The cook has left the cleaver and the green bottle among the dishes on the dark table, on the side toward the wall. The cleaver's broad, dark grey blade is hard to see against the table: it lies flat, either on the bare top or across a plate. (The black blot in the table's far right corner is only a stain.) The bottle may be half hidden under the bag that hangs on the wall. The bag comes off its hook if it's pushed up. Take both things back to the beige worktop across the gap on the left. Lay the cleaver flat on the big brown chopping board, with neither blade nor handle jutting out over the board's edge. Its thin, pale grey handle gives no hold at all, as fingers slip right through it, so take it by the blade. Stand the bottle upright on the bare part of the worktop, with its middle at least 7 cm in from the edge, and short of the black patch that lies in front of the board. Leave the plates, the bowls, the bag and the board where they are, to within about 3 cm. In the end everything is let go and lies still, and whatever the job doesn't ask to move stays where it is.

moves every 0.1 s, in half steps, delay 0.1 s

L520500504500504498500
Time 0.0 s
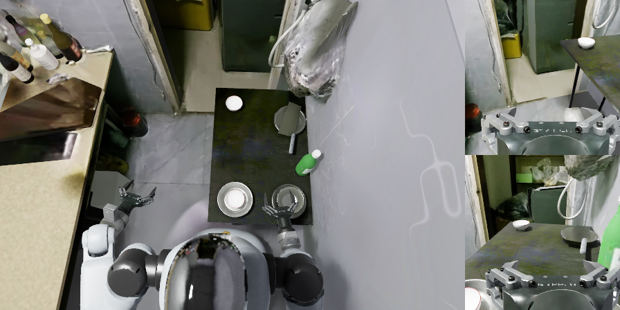C571 R549782310490529595599498511102e561725154 L410777316525556579595499470102e402732167

L539500508500508498500
L561500513503510497500e465488511
L570500515503512495500e458486514
L578504510501514494500
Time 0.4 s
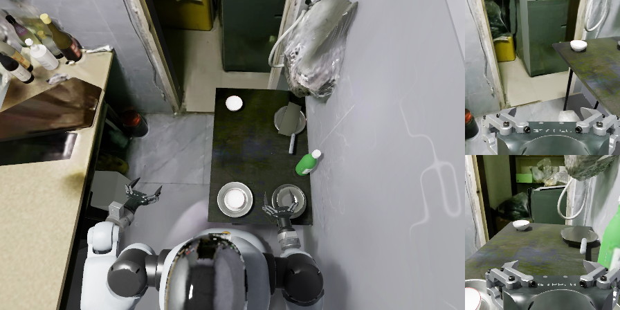C571 R549782310490529595599498511102e561725154 L420777318532554578593497464102e399733170

L575502514503514495500
L577500514505514495500
L574500516505514495500e456506532
L575500514503514495500e449504538
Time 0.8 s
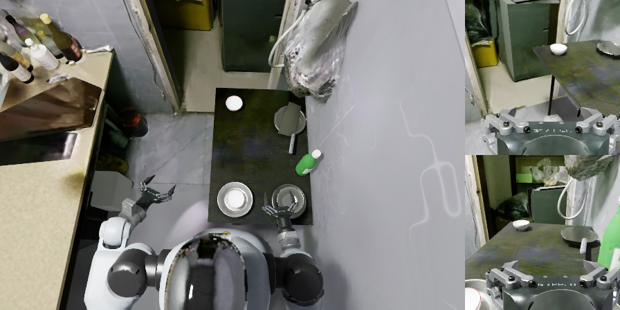C571 R549782310490529595599498511102e561725154 L435778321541551576589494456102e393735174

L575502512503514497500
L575502512503514497500
L575502514503514495500
L573502513503514495500e464520552
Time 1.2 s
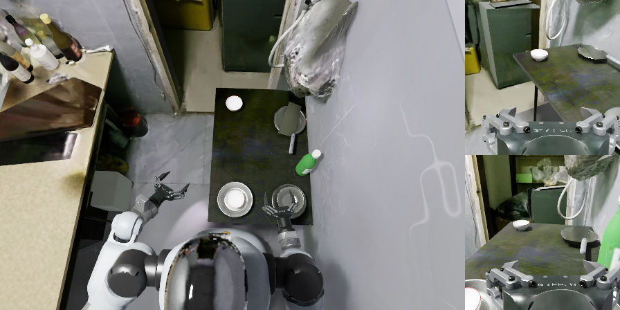C571 R549782310490529595599498511102e561725154 L450778324550548572584493447102e386738183

L571506513503514497500e461518557
L573506512503514497500
L573506512503514497500
L571506511503514497500
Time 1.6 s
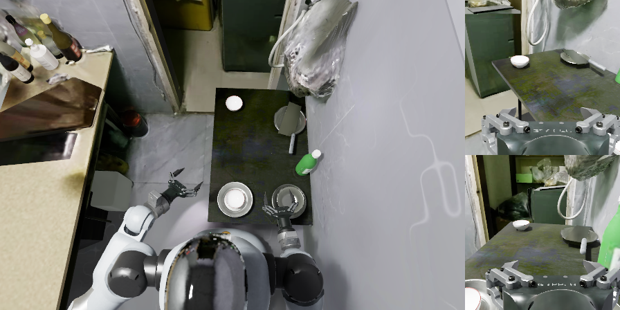C571 R549782310490529595599498511102e561725154 L465778326558545568578492438102e381743193

L571506513503514497500e480528563
L571506511503514497500e481526568
L571506511503514497500
L571506511503514497500
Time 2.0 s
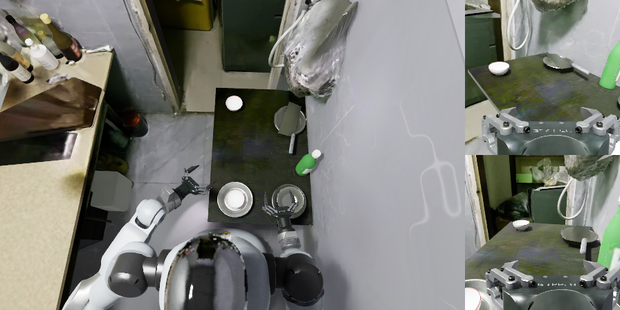C571 R549782310490529595599498511102e561725154 L480779328566541563571491431102e380750205

L571506511503514497500
L574508510503514495500e507530563
L574508510503514495500e509528565
L569510511502514498500
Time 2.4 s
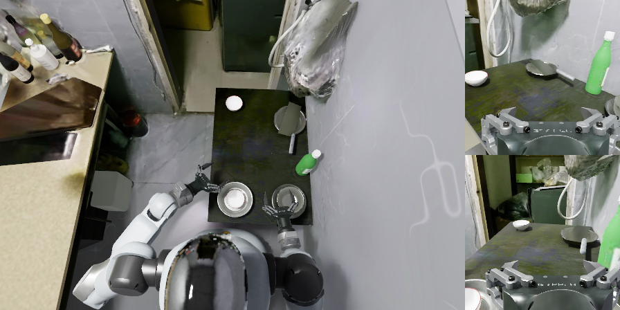C571 R549782310490529595599498511102e561725154 L495779330573537557564491424102e383757217

L571508511503514497500
L574506510503516497500
L572510509503516497500
L571508511503514497500
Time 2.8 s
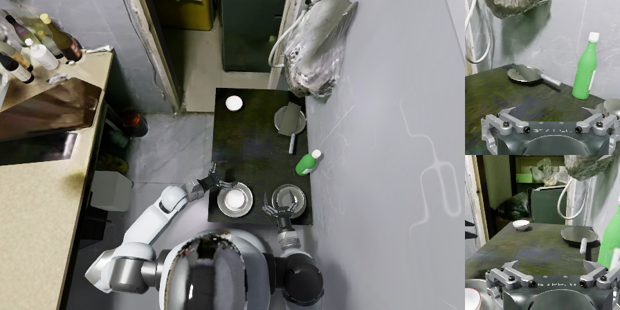C571 R549782310490529595599498511102e561725154 L509780332580534549555492417102e388763228

L572510509503514497500
L574508510505514497500e528518561
L572510509505514497500e529516564
L572510509503514497500
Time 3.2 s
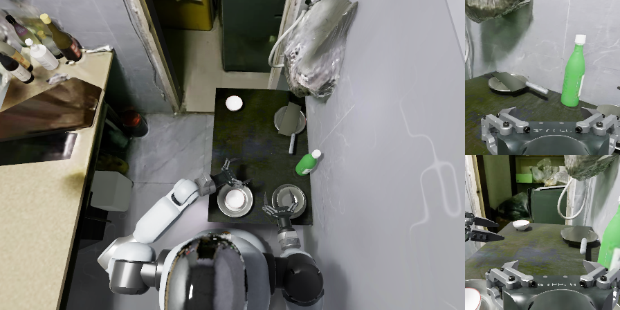C571 R549782310490529595599498511102e561725154 L524781334586530542546493411102e395768240

L574510508502514498500
L574510510504516499500
L572510507505516497500
L569512511503514497500
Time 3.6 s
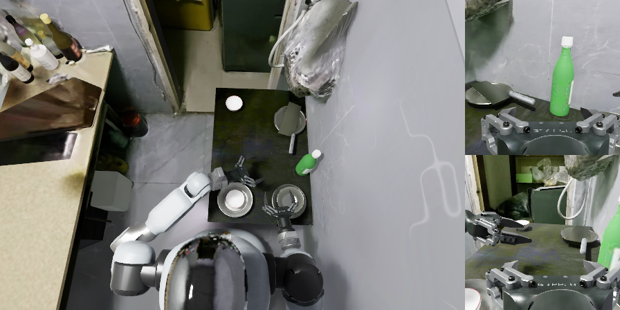C571 R549782310490529595599498511102e561725154 L539781335590527533536495407102e403771251

L572512507502514498500
L572510509504514499500
L572512507505516497500
L542512505502510498500
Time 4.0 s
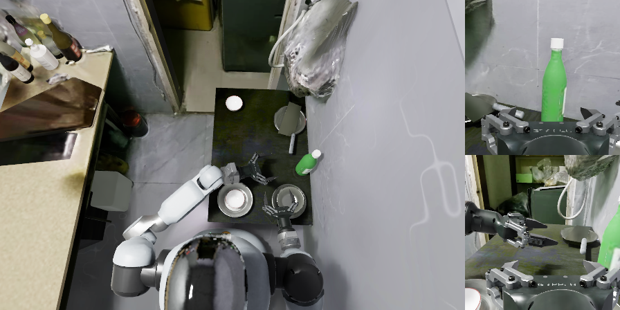C571 R549782310490529595599498511102e561725154 L554782336594523524525497403102e412772260

L536512506502506500500
L542510505502508500500
L549504502502510498500e525488546
L523508505e504488538
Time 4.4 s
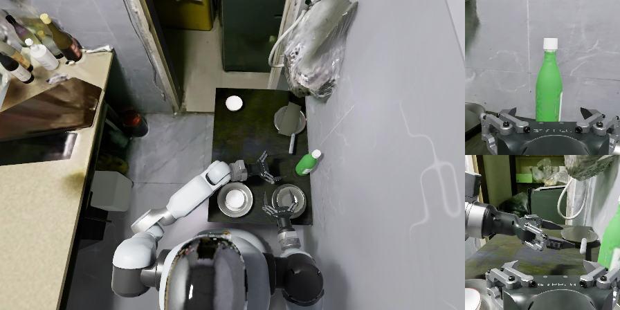C571 R549782310490529595599498511102e561725154 L562783337596522519520498402102e418771266

L518510504502504502500
L520508504502504500500
L524502503500506498500
L518506500
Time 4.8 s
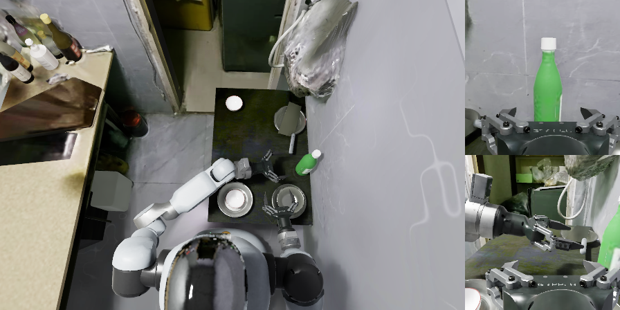C571 R549782310490529595599498511102e561725154 L566784337596521516517499401102e420769271

L514506503502502500500e500488527
L515502499e496486528
L512506503502504502500
L512506503
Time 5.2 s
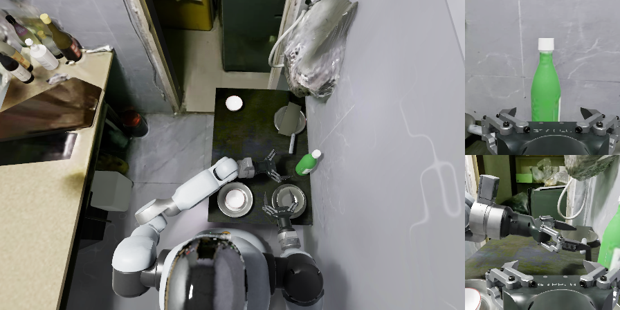C571 R549782310490529595599498511102e561725154 L569784338597522515515500401102e421768275

L512502503
L508502500
L502502500e496494511
Le494494511
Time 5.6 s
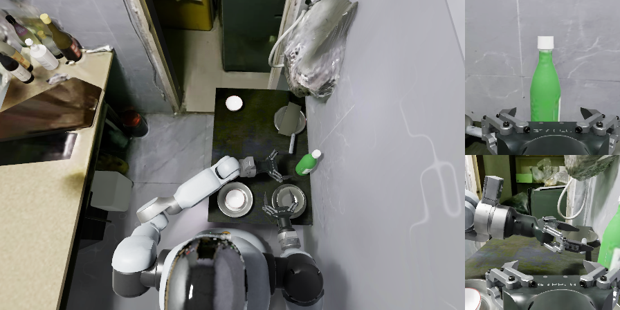C571 R549782310490529595599498511102e561725154 L571784338597521514514499401102e422767277

hold
hold
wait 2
L525506505500502498500
L549514510
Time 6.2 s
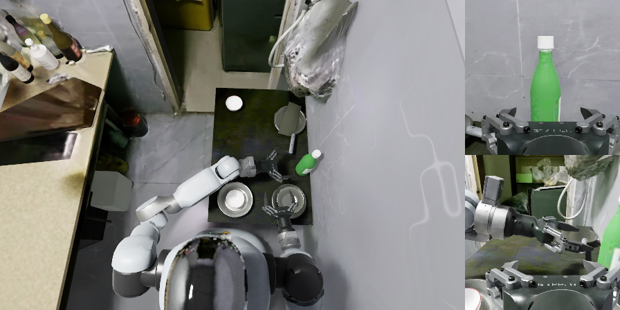C571 R549782310490529595599498511102e561725154 L572785339597521514514500401102e424767278

L563520509
L561524513
L556522514e546484532
L552522513e542480533
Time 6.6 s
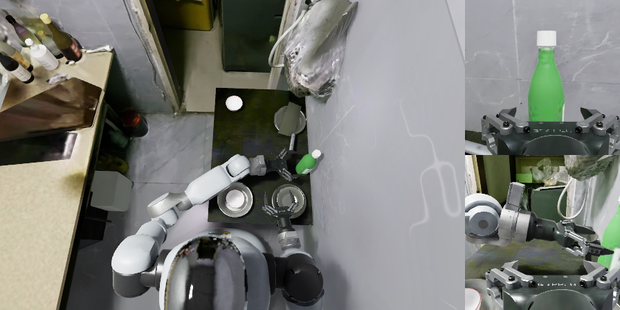C571 R549782310490529595599498511102e561725154 L585787340597520513514499401102e434766282

L539520510
L529514506
L515508505500498500460
L505504503502498500460e499492512
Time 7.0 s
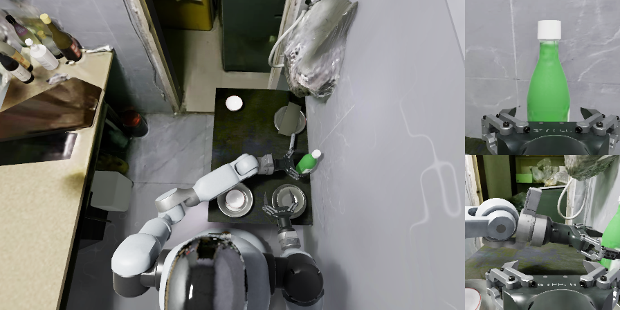C571 R549782310490529595599498511102e561725154 L591790342597520513514500401092e439763285

L500504500500500500460e496492511
L498504500502502500460
L498502502500500500460
L498502502500500502460
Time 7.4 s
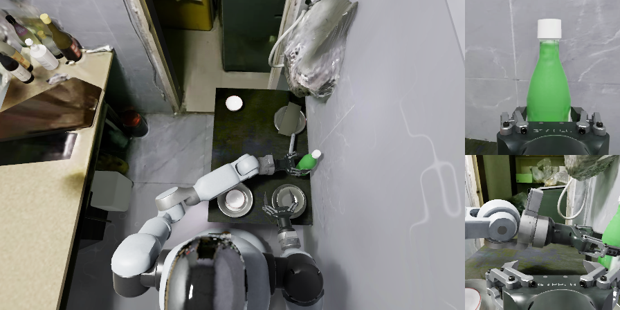C571 R549782310490529595599498511102e561725154 L591790342597520513514500401067e439763286

L500502502500500502460
L496478501
L494454501
L496432501
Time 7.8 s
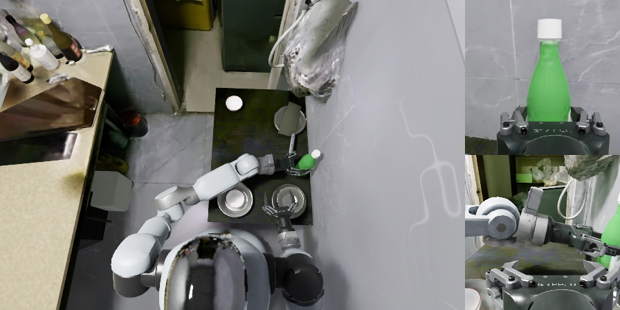C571 R549782310490529595599498511102e561725154 L589790342596524513514499401067e438762287

L502412500503500495490
L506430499504500493490e487484522
L506458499501500494490e492486519
L507482497
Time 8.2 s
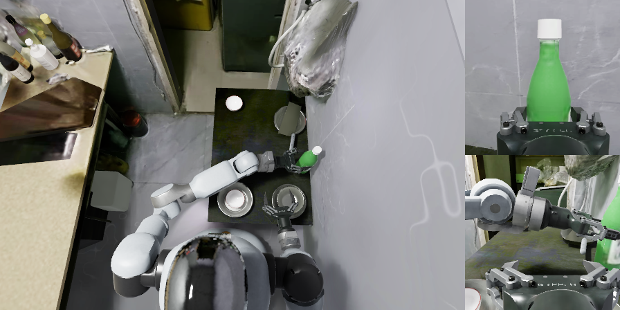C571 R549782310490529595599498511102e561725154 L589781342596522514515500401067e435761289

L507482497
L507480497
L507480497
L506482499
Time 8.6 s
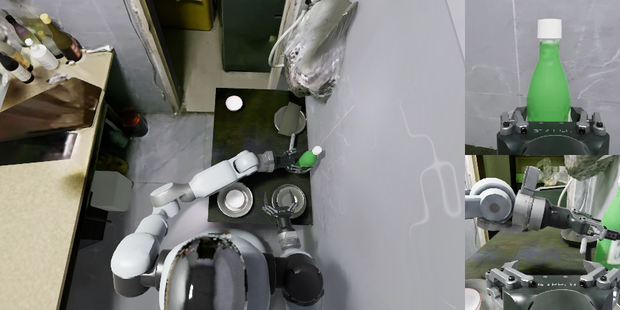C571 R549782310490529595599498511102e561725154 L589780342597522514514500401067e435760290

L504488499
L502492498
L502496500
hold
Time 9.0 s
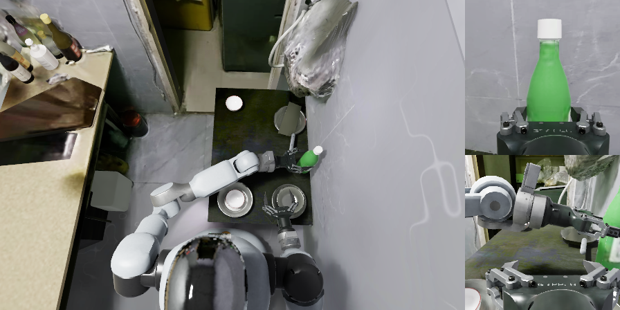C571 R549782310490529595599498511102e561725154 L590779342597521514514500401067e435760290

hold
hold
hold
L473502502500494500490
L448500503500488500490
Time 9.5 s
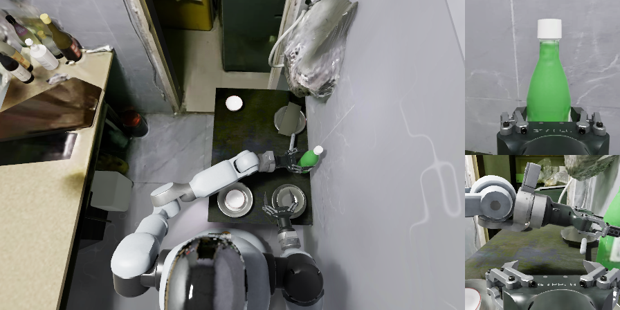C571 R549782310490529595599498511102e562725155 L589778342597521515516500401067e432761289

Re538492506 L431502500500484500490
Re547492508 L430496493500484500490
R494500499 L430492491500484498490e431510467
L430494493500484498490e433506467
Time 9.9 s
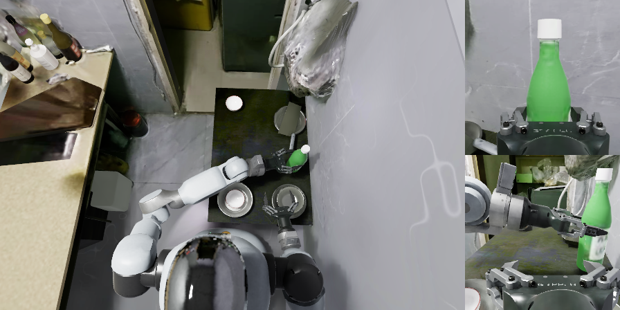C571 R549782310490529595599498511102e566724155 L573778344594521528529500404067e421764282

L430496491502484500490
Re531494507 L431496489500484500490
Re533494507 L428492493500484500490
L427496495500484500490
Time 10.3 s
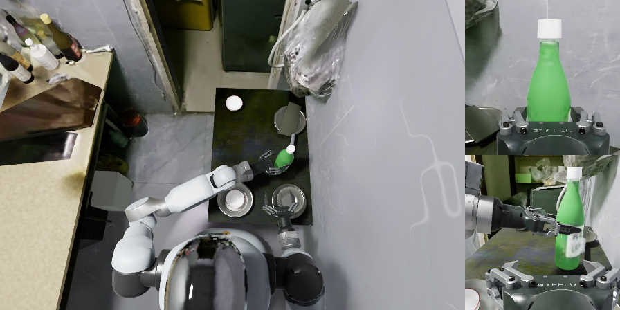C571 R549782310490529595599498511102e568724156 L559778344589521540541500409067e409765274

L429496495500484500490
L429496495500484500490e456506439
L427494495500484500490e458506438
L427496495500482500490
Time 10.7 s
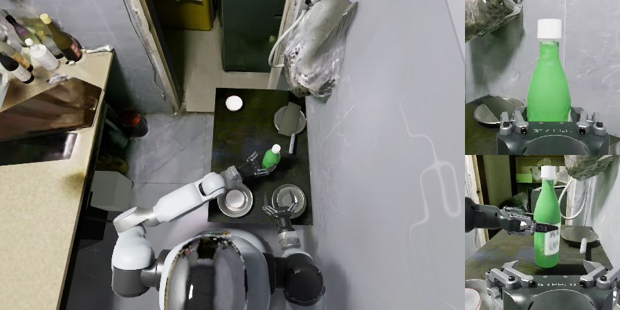C571 R549782310490529595599498511102e569724156 L544778344584521550551500414066e399765264

L427496497502482500490
L427496495502484500490
Re514498503 L427496495500484500490
Re514498503 L429496497500484500490
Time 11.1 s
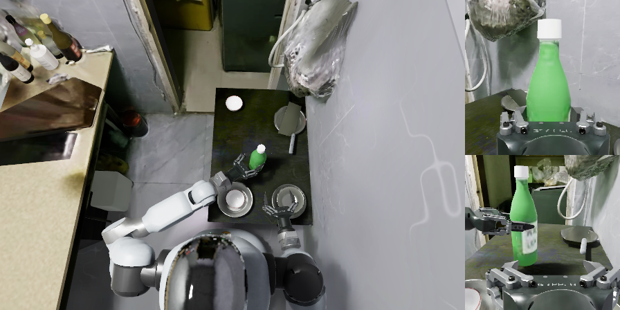C571 R549782310490529595599498510102e570724156 L528778345576522561563500422066e391764254

L429494495500484498490e467490442
L427496495500482498490e470490440
L427498495500482500490
L429496495502484502490
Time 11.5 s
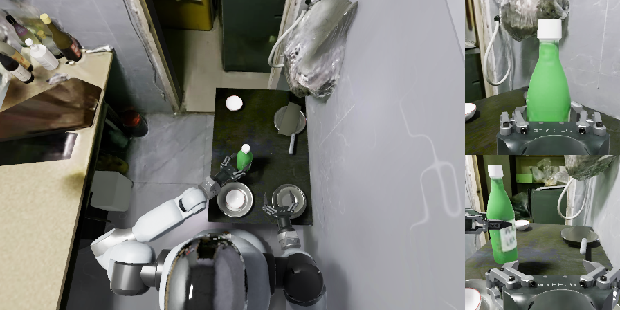C571 R549782310490529595599498511102e571723156 L513778345568521570572500431066e384761244

L429494497502484500490
L427496495500482500490
L427498495500482500490e476480448
L430496493500484500490e478480448
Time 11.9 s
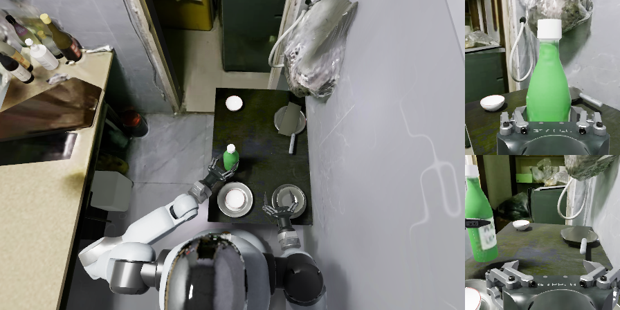C571 R549782310490529595599498511102e571723156 L498777345558521579581500441066e378756236

L427496495502482500490
L425498496502482502490
L430498493500484502490
L429496495500484500490
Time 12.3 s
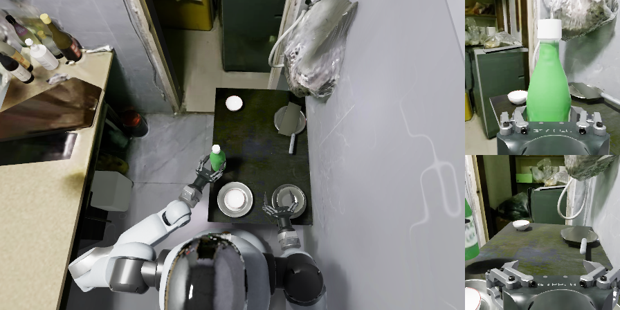C571 R549782310490529595599498511102e571723156 L483777345547521586588500452066e373751227

L430496493500482500490
L428500493500482502490e486474458
L430498491502484502490e489474457
L427496495502482502490
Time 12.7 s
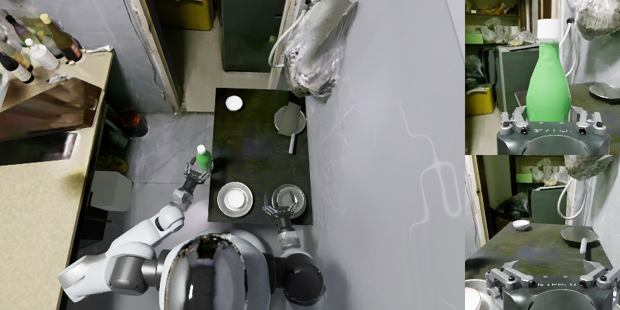C571 R549782310490529595599498511102e571723156 L468777345535521591593500464066e370746220

L427498495500482502490
L430496493500484500490
L428496491502484500490
L428498493502482502490
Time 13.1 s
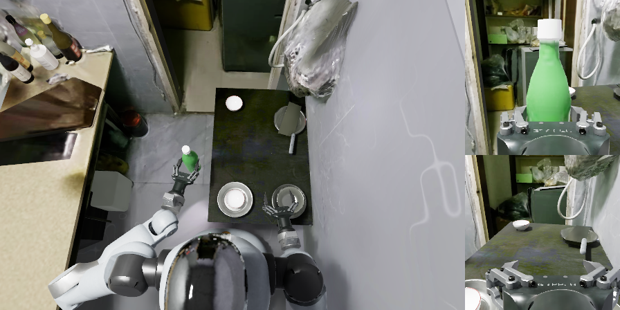C571 R549782310490529595599498511102e571723156 L452776344522521595597499477066e367740214

L430500491500482502490e497478467
L430498491500484502490e497478465
L430498493500482502490
L428496493500482502490
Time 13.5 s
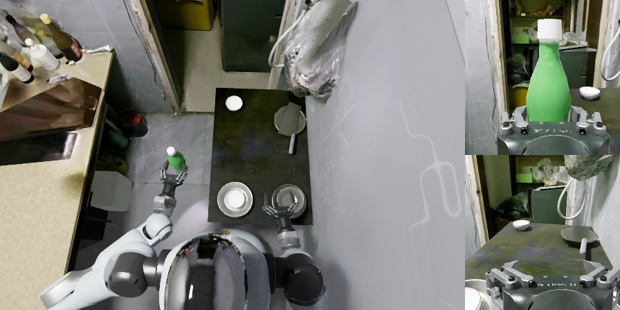C571 R549782310490529595599498511102e571723156 L437777343509521597600500491066e366736209

L430496491502482500490
L430496491502484502490
L430500491500484502490
L428500491500482502490e506486471
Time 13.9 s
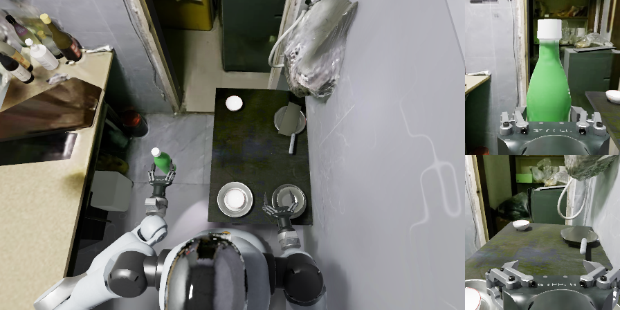C571 R549782310490529595599498511102e571723156 L422776342496521598600499504066e365732204

L430498491500482502490e511492468
L426500490500482502490
L428498493500482502490
L428500491500482502490
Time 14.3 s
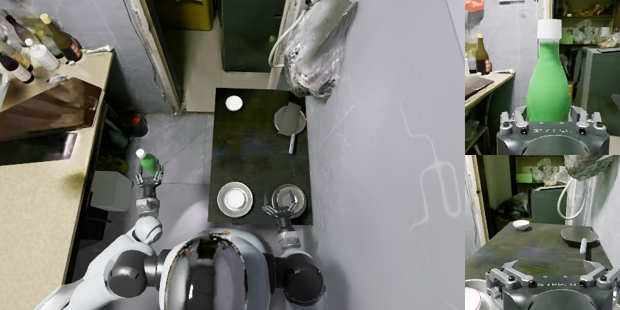C571 R549782310490529595599498511102e572724157 L407776340482521596598499518066e367730199

R502504509 L428500491500482502490
R504506517 L426500490499482504490e516500475
R506508522500502498500 L426500490499482504490e518502473
R509512535 L427502488500482502490
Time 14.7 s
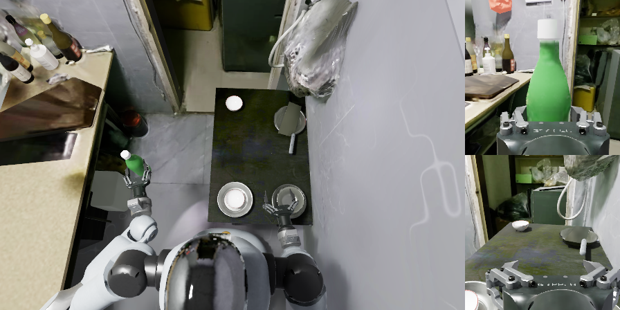C571 R549782312491528595599498510102e572728159 L392776338469521593595499532066e369729195

R512516548501504496500 L425502488500482502490
R515516556501504496500 L426500490500482502490
R516516561501504496500 L426500490499482504490
R519516563503506497500 L427498488499482504490e517512485
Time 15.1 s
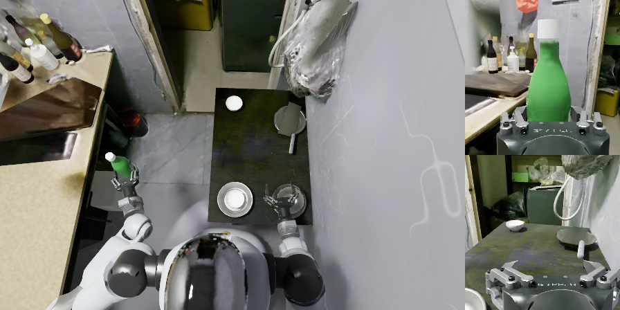C571 R552785323494528596600495508102e572738165 L377776336457521588590499544066e371730192

R519518565503506497500 L427500488499480504490e519514486
R517520565500506498500 L426500490500480502490
R518518567500506498500 L426498492500482502490
R517518565500506498500 L424496492499482504490
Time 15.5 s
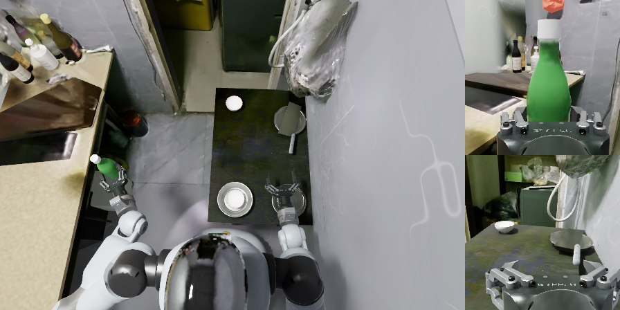C571 R555788336498527596600493504102e571751175 L362776334445521580582499557066e374733191

R519518565498508500500 L426498490499482504490
R519518565498508500500 L426496492500482502490e516522499
R518514567500508500500e501546564 L424498490500482502490e516524501
R519518565500508500500e502542566 L424496492499482504490
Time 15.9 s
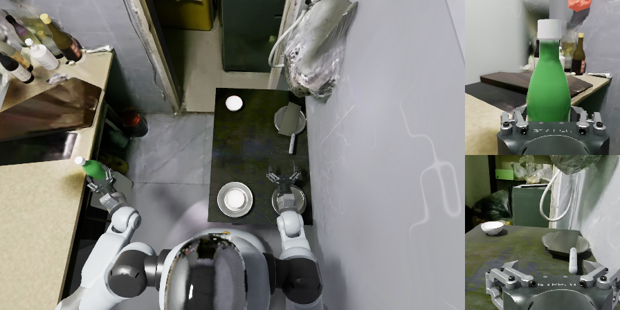C571 R559791349504528596600493498102e570761187 L347776332434522572574499568066e376736191

R516518567498508500500 L424496492499480504490
R517520565498510502500 L426496492500480502490
R516516567497510503500 L426496492500482502490
R519518565497510503500e501530572 L424496490497482503490
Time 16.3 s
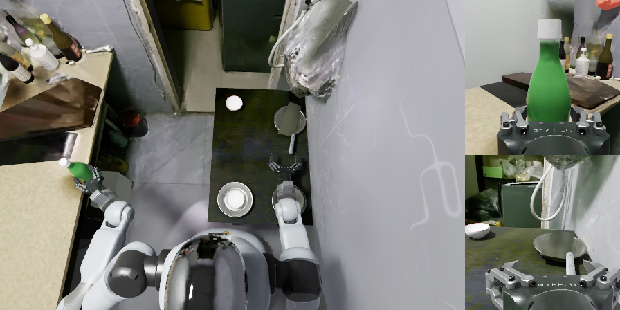C571 R563795361509529595600494492102e569768200 L333776329425522562563499577066e377740194

R518516567498510502500e505524573 L422496490497482503490e506524520
R517518565496510501500 L424496494499482504490e508526522
R518516567495510503500 L422500492499482504490
R516516567497510503500 L422502490497482503490
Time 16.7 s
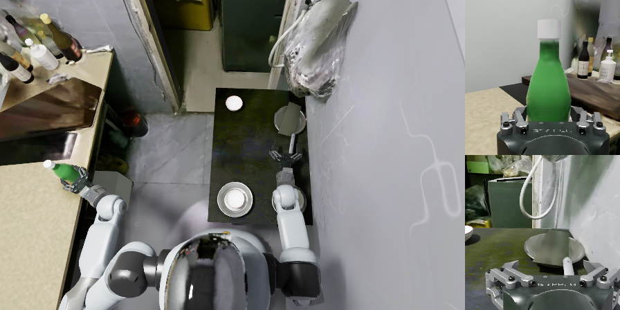C571 R567797375516532594599495485102e568773214 L318777327417522551552499585066e378744198

R518516567497512503500e498514575 L422506490497484503490
R517520565495514505500e502510578 L424510492499486504490
R516516567495512503500 L426514492500486502490
R517514563495512505500 L438514495500490502490
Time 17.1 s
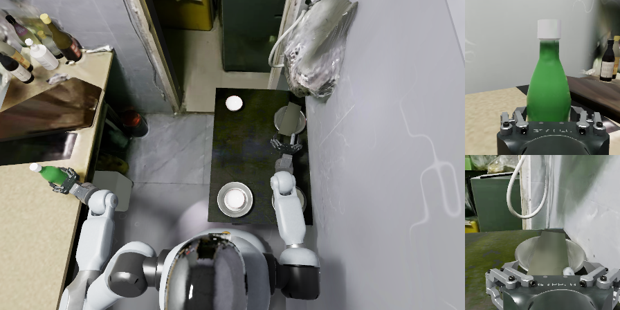C571 R571800388523534591597497476102e566776228 L304780324412522541542499591066e378747203

R513516554495510505500 L451510498499494504490
R513512546495508505500e510496557 L462512498497496503490e503512515
R513510535495508503500e521492547 L469510500e503510515
R510504531498506500500 L476506499497498503490
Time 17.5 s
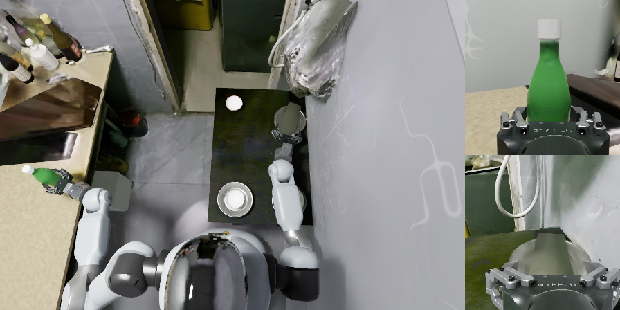C571 R574802397528538588595500470102e565776239 L296783324410522538539499592066e378749206

R503508523 L478504497497496503490
R499506512e517494518 L487504503
R499504504e524492511 L493506505
L495506503
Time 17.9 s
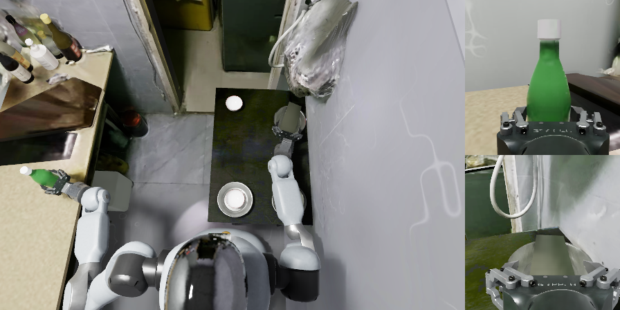C571 R574803399529538588595500468102e567775244 L293785323409522536536500593066e378750207

L497506503
L497508503
Re519494508 L497510505
Re519494506 L499506504
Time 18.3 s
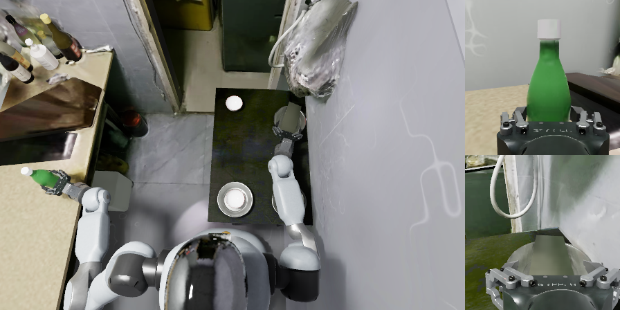C571 R574803399529538588595501468102e569774244 L292786323409521536536499593066e379751208

L502506502
L502506502
L502506502
L502506502
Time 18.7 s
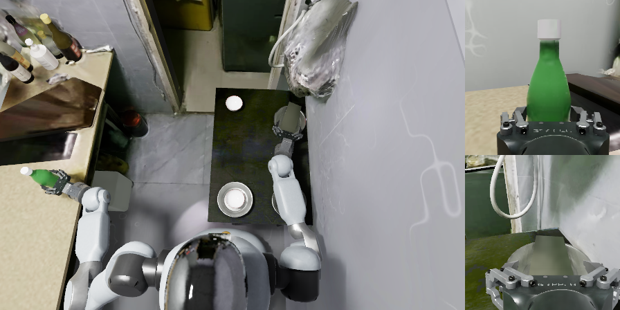C571 R574803400529538588595500468102e571774244 L292786323409520536536499593066e379751208

L502506500
L502506500
L502506500
L500504500
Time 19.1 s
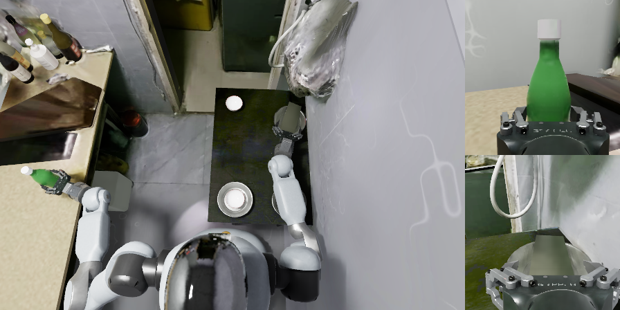C571 R574803400529538588595500468102e571774244 L292787324409520536537500593066e378751208

L500504498
L500504498
L500504498
L500504498
L500504498
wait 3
R500500502 L500504498500500500536
L500502498500500500536
R502508509498502502500 L500500498500500500532
R507514516495502503500 L497488503502498500513
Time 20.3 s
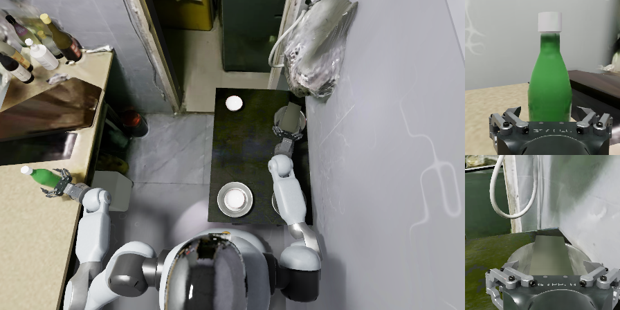C571 R575803400530538587595500468102e571773246 L293789323409522536537501593100e379751208

R508518522493502503500e512492529 L497488503
R510516522e514490532 L499488506
R510514522496500499500 L502492502
R508518518496500501500 L502494500
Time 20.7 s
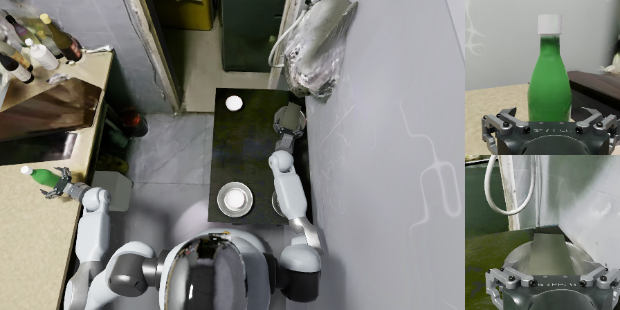C571 R576806404530542586594500467102e572772250 L293788323409521536537501593101e379751208

R505514513 L522488492
R500514508 L543484482
R497512505498500502500 L560482478
R495510505e510494510 L565480475
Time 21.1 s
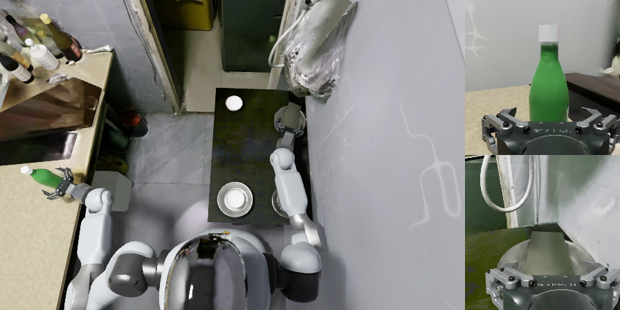C571 R578809406530543585594500467102e573772253 L299785321409521535536501593101e380750205

R495510503e512494509 L562478478
R500508502 L557482481
R500508500500500500460 L535490491
R500502502500500500460 L515500497e512504490
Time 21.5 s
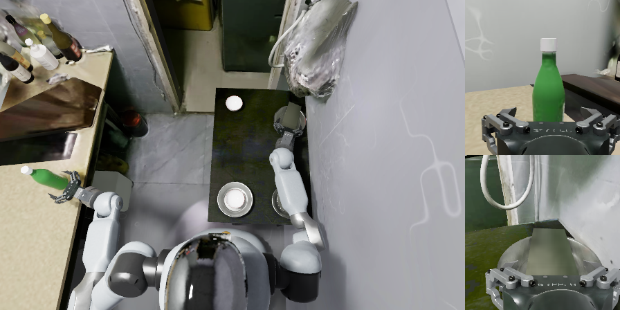C571 R577811407530543585594500466093e574771254 L309780317409521536537500593101e383750200

R498500502500500500460 L503504497e509506496
R498500502500500500460 L500504498
R498500502500500500460
R498500502500500500460
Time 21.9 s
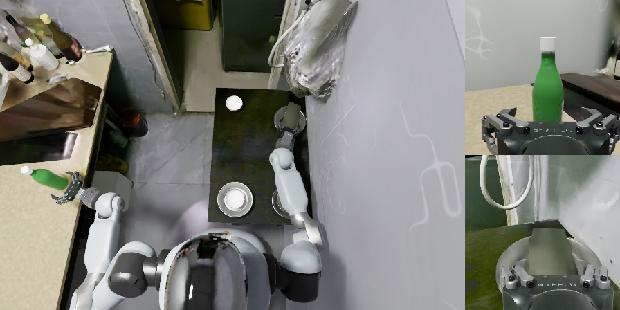C571 R577811407530544585594500466076e574771254 L310781317409521536537501593101e384750199

R495480505502500498490
R491464506507500497490
R490456510509498498490
R492468507506498499490
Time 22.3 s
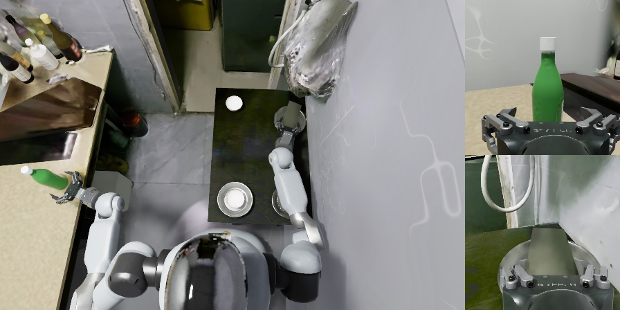C571 R576807408531541586594500467076e573771254 L310781317409521536537501593101e384751199

R497474505
R499474506504500499490
R499472506507502497490
R499472506507500497490
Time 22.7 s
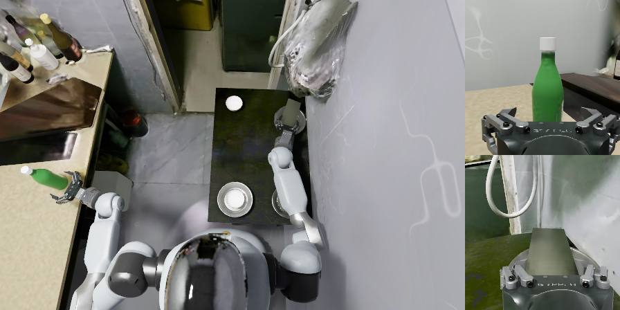C571 R576804408531539586594500466076e574771254 L310781317409521536537500593101e384751199

R494476507e513494505
R497476505e513494505
R501474506504500499490
R499476506
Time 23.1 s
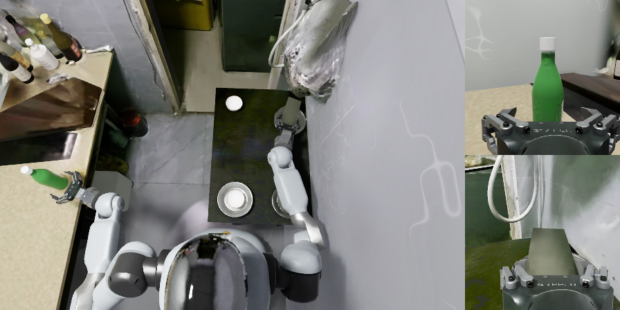C571 R575801408530538587594500467076e575771254 L310781317409521536537500593101e384751199

R501482504
R501486504
R502490502
R502490502
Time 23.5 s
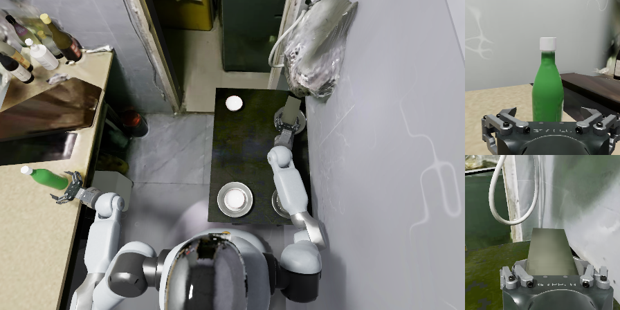C571 R574800409530538587594500467076e575770255 L310781317409521536537501593101e384751199

R502490502
R502490502
R503492503
R503494503
R504496501
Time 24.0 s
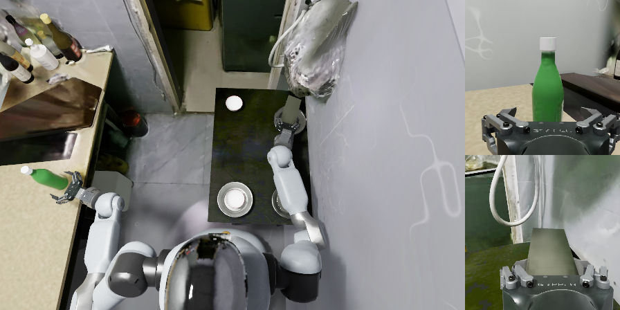C571 R574799409530537588594500467076e575770255 L310781317409521536537501593101e384751199

hold
hold
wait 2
R489496504503500497490 L512494503502502502500
R480492508504500493490 L522490505
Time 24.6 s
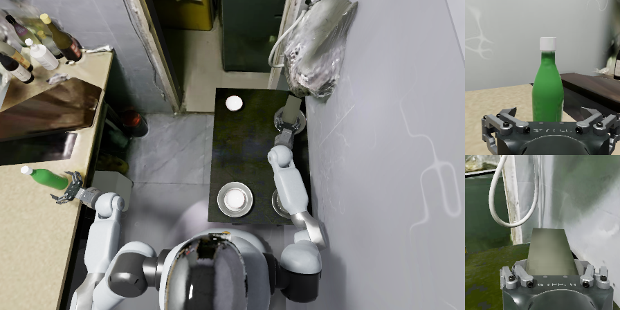C571 R575798409531536588594499467076e574770256 L310780317409520536537501593101e384751199

R453484519505496487490 L545484512501504506500
R437476525506494481490 L558476514500506510500
R428470530506494481490 L557484520499512512500
R429472528506494481490 L547490520501514516500
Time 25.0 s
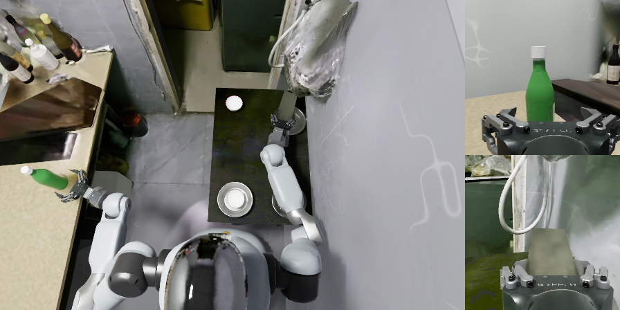C571 R565793413533528590594489469076e572770260 L319776320409513540541503591101e385751199

R431472528507492479490 L539500519500514518500e514506491
R431474526507492479490e489488541 L537504518500514520500e516508493
R431472526507494479490e489486543 L536506514500512518500
R429470528507494477490 L535504516498514518500
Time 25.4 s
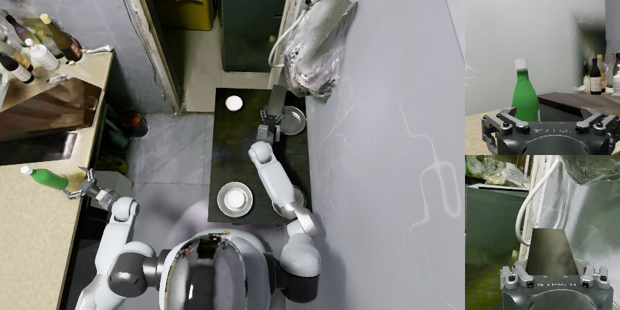C571 R553787418533519592593475472076e568768267 L326774323413500549548509587101e387752198

R427472525509492477490 L537504518500514520500
R428474521508490479490 L537504518499514522500
R429476518509490477490 L537504518499514522500
R427474515509490475490 L537500520499514522500
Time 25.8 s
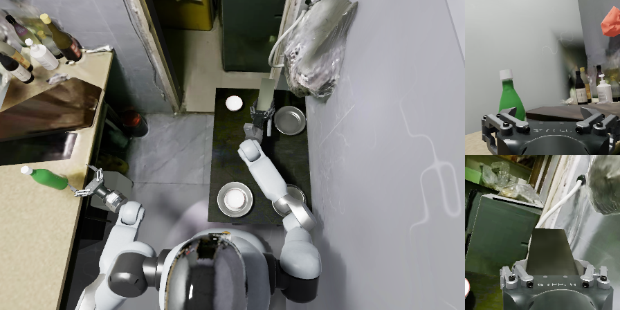C571 R540781423530508595589462475076e565766274 L334774327419486557555517582101e386752198

R424476512509488475490e492482535 L539502520499516524500
R425476508511488476490e497480534 L541500521499516524500e505508505
R425474505514486474490 L541502521498516526500e507510508
R426478501512484474490 L544502522500518527500
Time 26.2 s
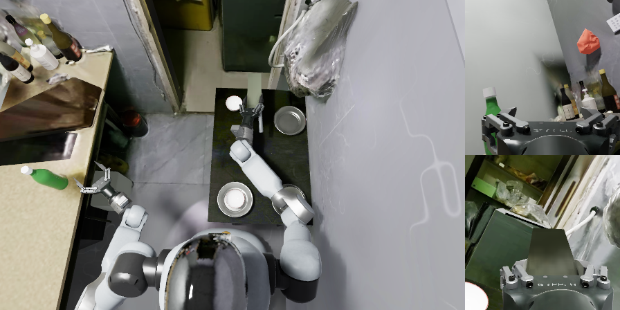C571 R525775425522495597583448479076e563763279 L343772332431471566560528575101e386753200

R424482494512482474490 L546504522500518529500
R422482490514480472490 L546502524500518529500
R426488482516478473490 L548502526500520531500
R431492477516478473490 L550500525499520533500
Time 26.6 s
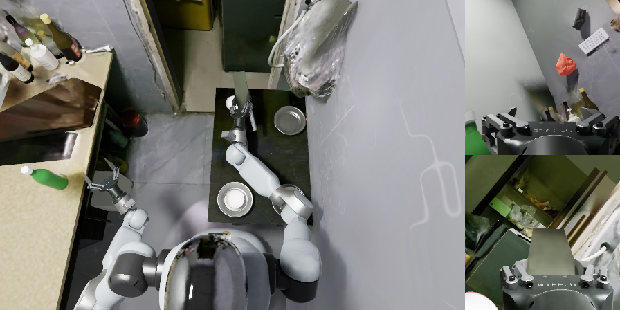C571 R510771422506482598574435484076e564761282 L354771337449458575563541566101e386754204

R437496470516478473490 L550502525499520533500e502512521
R436496466516476475490 L551502527502520531500e504512521
R440496465516476475490 L546502526502518531500
R440496465516476475490 L548500526501520533500
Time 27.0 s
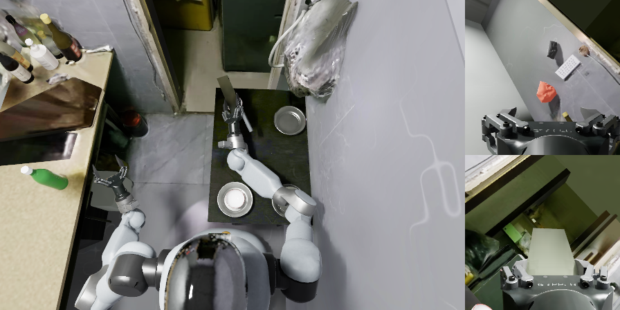C571 R497769416485471595563424487076e567760283 L365771343472447580560555558101e384756208

R438496464516476475490 L548500525499520533500
R438496464514476474490 L549500527499520533500
R440496465514476474490 L551498527501520533500
R438494462516474475490 L549498527502520531500
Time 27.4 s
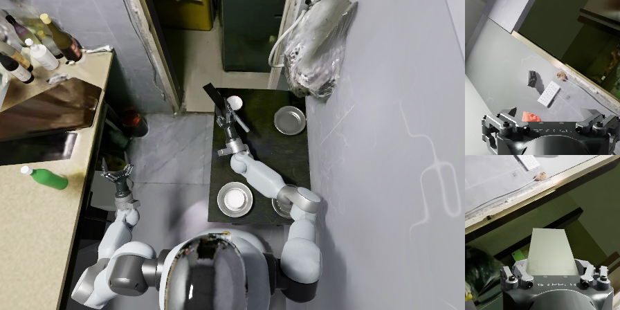C571 R484768408463467587550414488076e571756285 L376770349498443582553569549101e380755215

R437494462516474475490 L550500525500520531500
R440496465516476475490 L550498525499522533500
R440494465515476477490 L549496527501522533500
R440494465515476477490 L549496527502520531500e480490535
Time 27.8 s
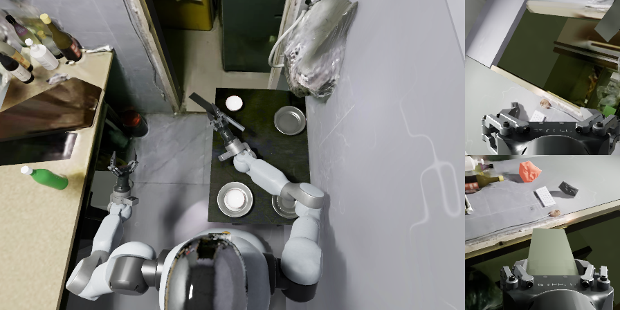C571 R471767400442466574537408486076e574752289 L387769354524445580542580542101e375753222

R442494465516476475490 L552498525502520531500e480488535
R442494467518476475490 L552498525501520533500
R440492465518476475490 L551496527501520533500
R438494466516476475490 L551496527501522533500
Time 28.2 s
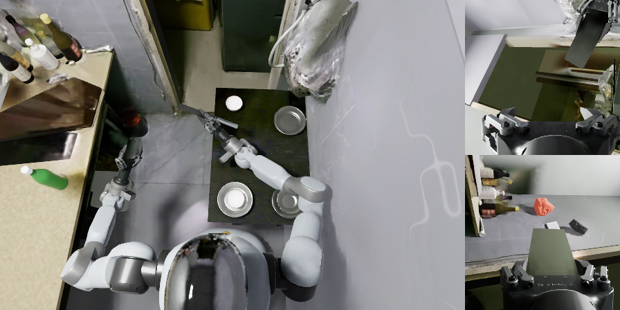C571 R459766393425470559522405480076e575746294 L399769360547453575528588538101e371749230

R436492464515476477490 L554496526499522533500
R438490464515476479490 L548496525500520531500
R460492477509486488490 L534496513500512518500
R467492483508488490490 L528498512501510515500
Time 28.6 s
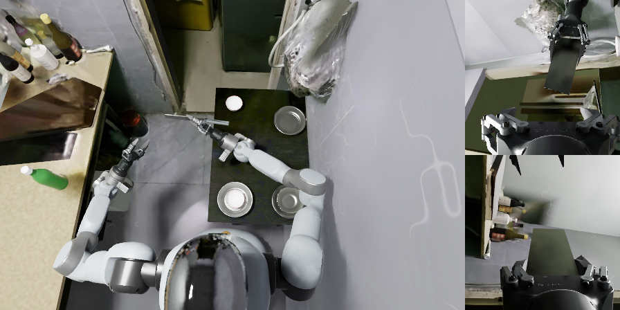C571 R448765386413477544511404474076e574740300 L408768364564464568514592536101e367745237

R463498480509486486490 L532502511500514518500e481474531
R463494482509486488490 L528494514500512518500e476468534
R474492488506492491490e492492509 L520498510501508515500
R478498489504494493490e495496505 L523502505500508510500
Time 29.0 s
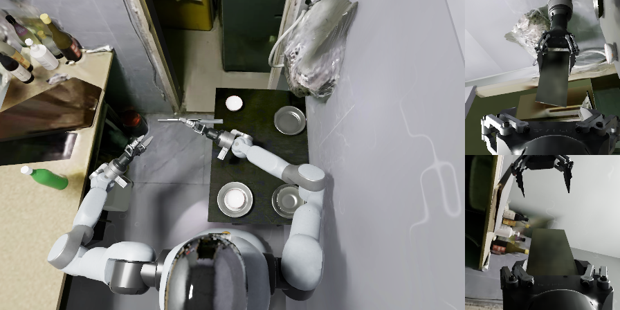C571 R442766382408484535504405469076e573736302 L413768367573472562506593535101e364741241

R482492490503494495490 L519500506500508508500
R483494492505494495490 L513498505500506508500
R484494490505494497490 L509500504499504506500e486480516
R484496490503494497490 L510502502499504506500e486478516
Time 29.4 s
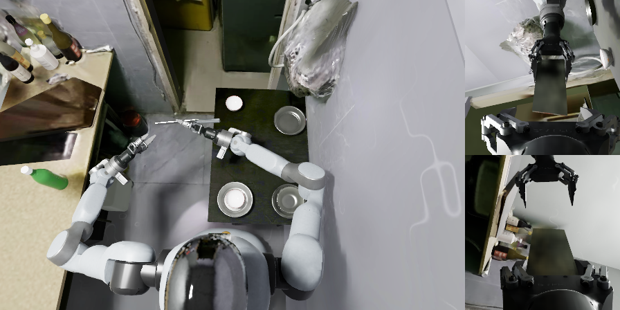C571 R439765380406487531502406466076e573735304 L416768368576476560502594535101e363740244

R487496495503496497490 L514500501501506506500
R487496495503496497490 L514500501501506506500
R487498495 L508498502499504504500
R492498498
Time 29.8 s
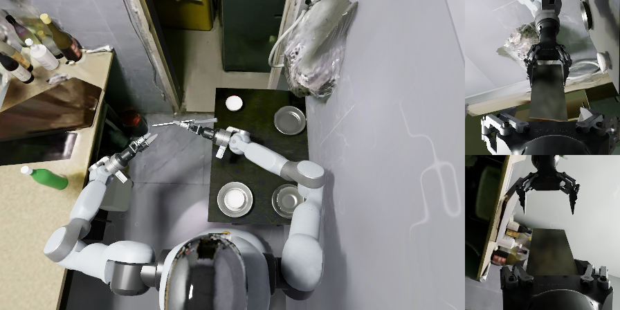C571 R437765379405489528501406465076e572734305 L418768369579478557500594535101e362738246

hold
L503502497
L503502497
Le495490503
Le495492503
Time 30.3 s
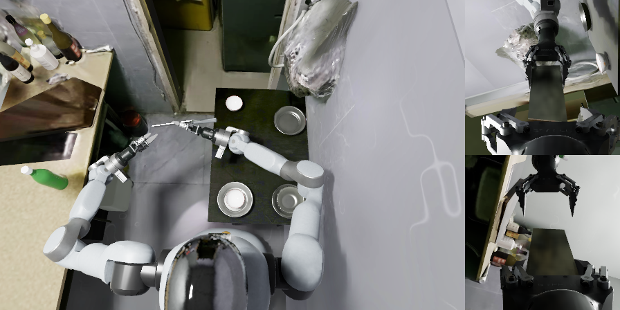C571 R437765379405489528501406465076e572734305 L418768369579479557500594535101e362737246

hold
hold
hold
hold
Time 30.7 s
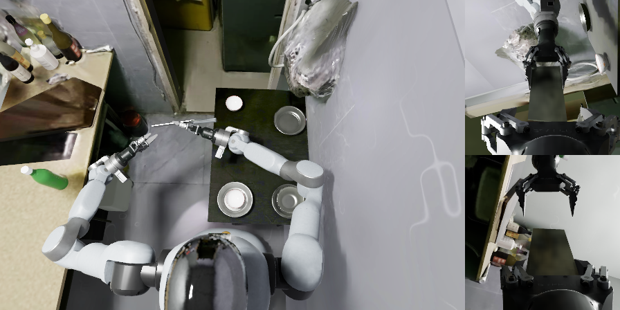C571 R437764379405489528501406465076e571734305 L418768369579479557500594535101e362737247

hold
L520496512
L535490526
L543486528
L536490522
L531494519
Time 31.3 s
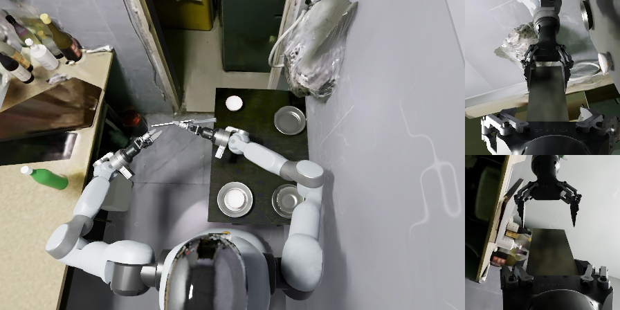C571 R437764379405489528501406465076e571734305 L425766374579479557500594535101e363738249

L520496512e497494512
L514496509e496490511
L512498509
L512496511
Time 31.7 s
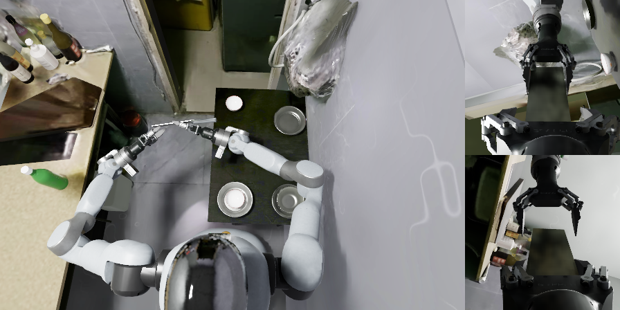C571 R437764379405489528501406465076e571734305 L428765376579479557500594535101e363739251

L512498509
L513500507
L513500507
L510498508
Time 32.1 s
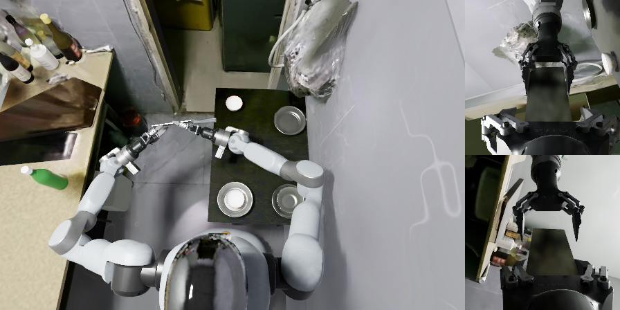C571 R437764379405489528501406465076e571734305 L430765377579479557500594535101e364739252

L509498506500498500500e494492507
L505500503500498500460e495490505
L502504498500500502460
L500502502500500502460
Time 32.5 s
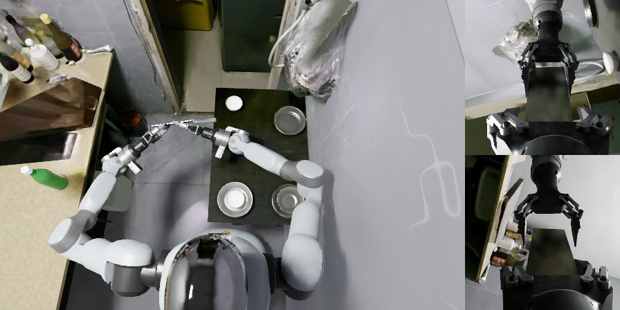C571 R437764379405488528501406465076e571734305 L432765378579478558500594535072e364738253

L498500502500500502460
L498500502500500502460
L498502502500500500460
L500502502500500500460
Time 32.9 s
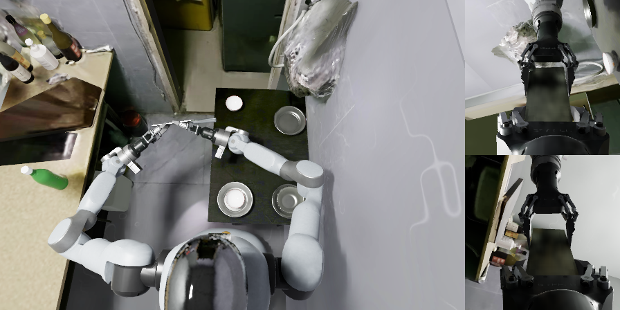C571 R437764379405488528501406465076e571734305 L432764378579479557500594535072e364738253

hold
hold
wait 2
R500502500500498498527
R500500500500498498527
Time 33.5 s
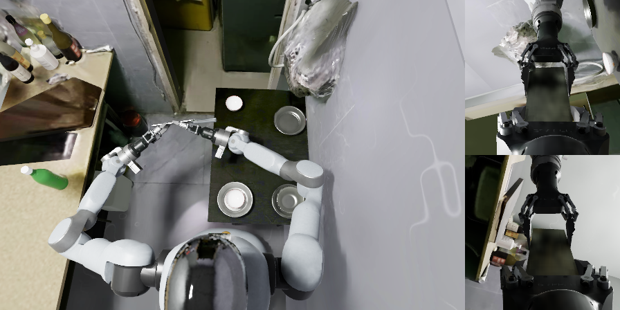C571 R437764379405489528501406465077e571734305 L432765378579479557499594535072e364738253

R500500500500500500524
R500504498500500500508 L500492498
L500492498
L500492498
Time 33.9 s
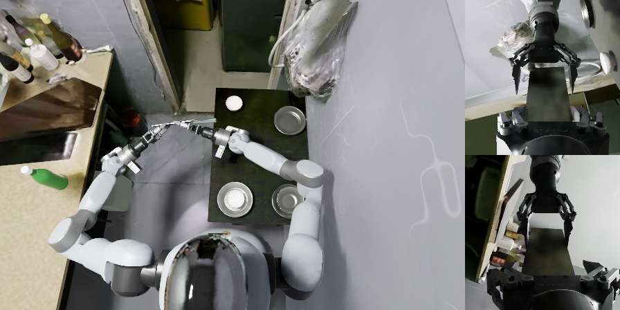C571 R437764379405489528501407464101e571733305 L432765378579479558499594535072e364738253

L500496500
hold
R501502494 L491496504
R502504490 L483494511
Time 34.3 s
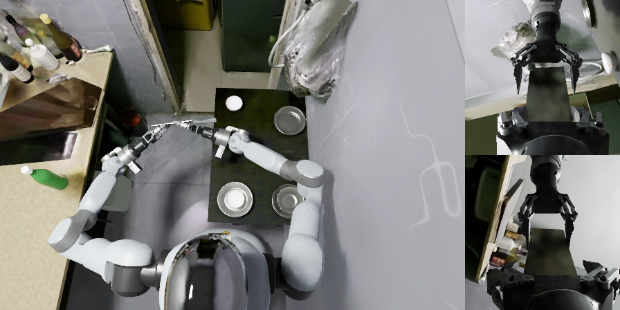C571 R436764379405489527501407464101e572734305 L431765378579479557500594535072e364738254

R505510478 L462492527498496498490
R507516469 L445488537497494495490
R507518459 L431494536496488483490
R508518455 L426500531493480474490
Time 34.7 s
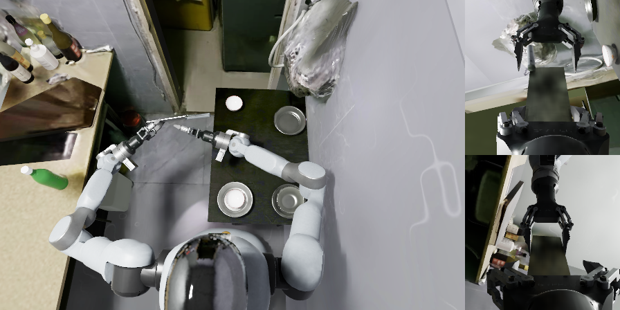C571 R437766374405489528501407464101e574735303 L422762384575475561504594534072e365739255

R504512470 L437518519488478471490e508514491
R502506490 L445522511488480471490e505512487
L449522508488482471490
L449520508488480469490
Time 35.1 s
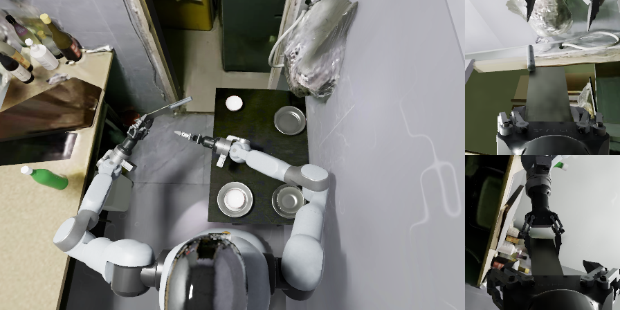C571 R438768370404489527501406465101e576735302 L409764387558465574521594528072e366742253

L449518510488480469490
L451514508488480469490
L451514508488480469490
L454512506490480469490
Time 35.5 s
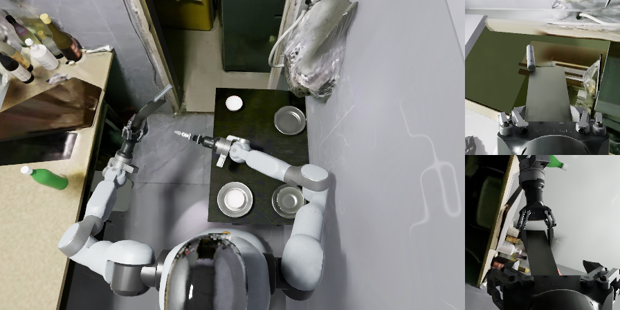C571 R438768370404489527501406465101e576735302 L397767390536460584538589525072e369746249

L456512507490480469490
L456514507490482469490e505508487
Re501508494 L455512509490482469490e504506489
Re501508494 L457514509490482471490
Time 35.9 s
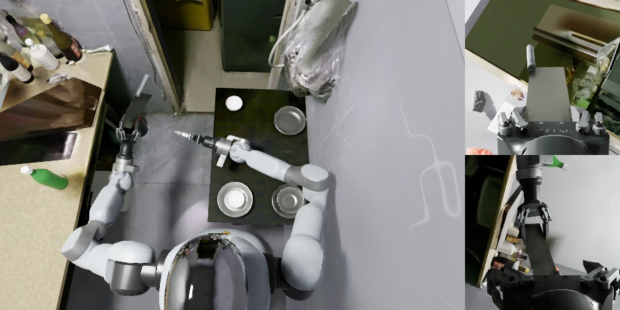C571 R438767370405489527501407464101e576736302 L385769392513461591554580527072e370749245

L458514507490482469490
L456510507490482469490
L458510507490482469490
L457508509490482469490
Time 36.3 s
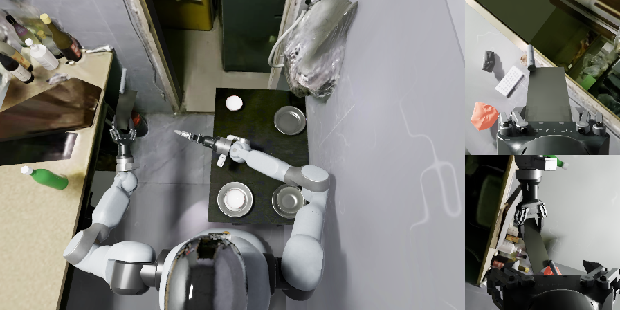C571 R438768370405489528501407464101e576736301 L374772393491468594566568530072e372750243

L459508510490482469490
L457506509490482469490
L459508510490482469490
L457506509492482470490e520520494
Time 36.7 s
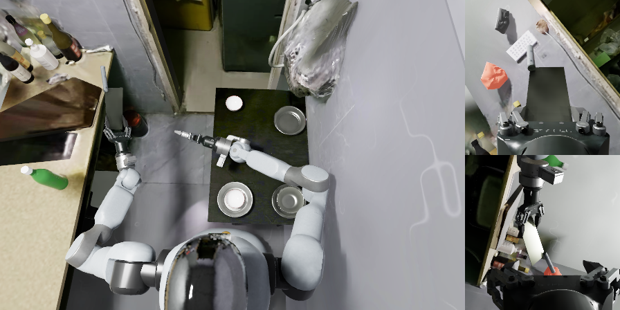C571 R438768370405489527501407464101e576736301 L362775395470480593576555536072e374752241

L457506509492482470490e523522497
L455506509492480470490
L455504511492482470490
L458500516492482470490
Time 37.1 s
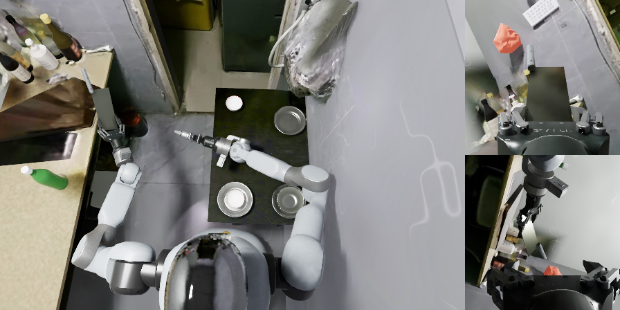C571 R438768370405489527501407464101e576736301 L352779396453496588580539545072e377756242

L454498515492480470490
L456498515494482470490
L452498512494482470490
L450500512492480470490
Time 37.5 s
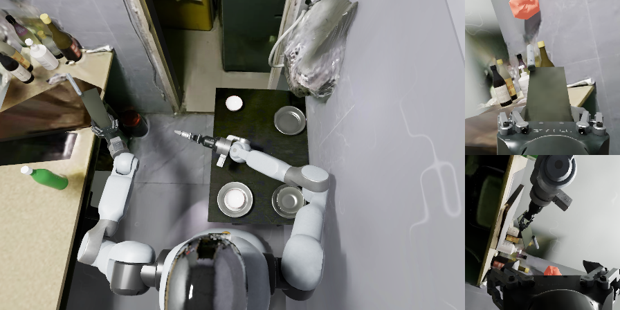C571 R438768370405489527501407464101e576736301 L342781398442514580580525554072e380758247

L448502513492480470490
L448502513492480470490
L445504511492478472490e525506556
L446504513492478472490e524498562
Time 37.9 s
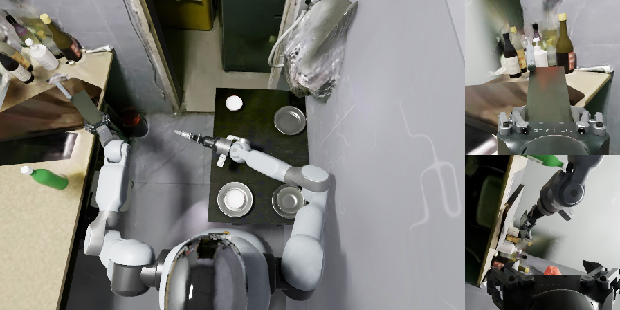C571 R438768370405489527501407464101e576736301 L331783399436534569575511565072e383758256

L441514518494478472490
L432518522493478474490
L433530525494480480490
L437534527497484487490
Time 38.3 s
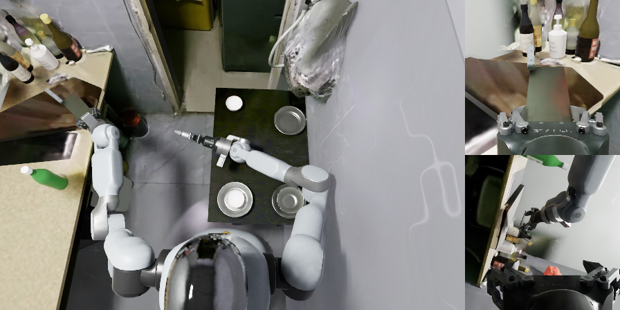C571 R438768370405489527501407464101e576736301 L319787403434549557566501575072e387755270

L449538528497488493490
L458536524497490495490
L467530520498492498490e501466545
L481516512e495476525
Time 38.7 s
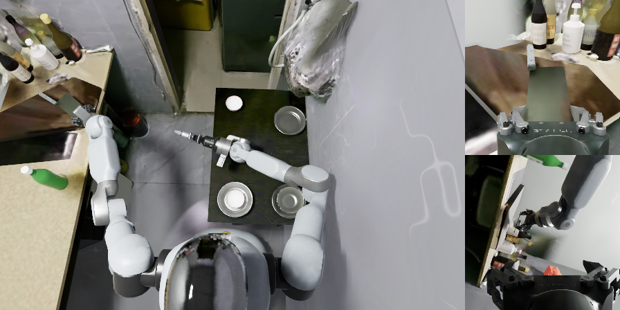C571 R438768370405489527501407464101e576736301 L310793408432553551559499580072e389750281

L482510508498498502490
L481508512500498500490
L481506514
L485508511500498502490
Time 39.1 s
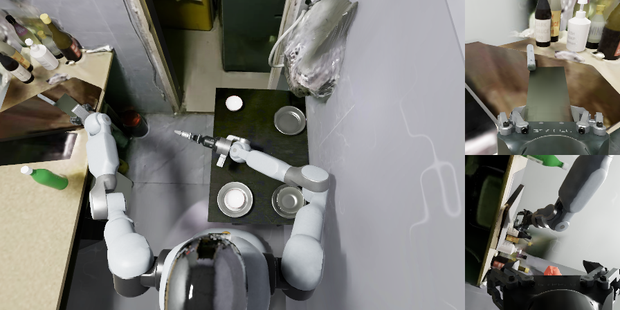C571 R438768370405489527501407464101e576736301 L307796410431553549558499582072e388746286

L490506510
L493504513
L492504510500498502490
L492504510
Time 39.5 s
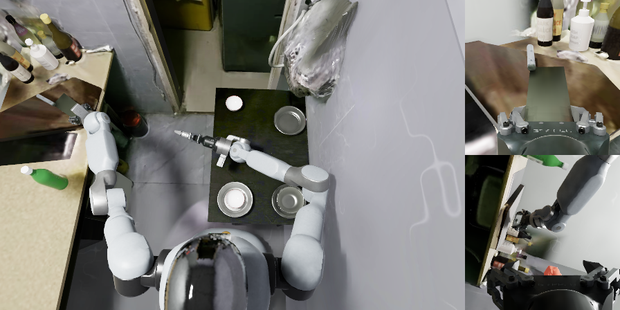C571 R438768370405489527501407464101e576736301 L304797411430553548556500583072e389743289

L496504511
L497502505
L499498504
L501496506
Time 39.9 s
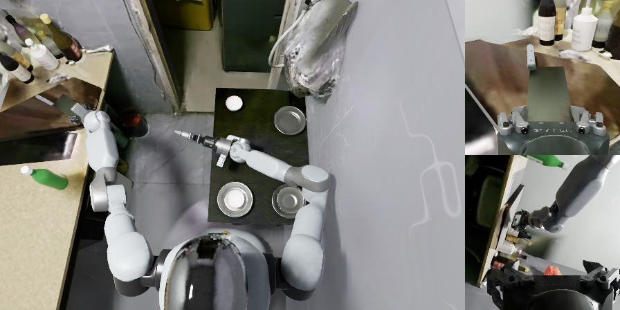C571 R438768370405489527501407464101e576736301 L303798411430554547556500583072e390742292

L501496506
L501496506
L501494504
L502496502
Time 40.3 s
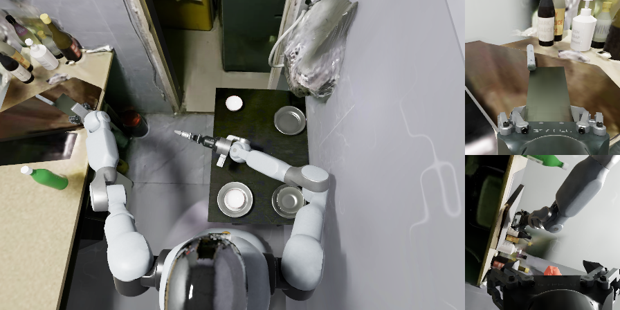C571 R438768370405489527501407464101e576736301 L303798412430553547556500583072e390742292

hold
hold
hold
L493512505500504500490
L488522508500506500490
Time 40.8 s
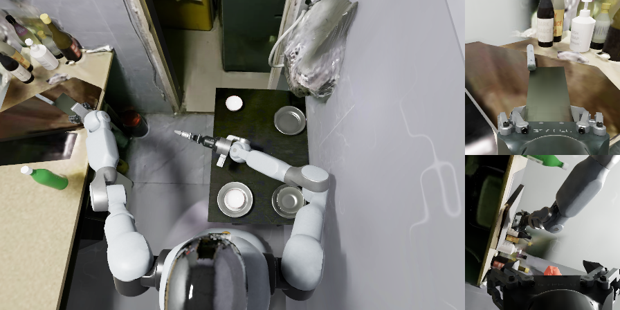C571 R438768370405489527501407464101e576736301 L304798413431553549558500582072e390741292

L483524503500504500490
L486512499
L488508497500502500490
L489508502
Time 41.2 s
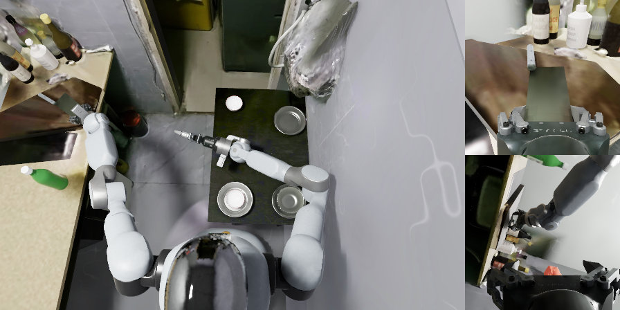C571 R438768370405489527501407464101e576736301 L302802414432553551560500580072e390739294

L488510499
L492510500500502500490
L498512502
L498512500
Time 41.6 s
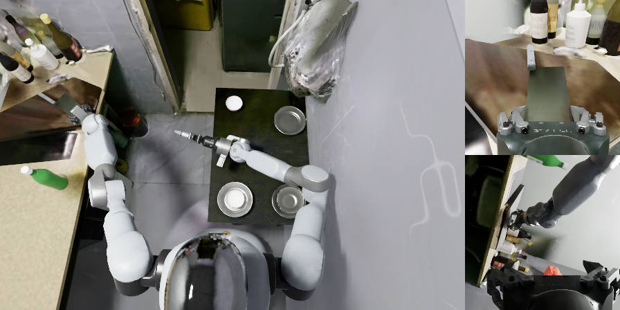C571 R438768370405489527501407464101e576736301 L301804414433553552561500579072e390738295

L498508500
L502506500
hold
hold
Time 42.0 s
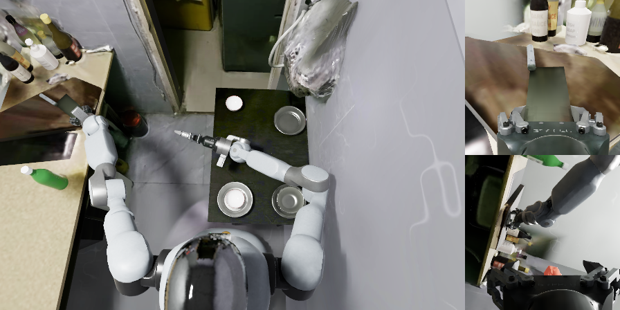C571 R438768370405489527501407464101e576736301 L301805414433553552561500579072e390737296

hold
L500498502500500498531
L500498502500500498531
L500500500500500500527
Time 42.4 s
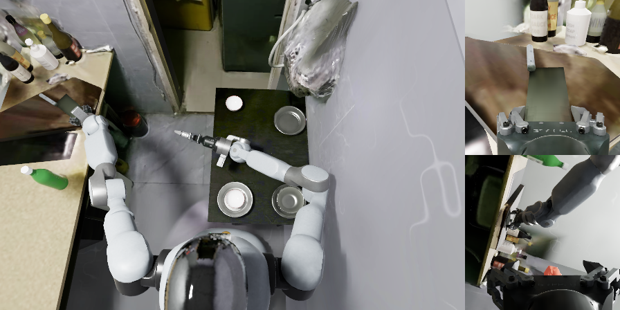C571 R438768370405489527501407464101e576736301 L301804415433552553561499579092e390737296

L499508494498498500510
L499508494
L500504498
hold
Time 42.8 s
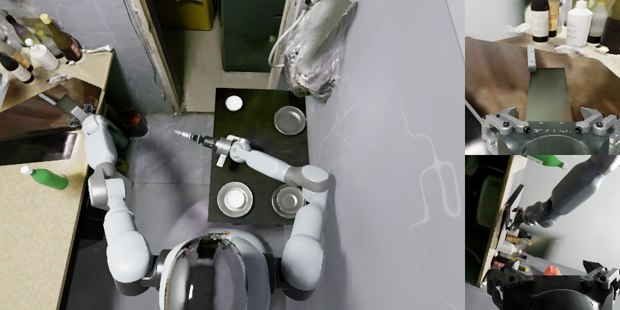C571 R438768370405489527501407464101e576736301 L300805414432553552561500580101e390737296

hold
L507492495
L512484492
L522462484
L532442476
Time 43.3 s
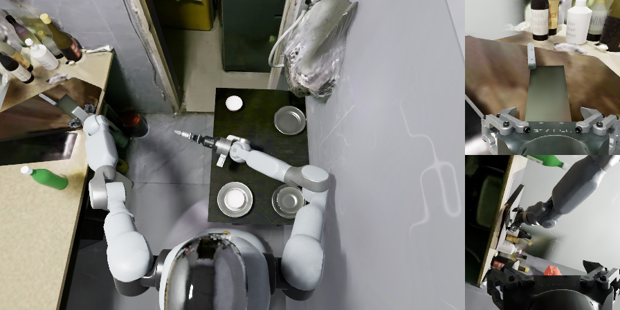C571 R438768370405489527501407464101e576736301 L303803411433554550560501580101e389742290

L542434476
L548434477506504501500
L549442474
L546444467
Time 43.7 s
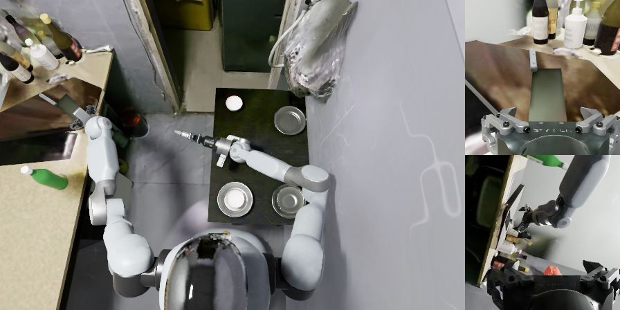C571 R438768370405489527501407464101e576736301 L312794404433554551561500579101e387751278

L547444469
L549448470
L552452468
L550450468e482504461
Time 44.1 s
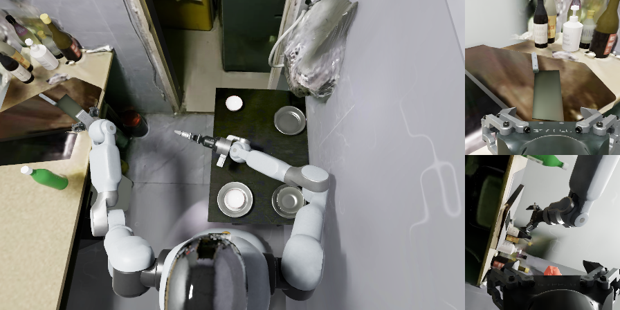C571 R438768370405489527501407464101e576736301 L322785397433553551561500579101e386756269

L550450468e473498464
L546446467
L532468482
L511486494e493496494
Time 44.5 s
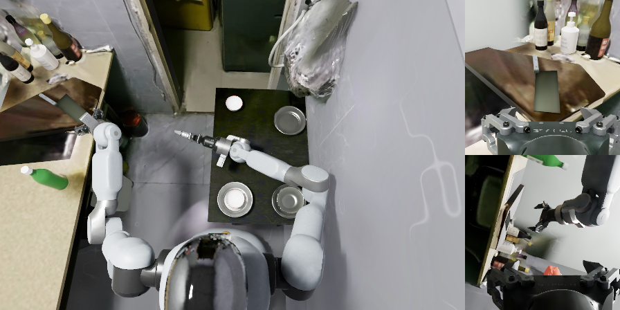C571 R438768370405489527501407464101e576736301 L330776391433553552561500579101e384756263

Le490494498
L497498497
hold
hold
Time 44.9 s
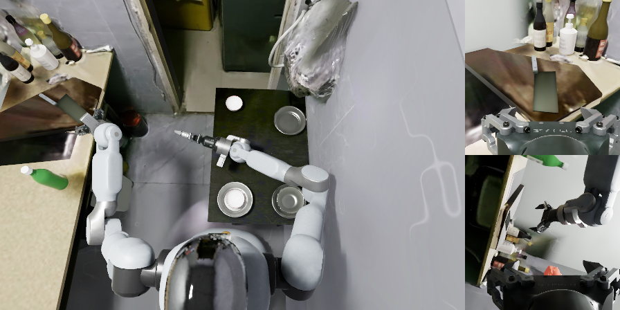C571 R438768370405489527501407464101e576736301 L330776391433553552561499579101e384756263

hold
hold
hold
hold
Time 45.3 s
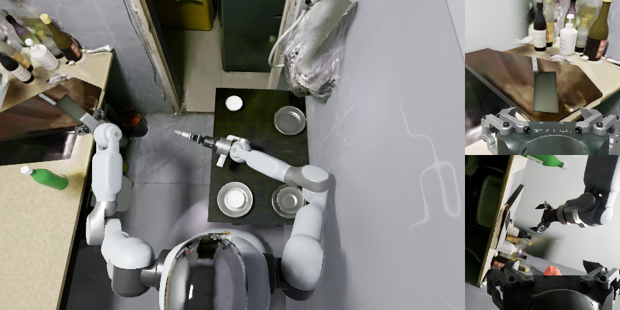C571 R438768370405489527501407464101e576736301 L330776391433553552561499579101e383756263

hold
hold
hold
hold
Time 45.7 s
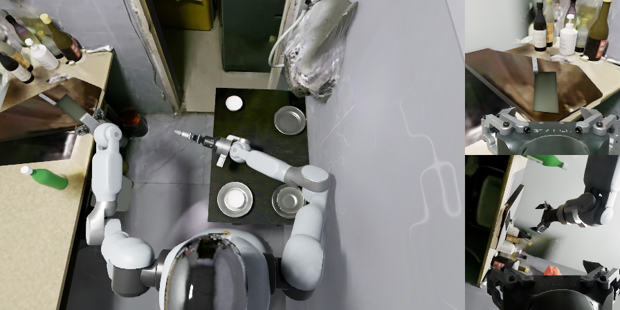C571 R438768370405489527501407464101e576736301 L330776391433553552561499579101e383756263

hold
hold
hold
hold
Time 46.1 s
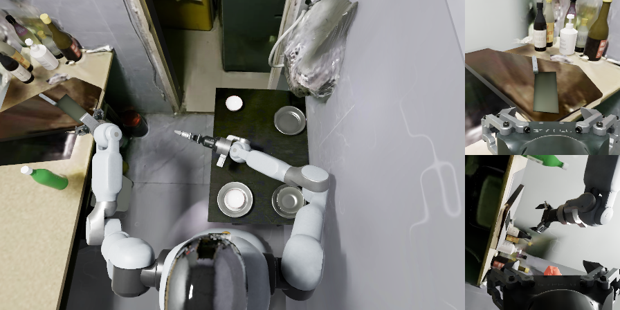C571 R438768370405489527501407464101e576736301 L330776391433553552561499579101e383756263

done
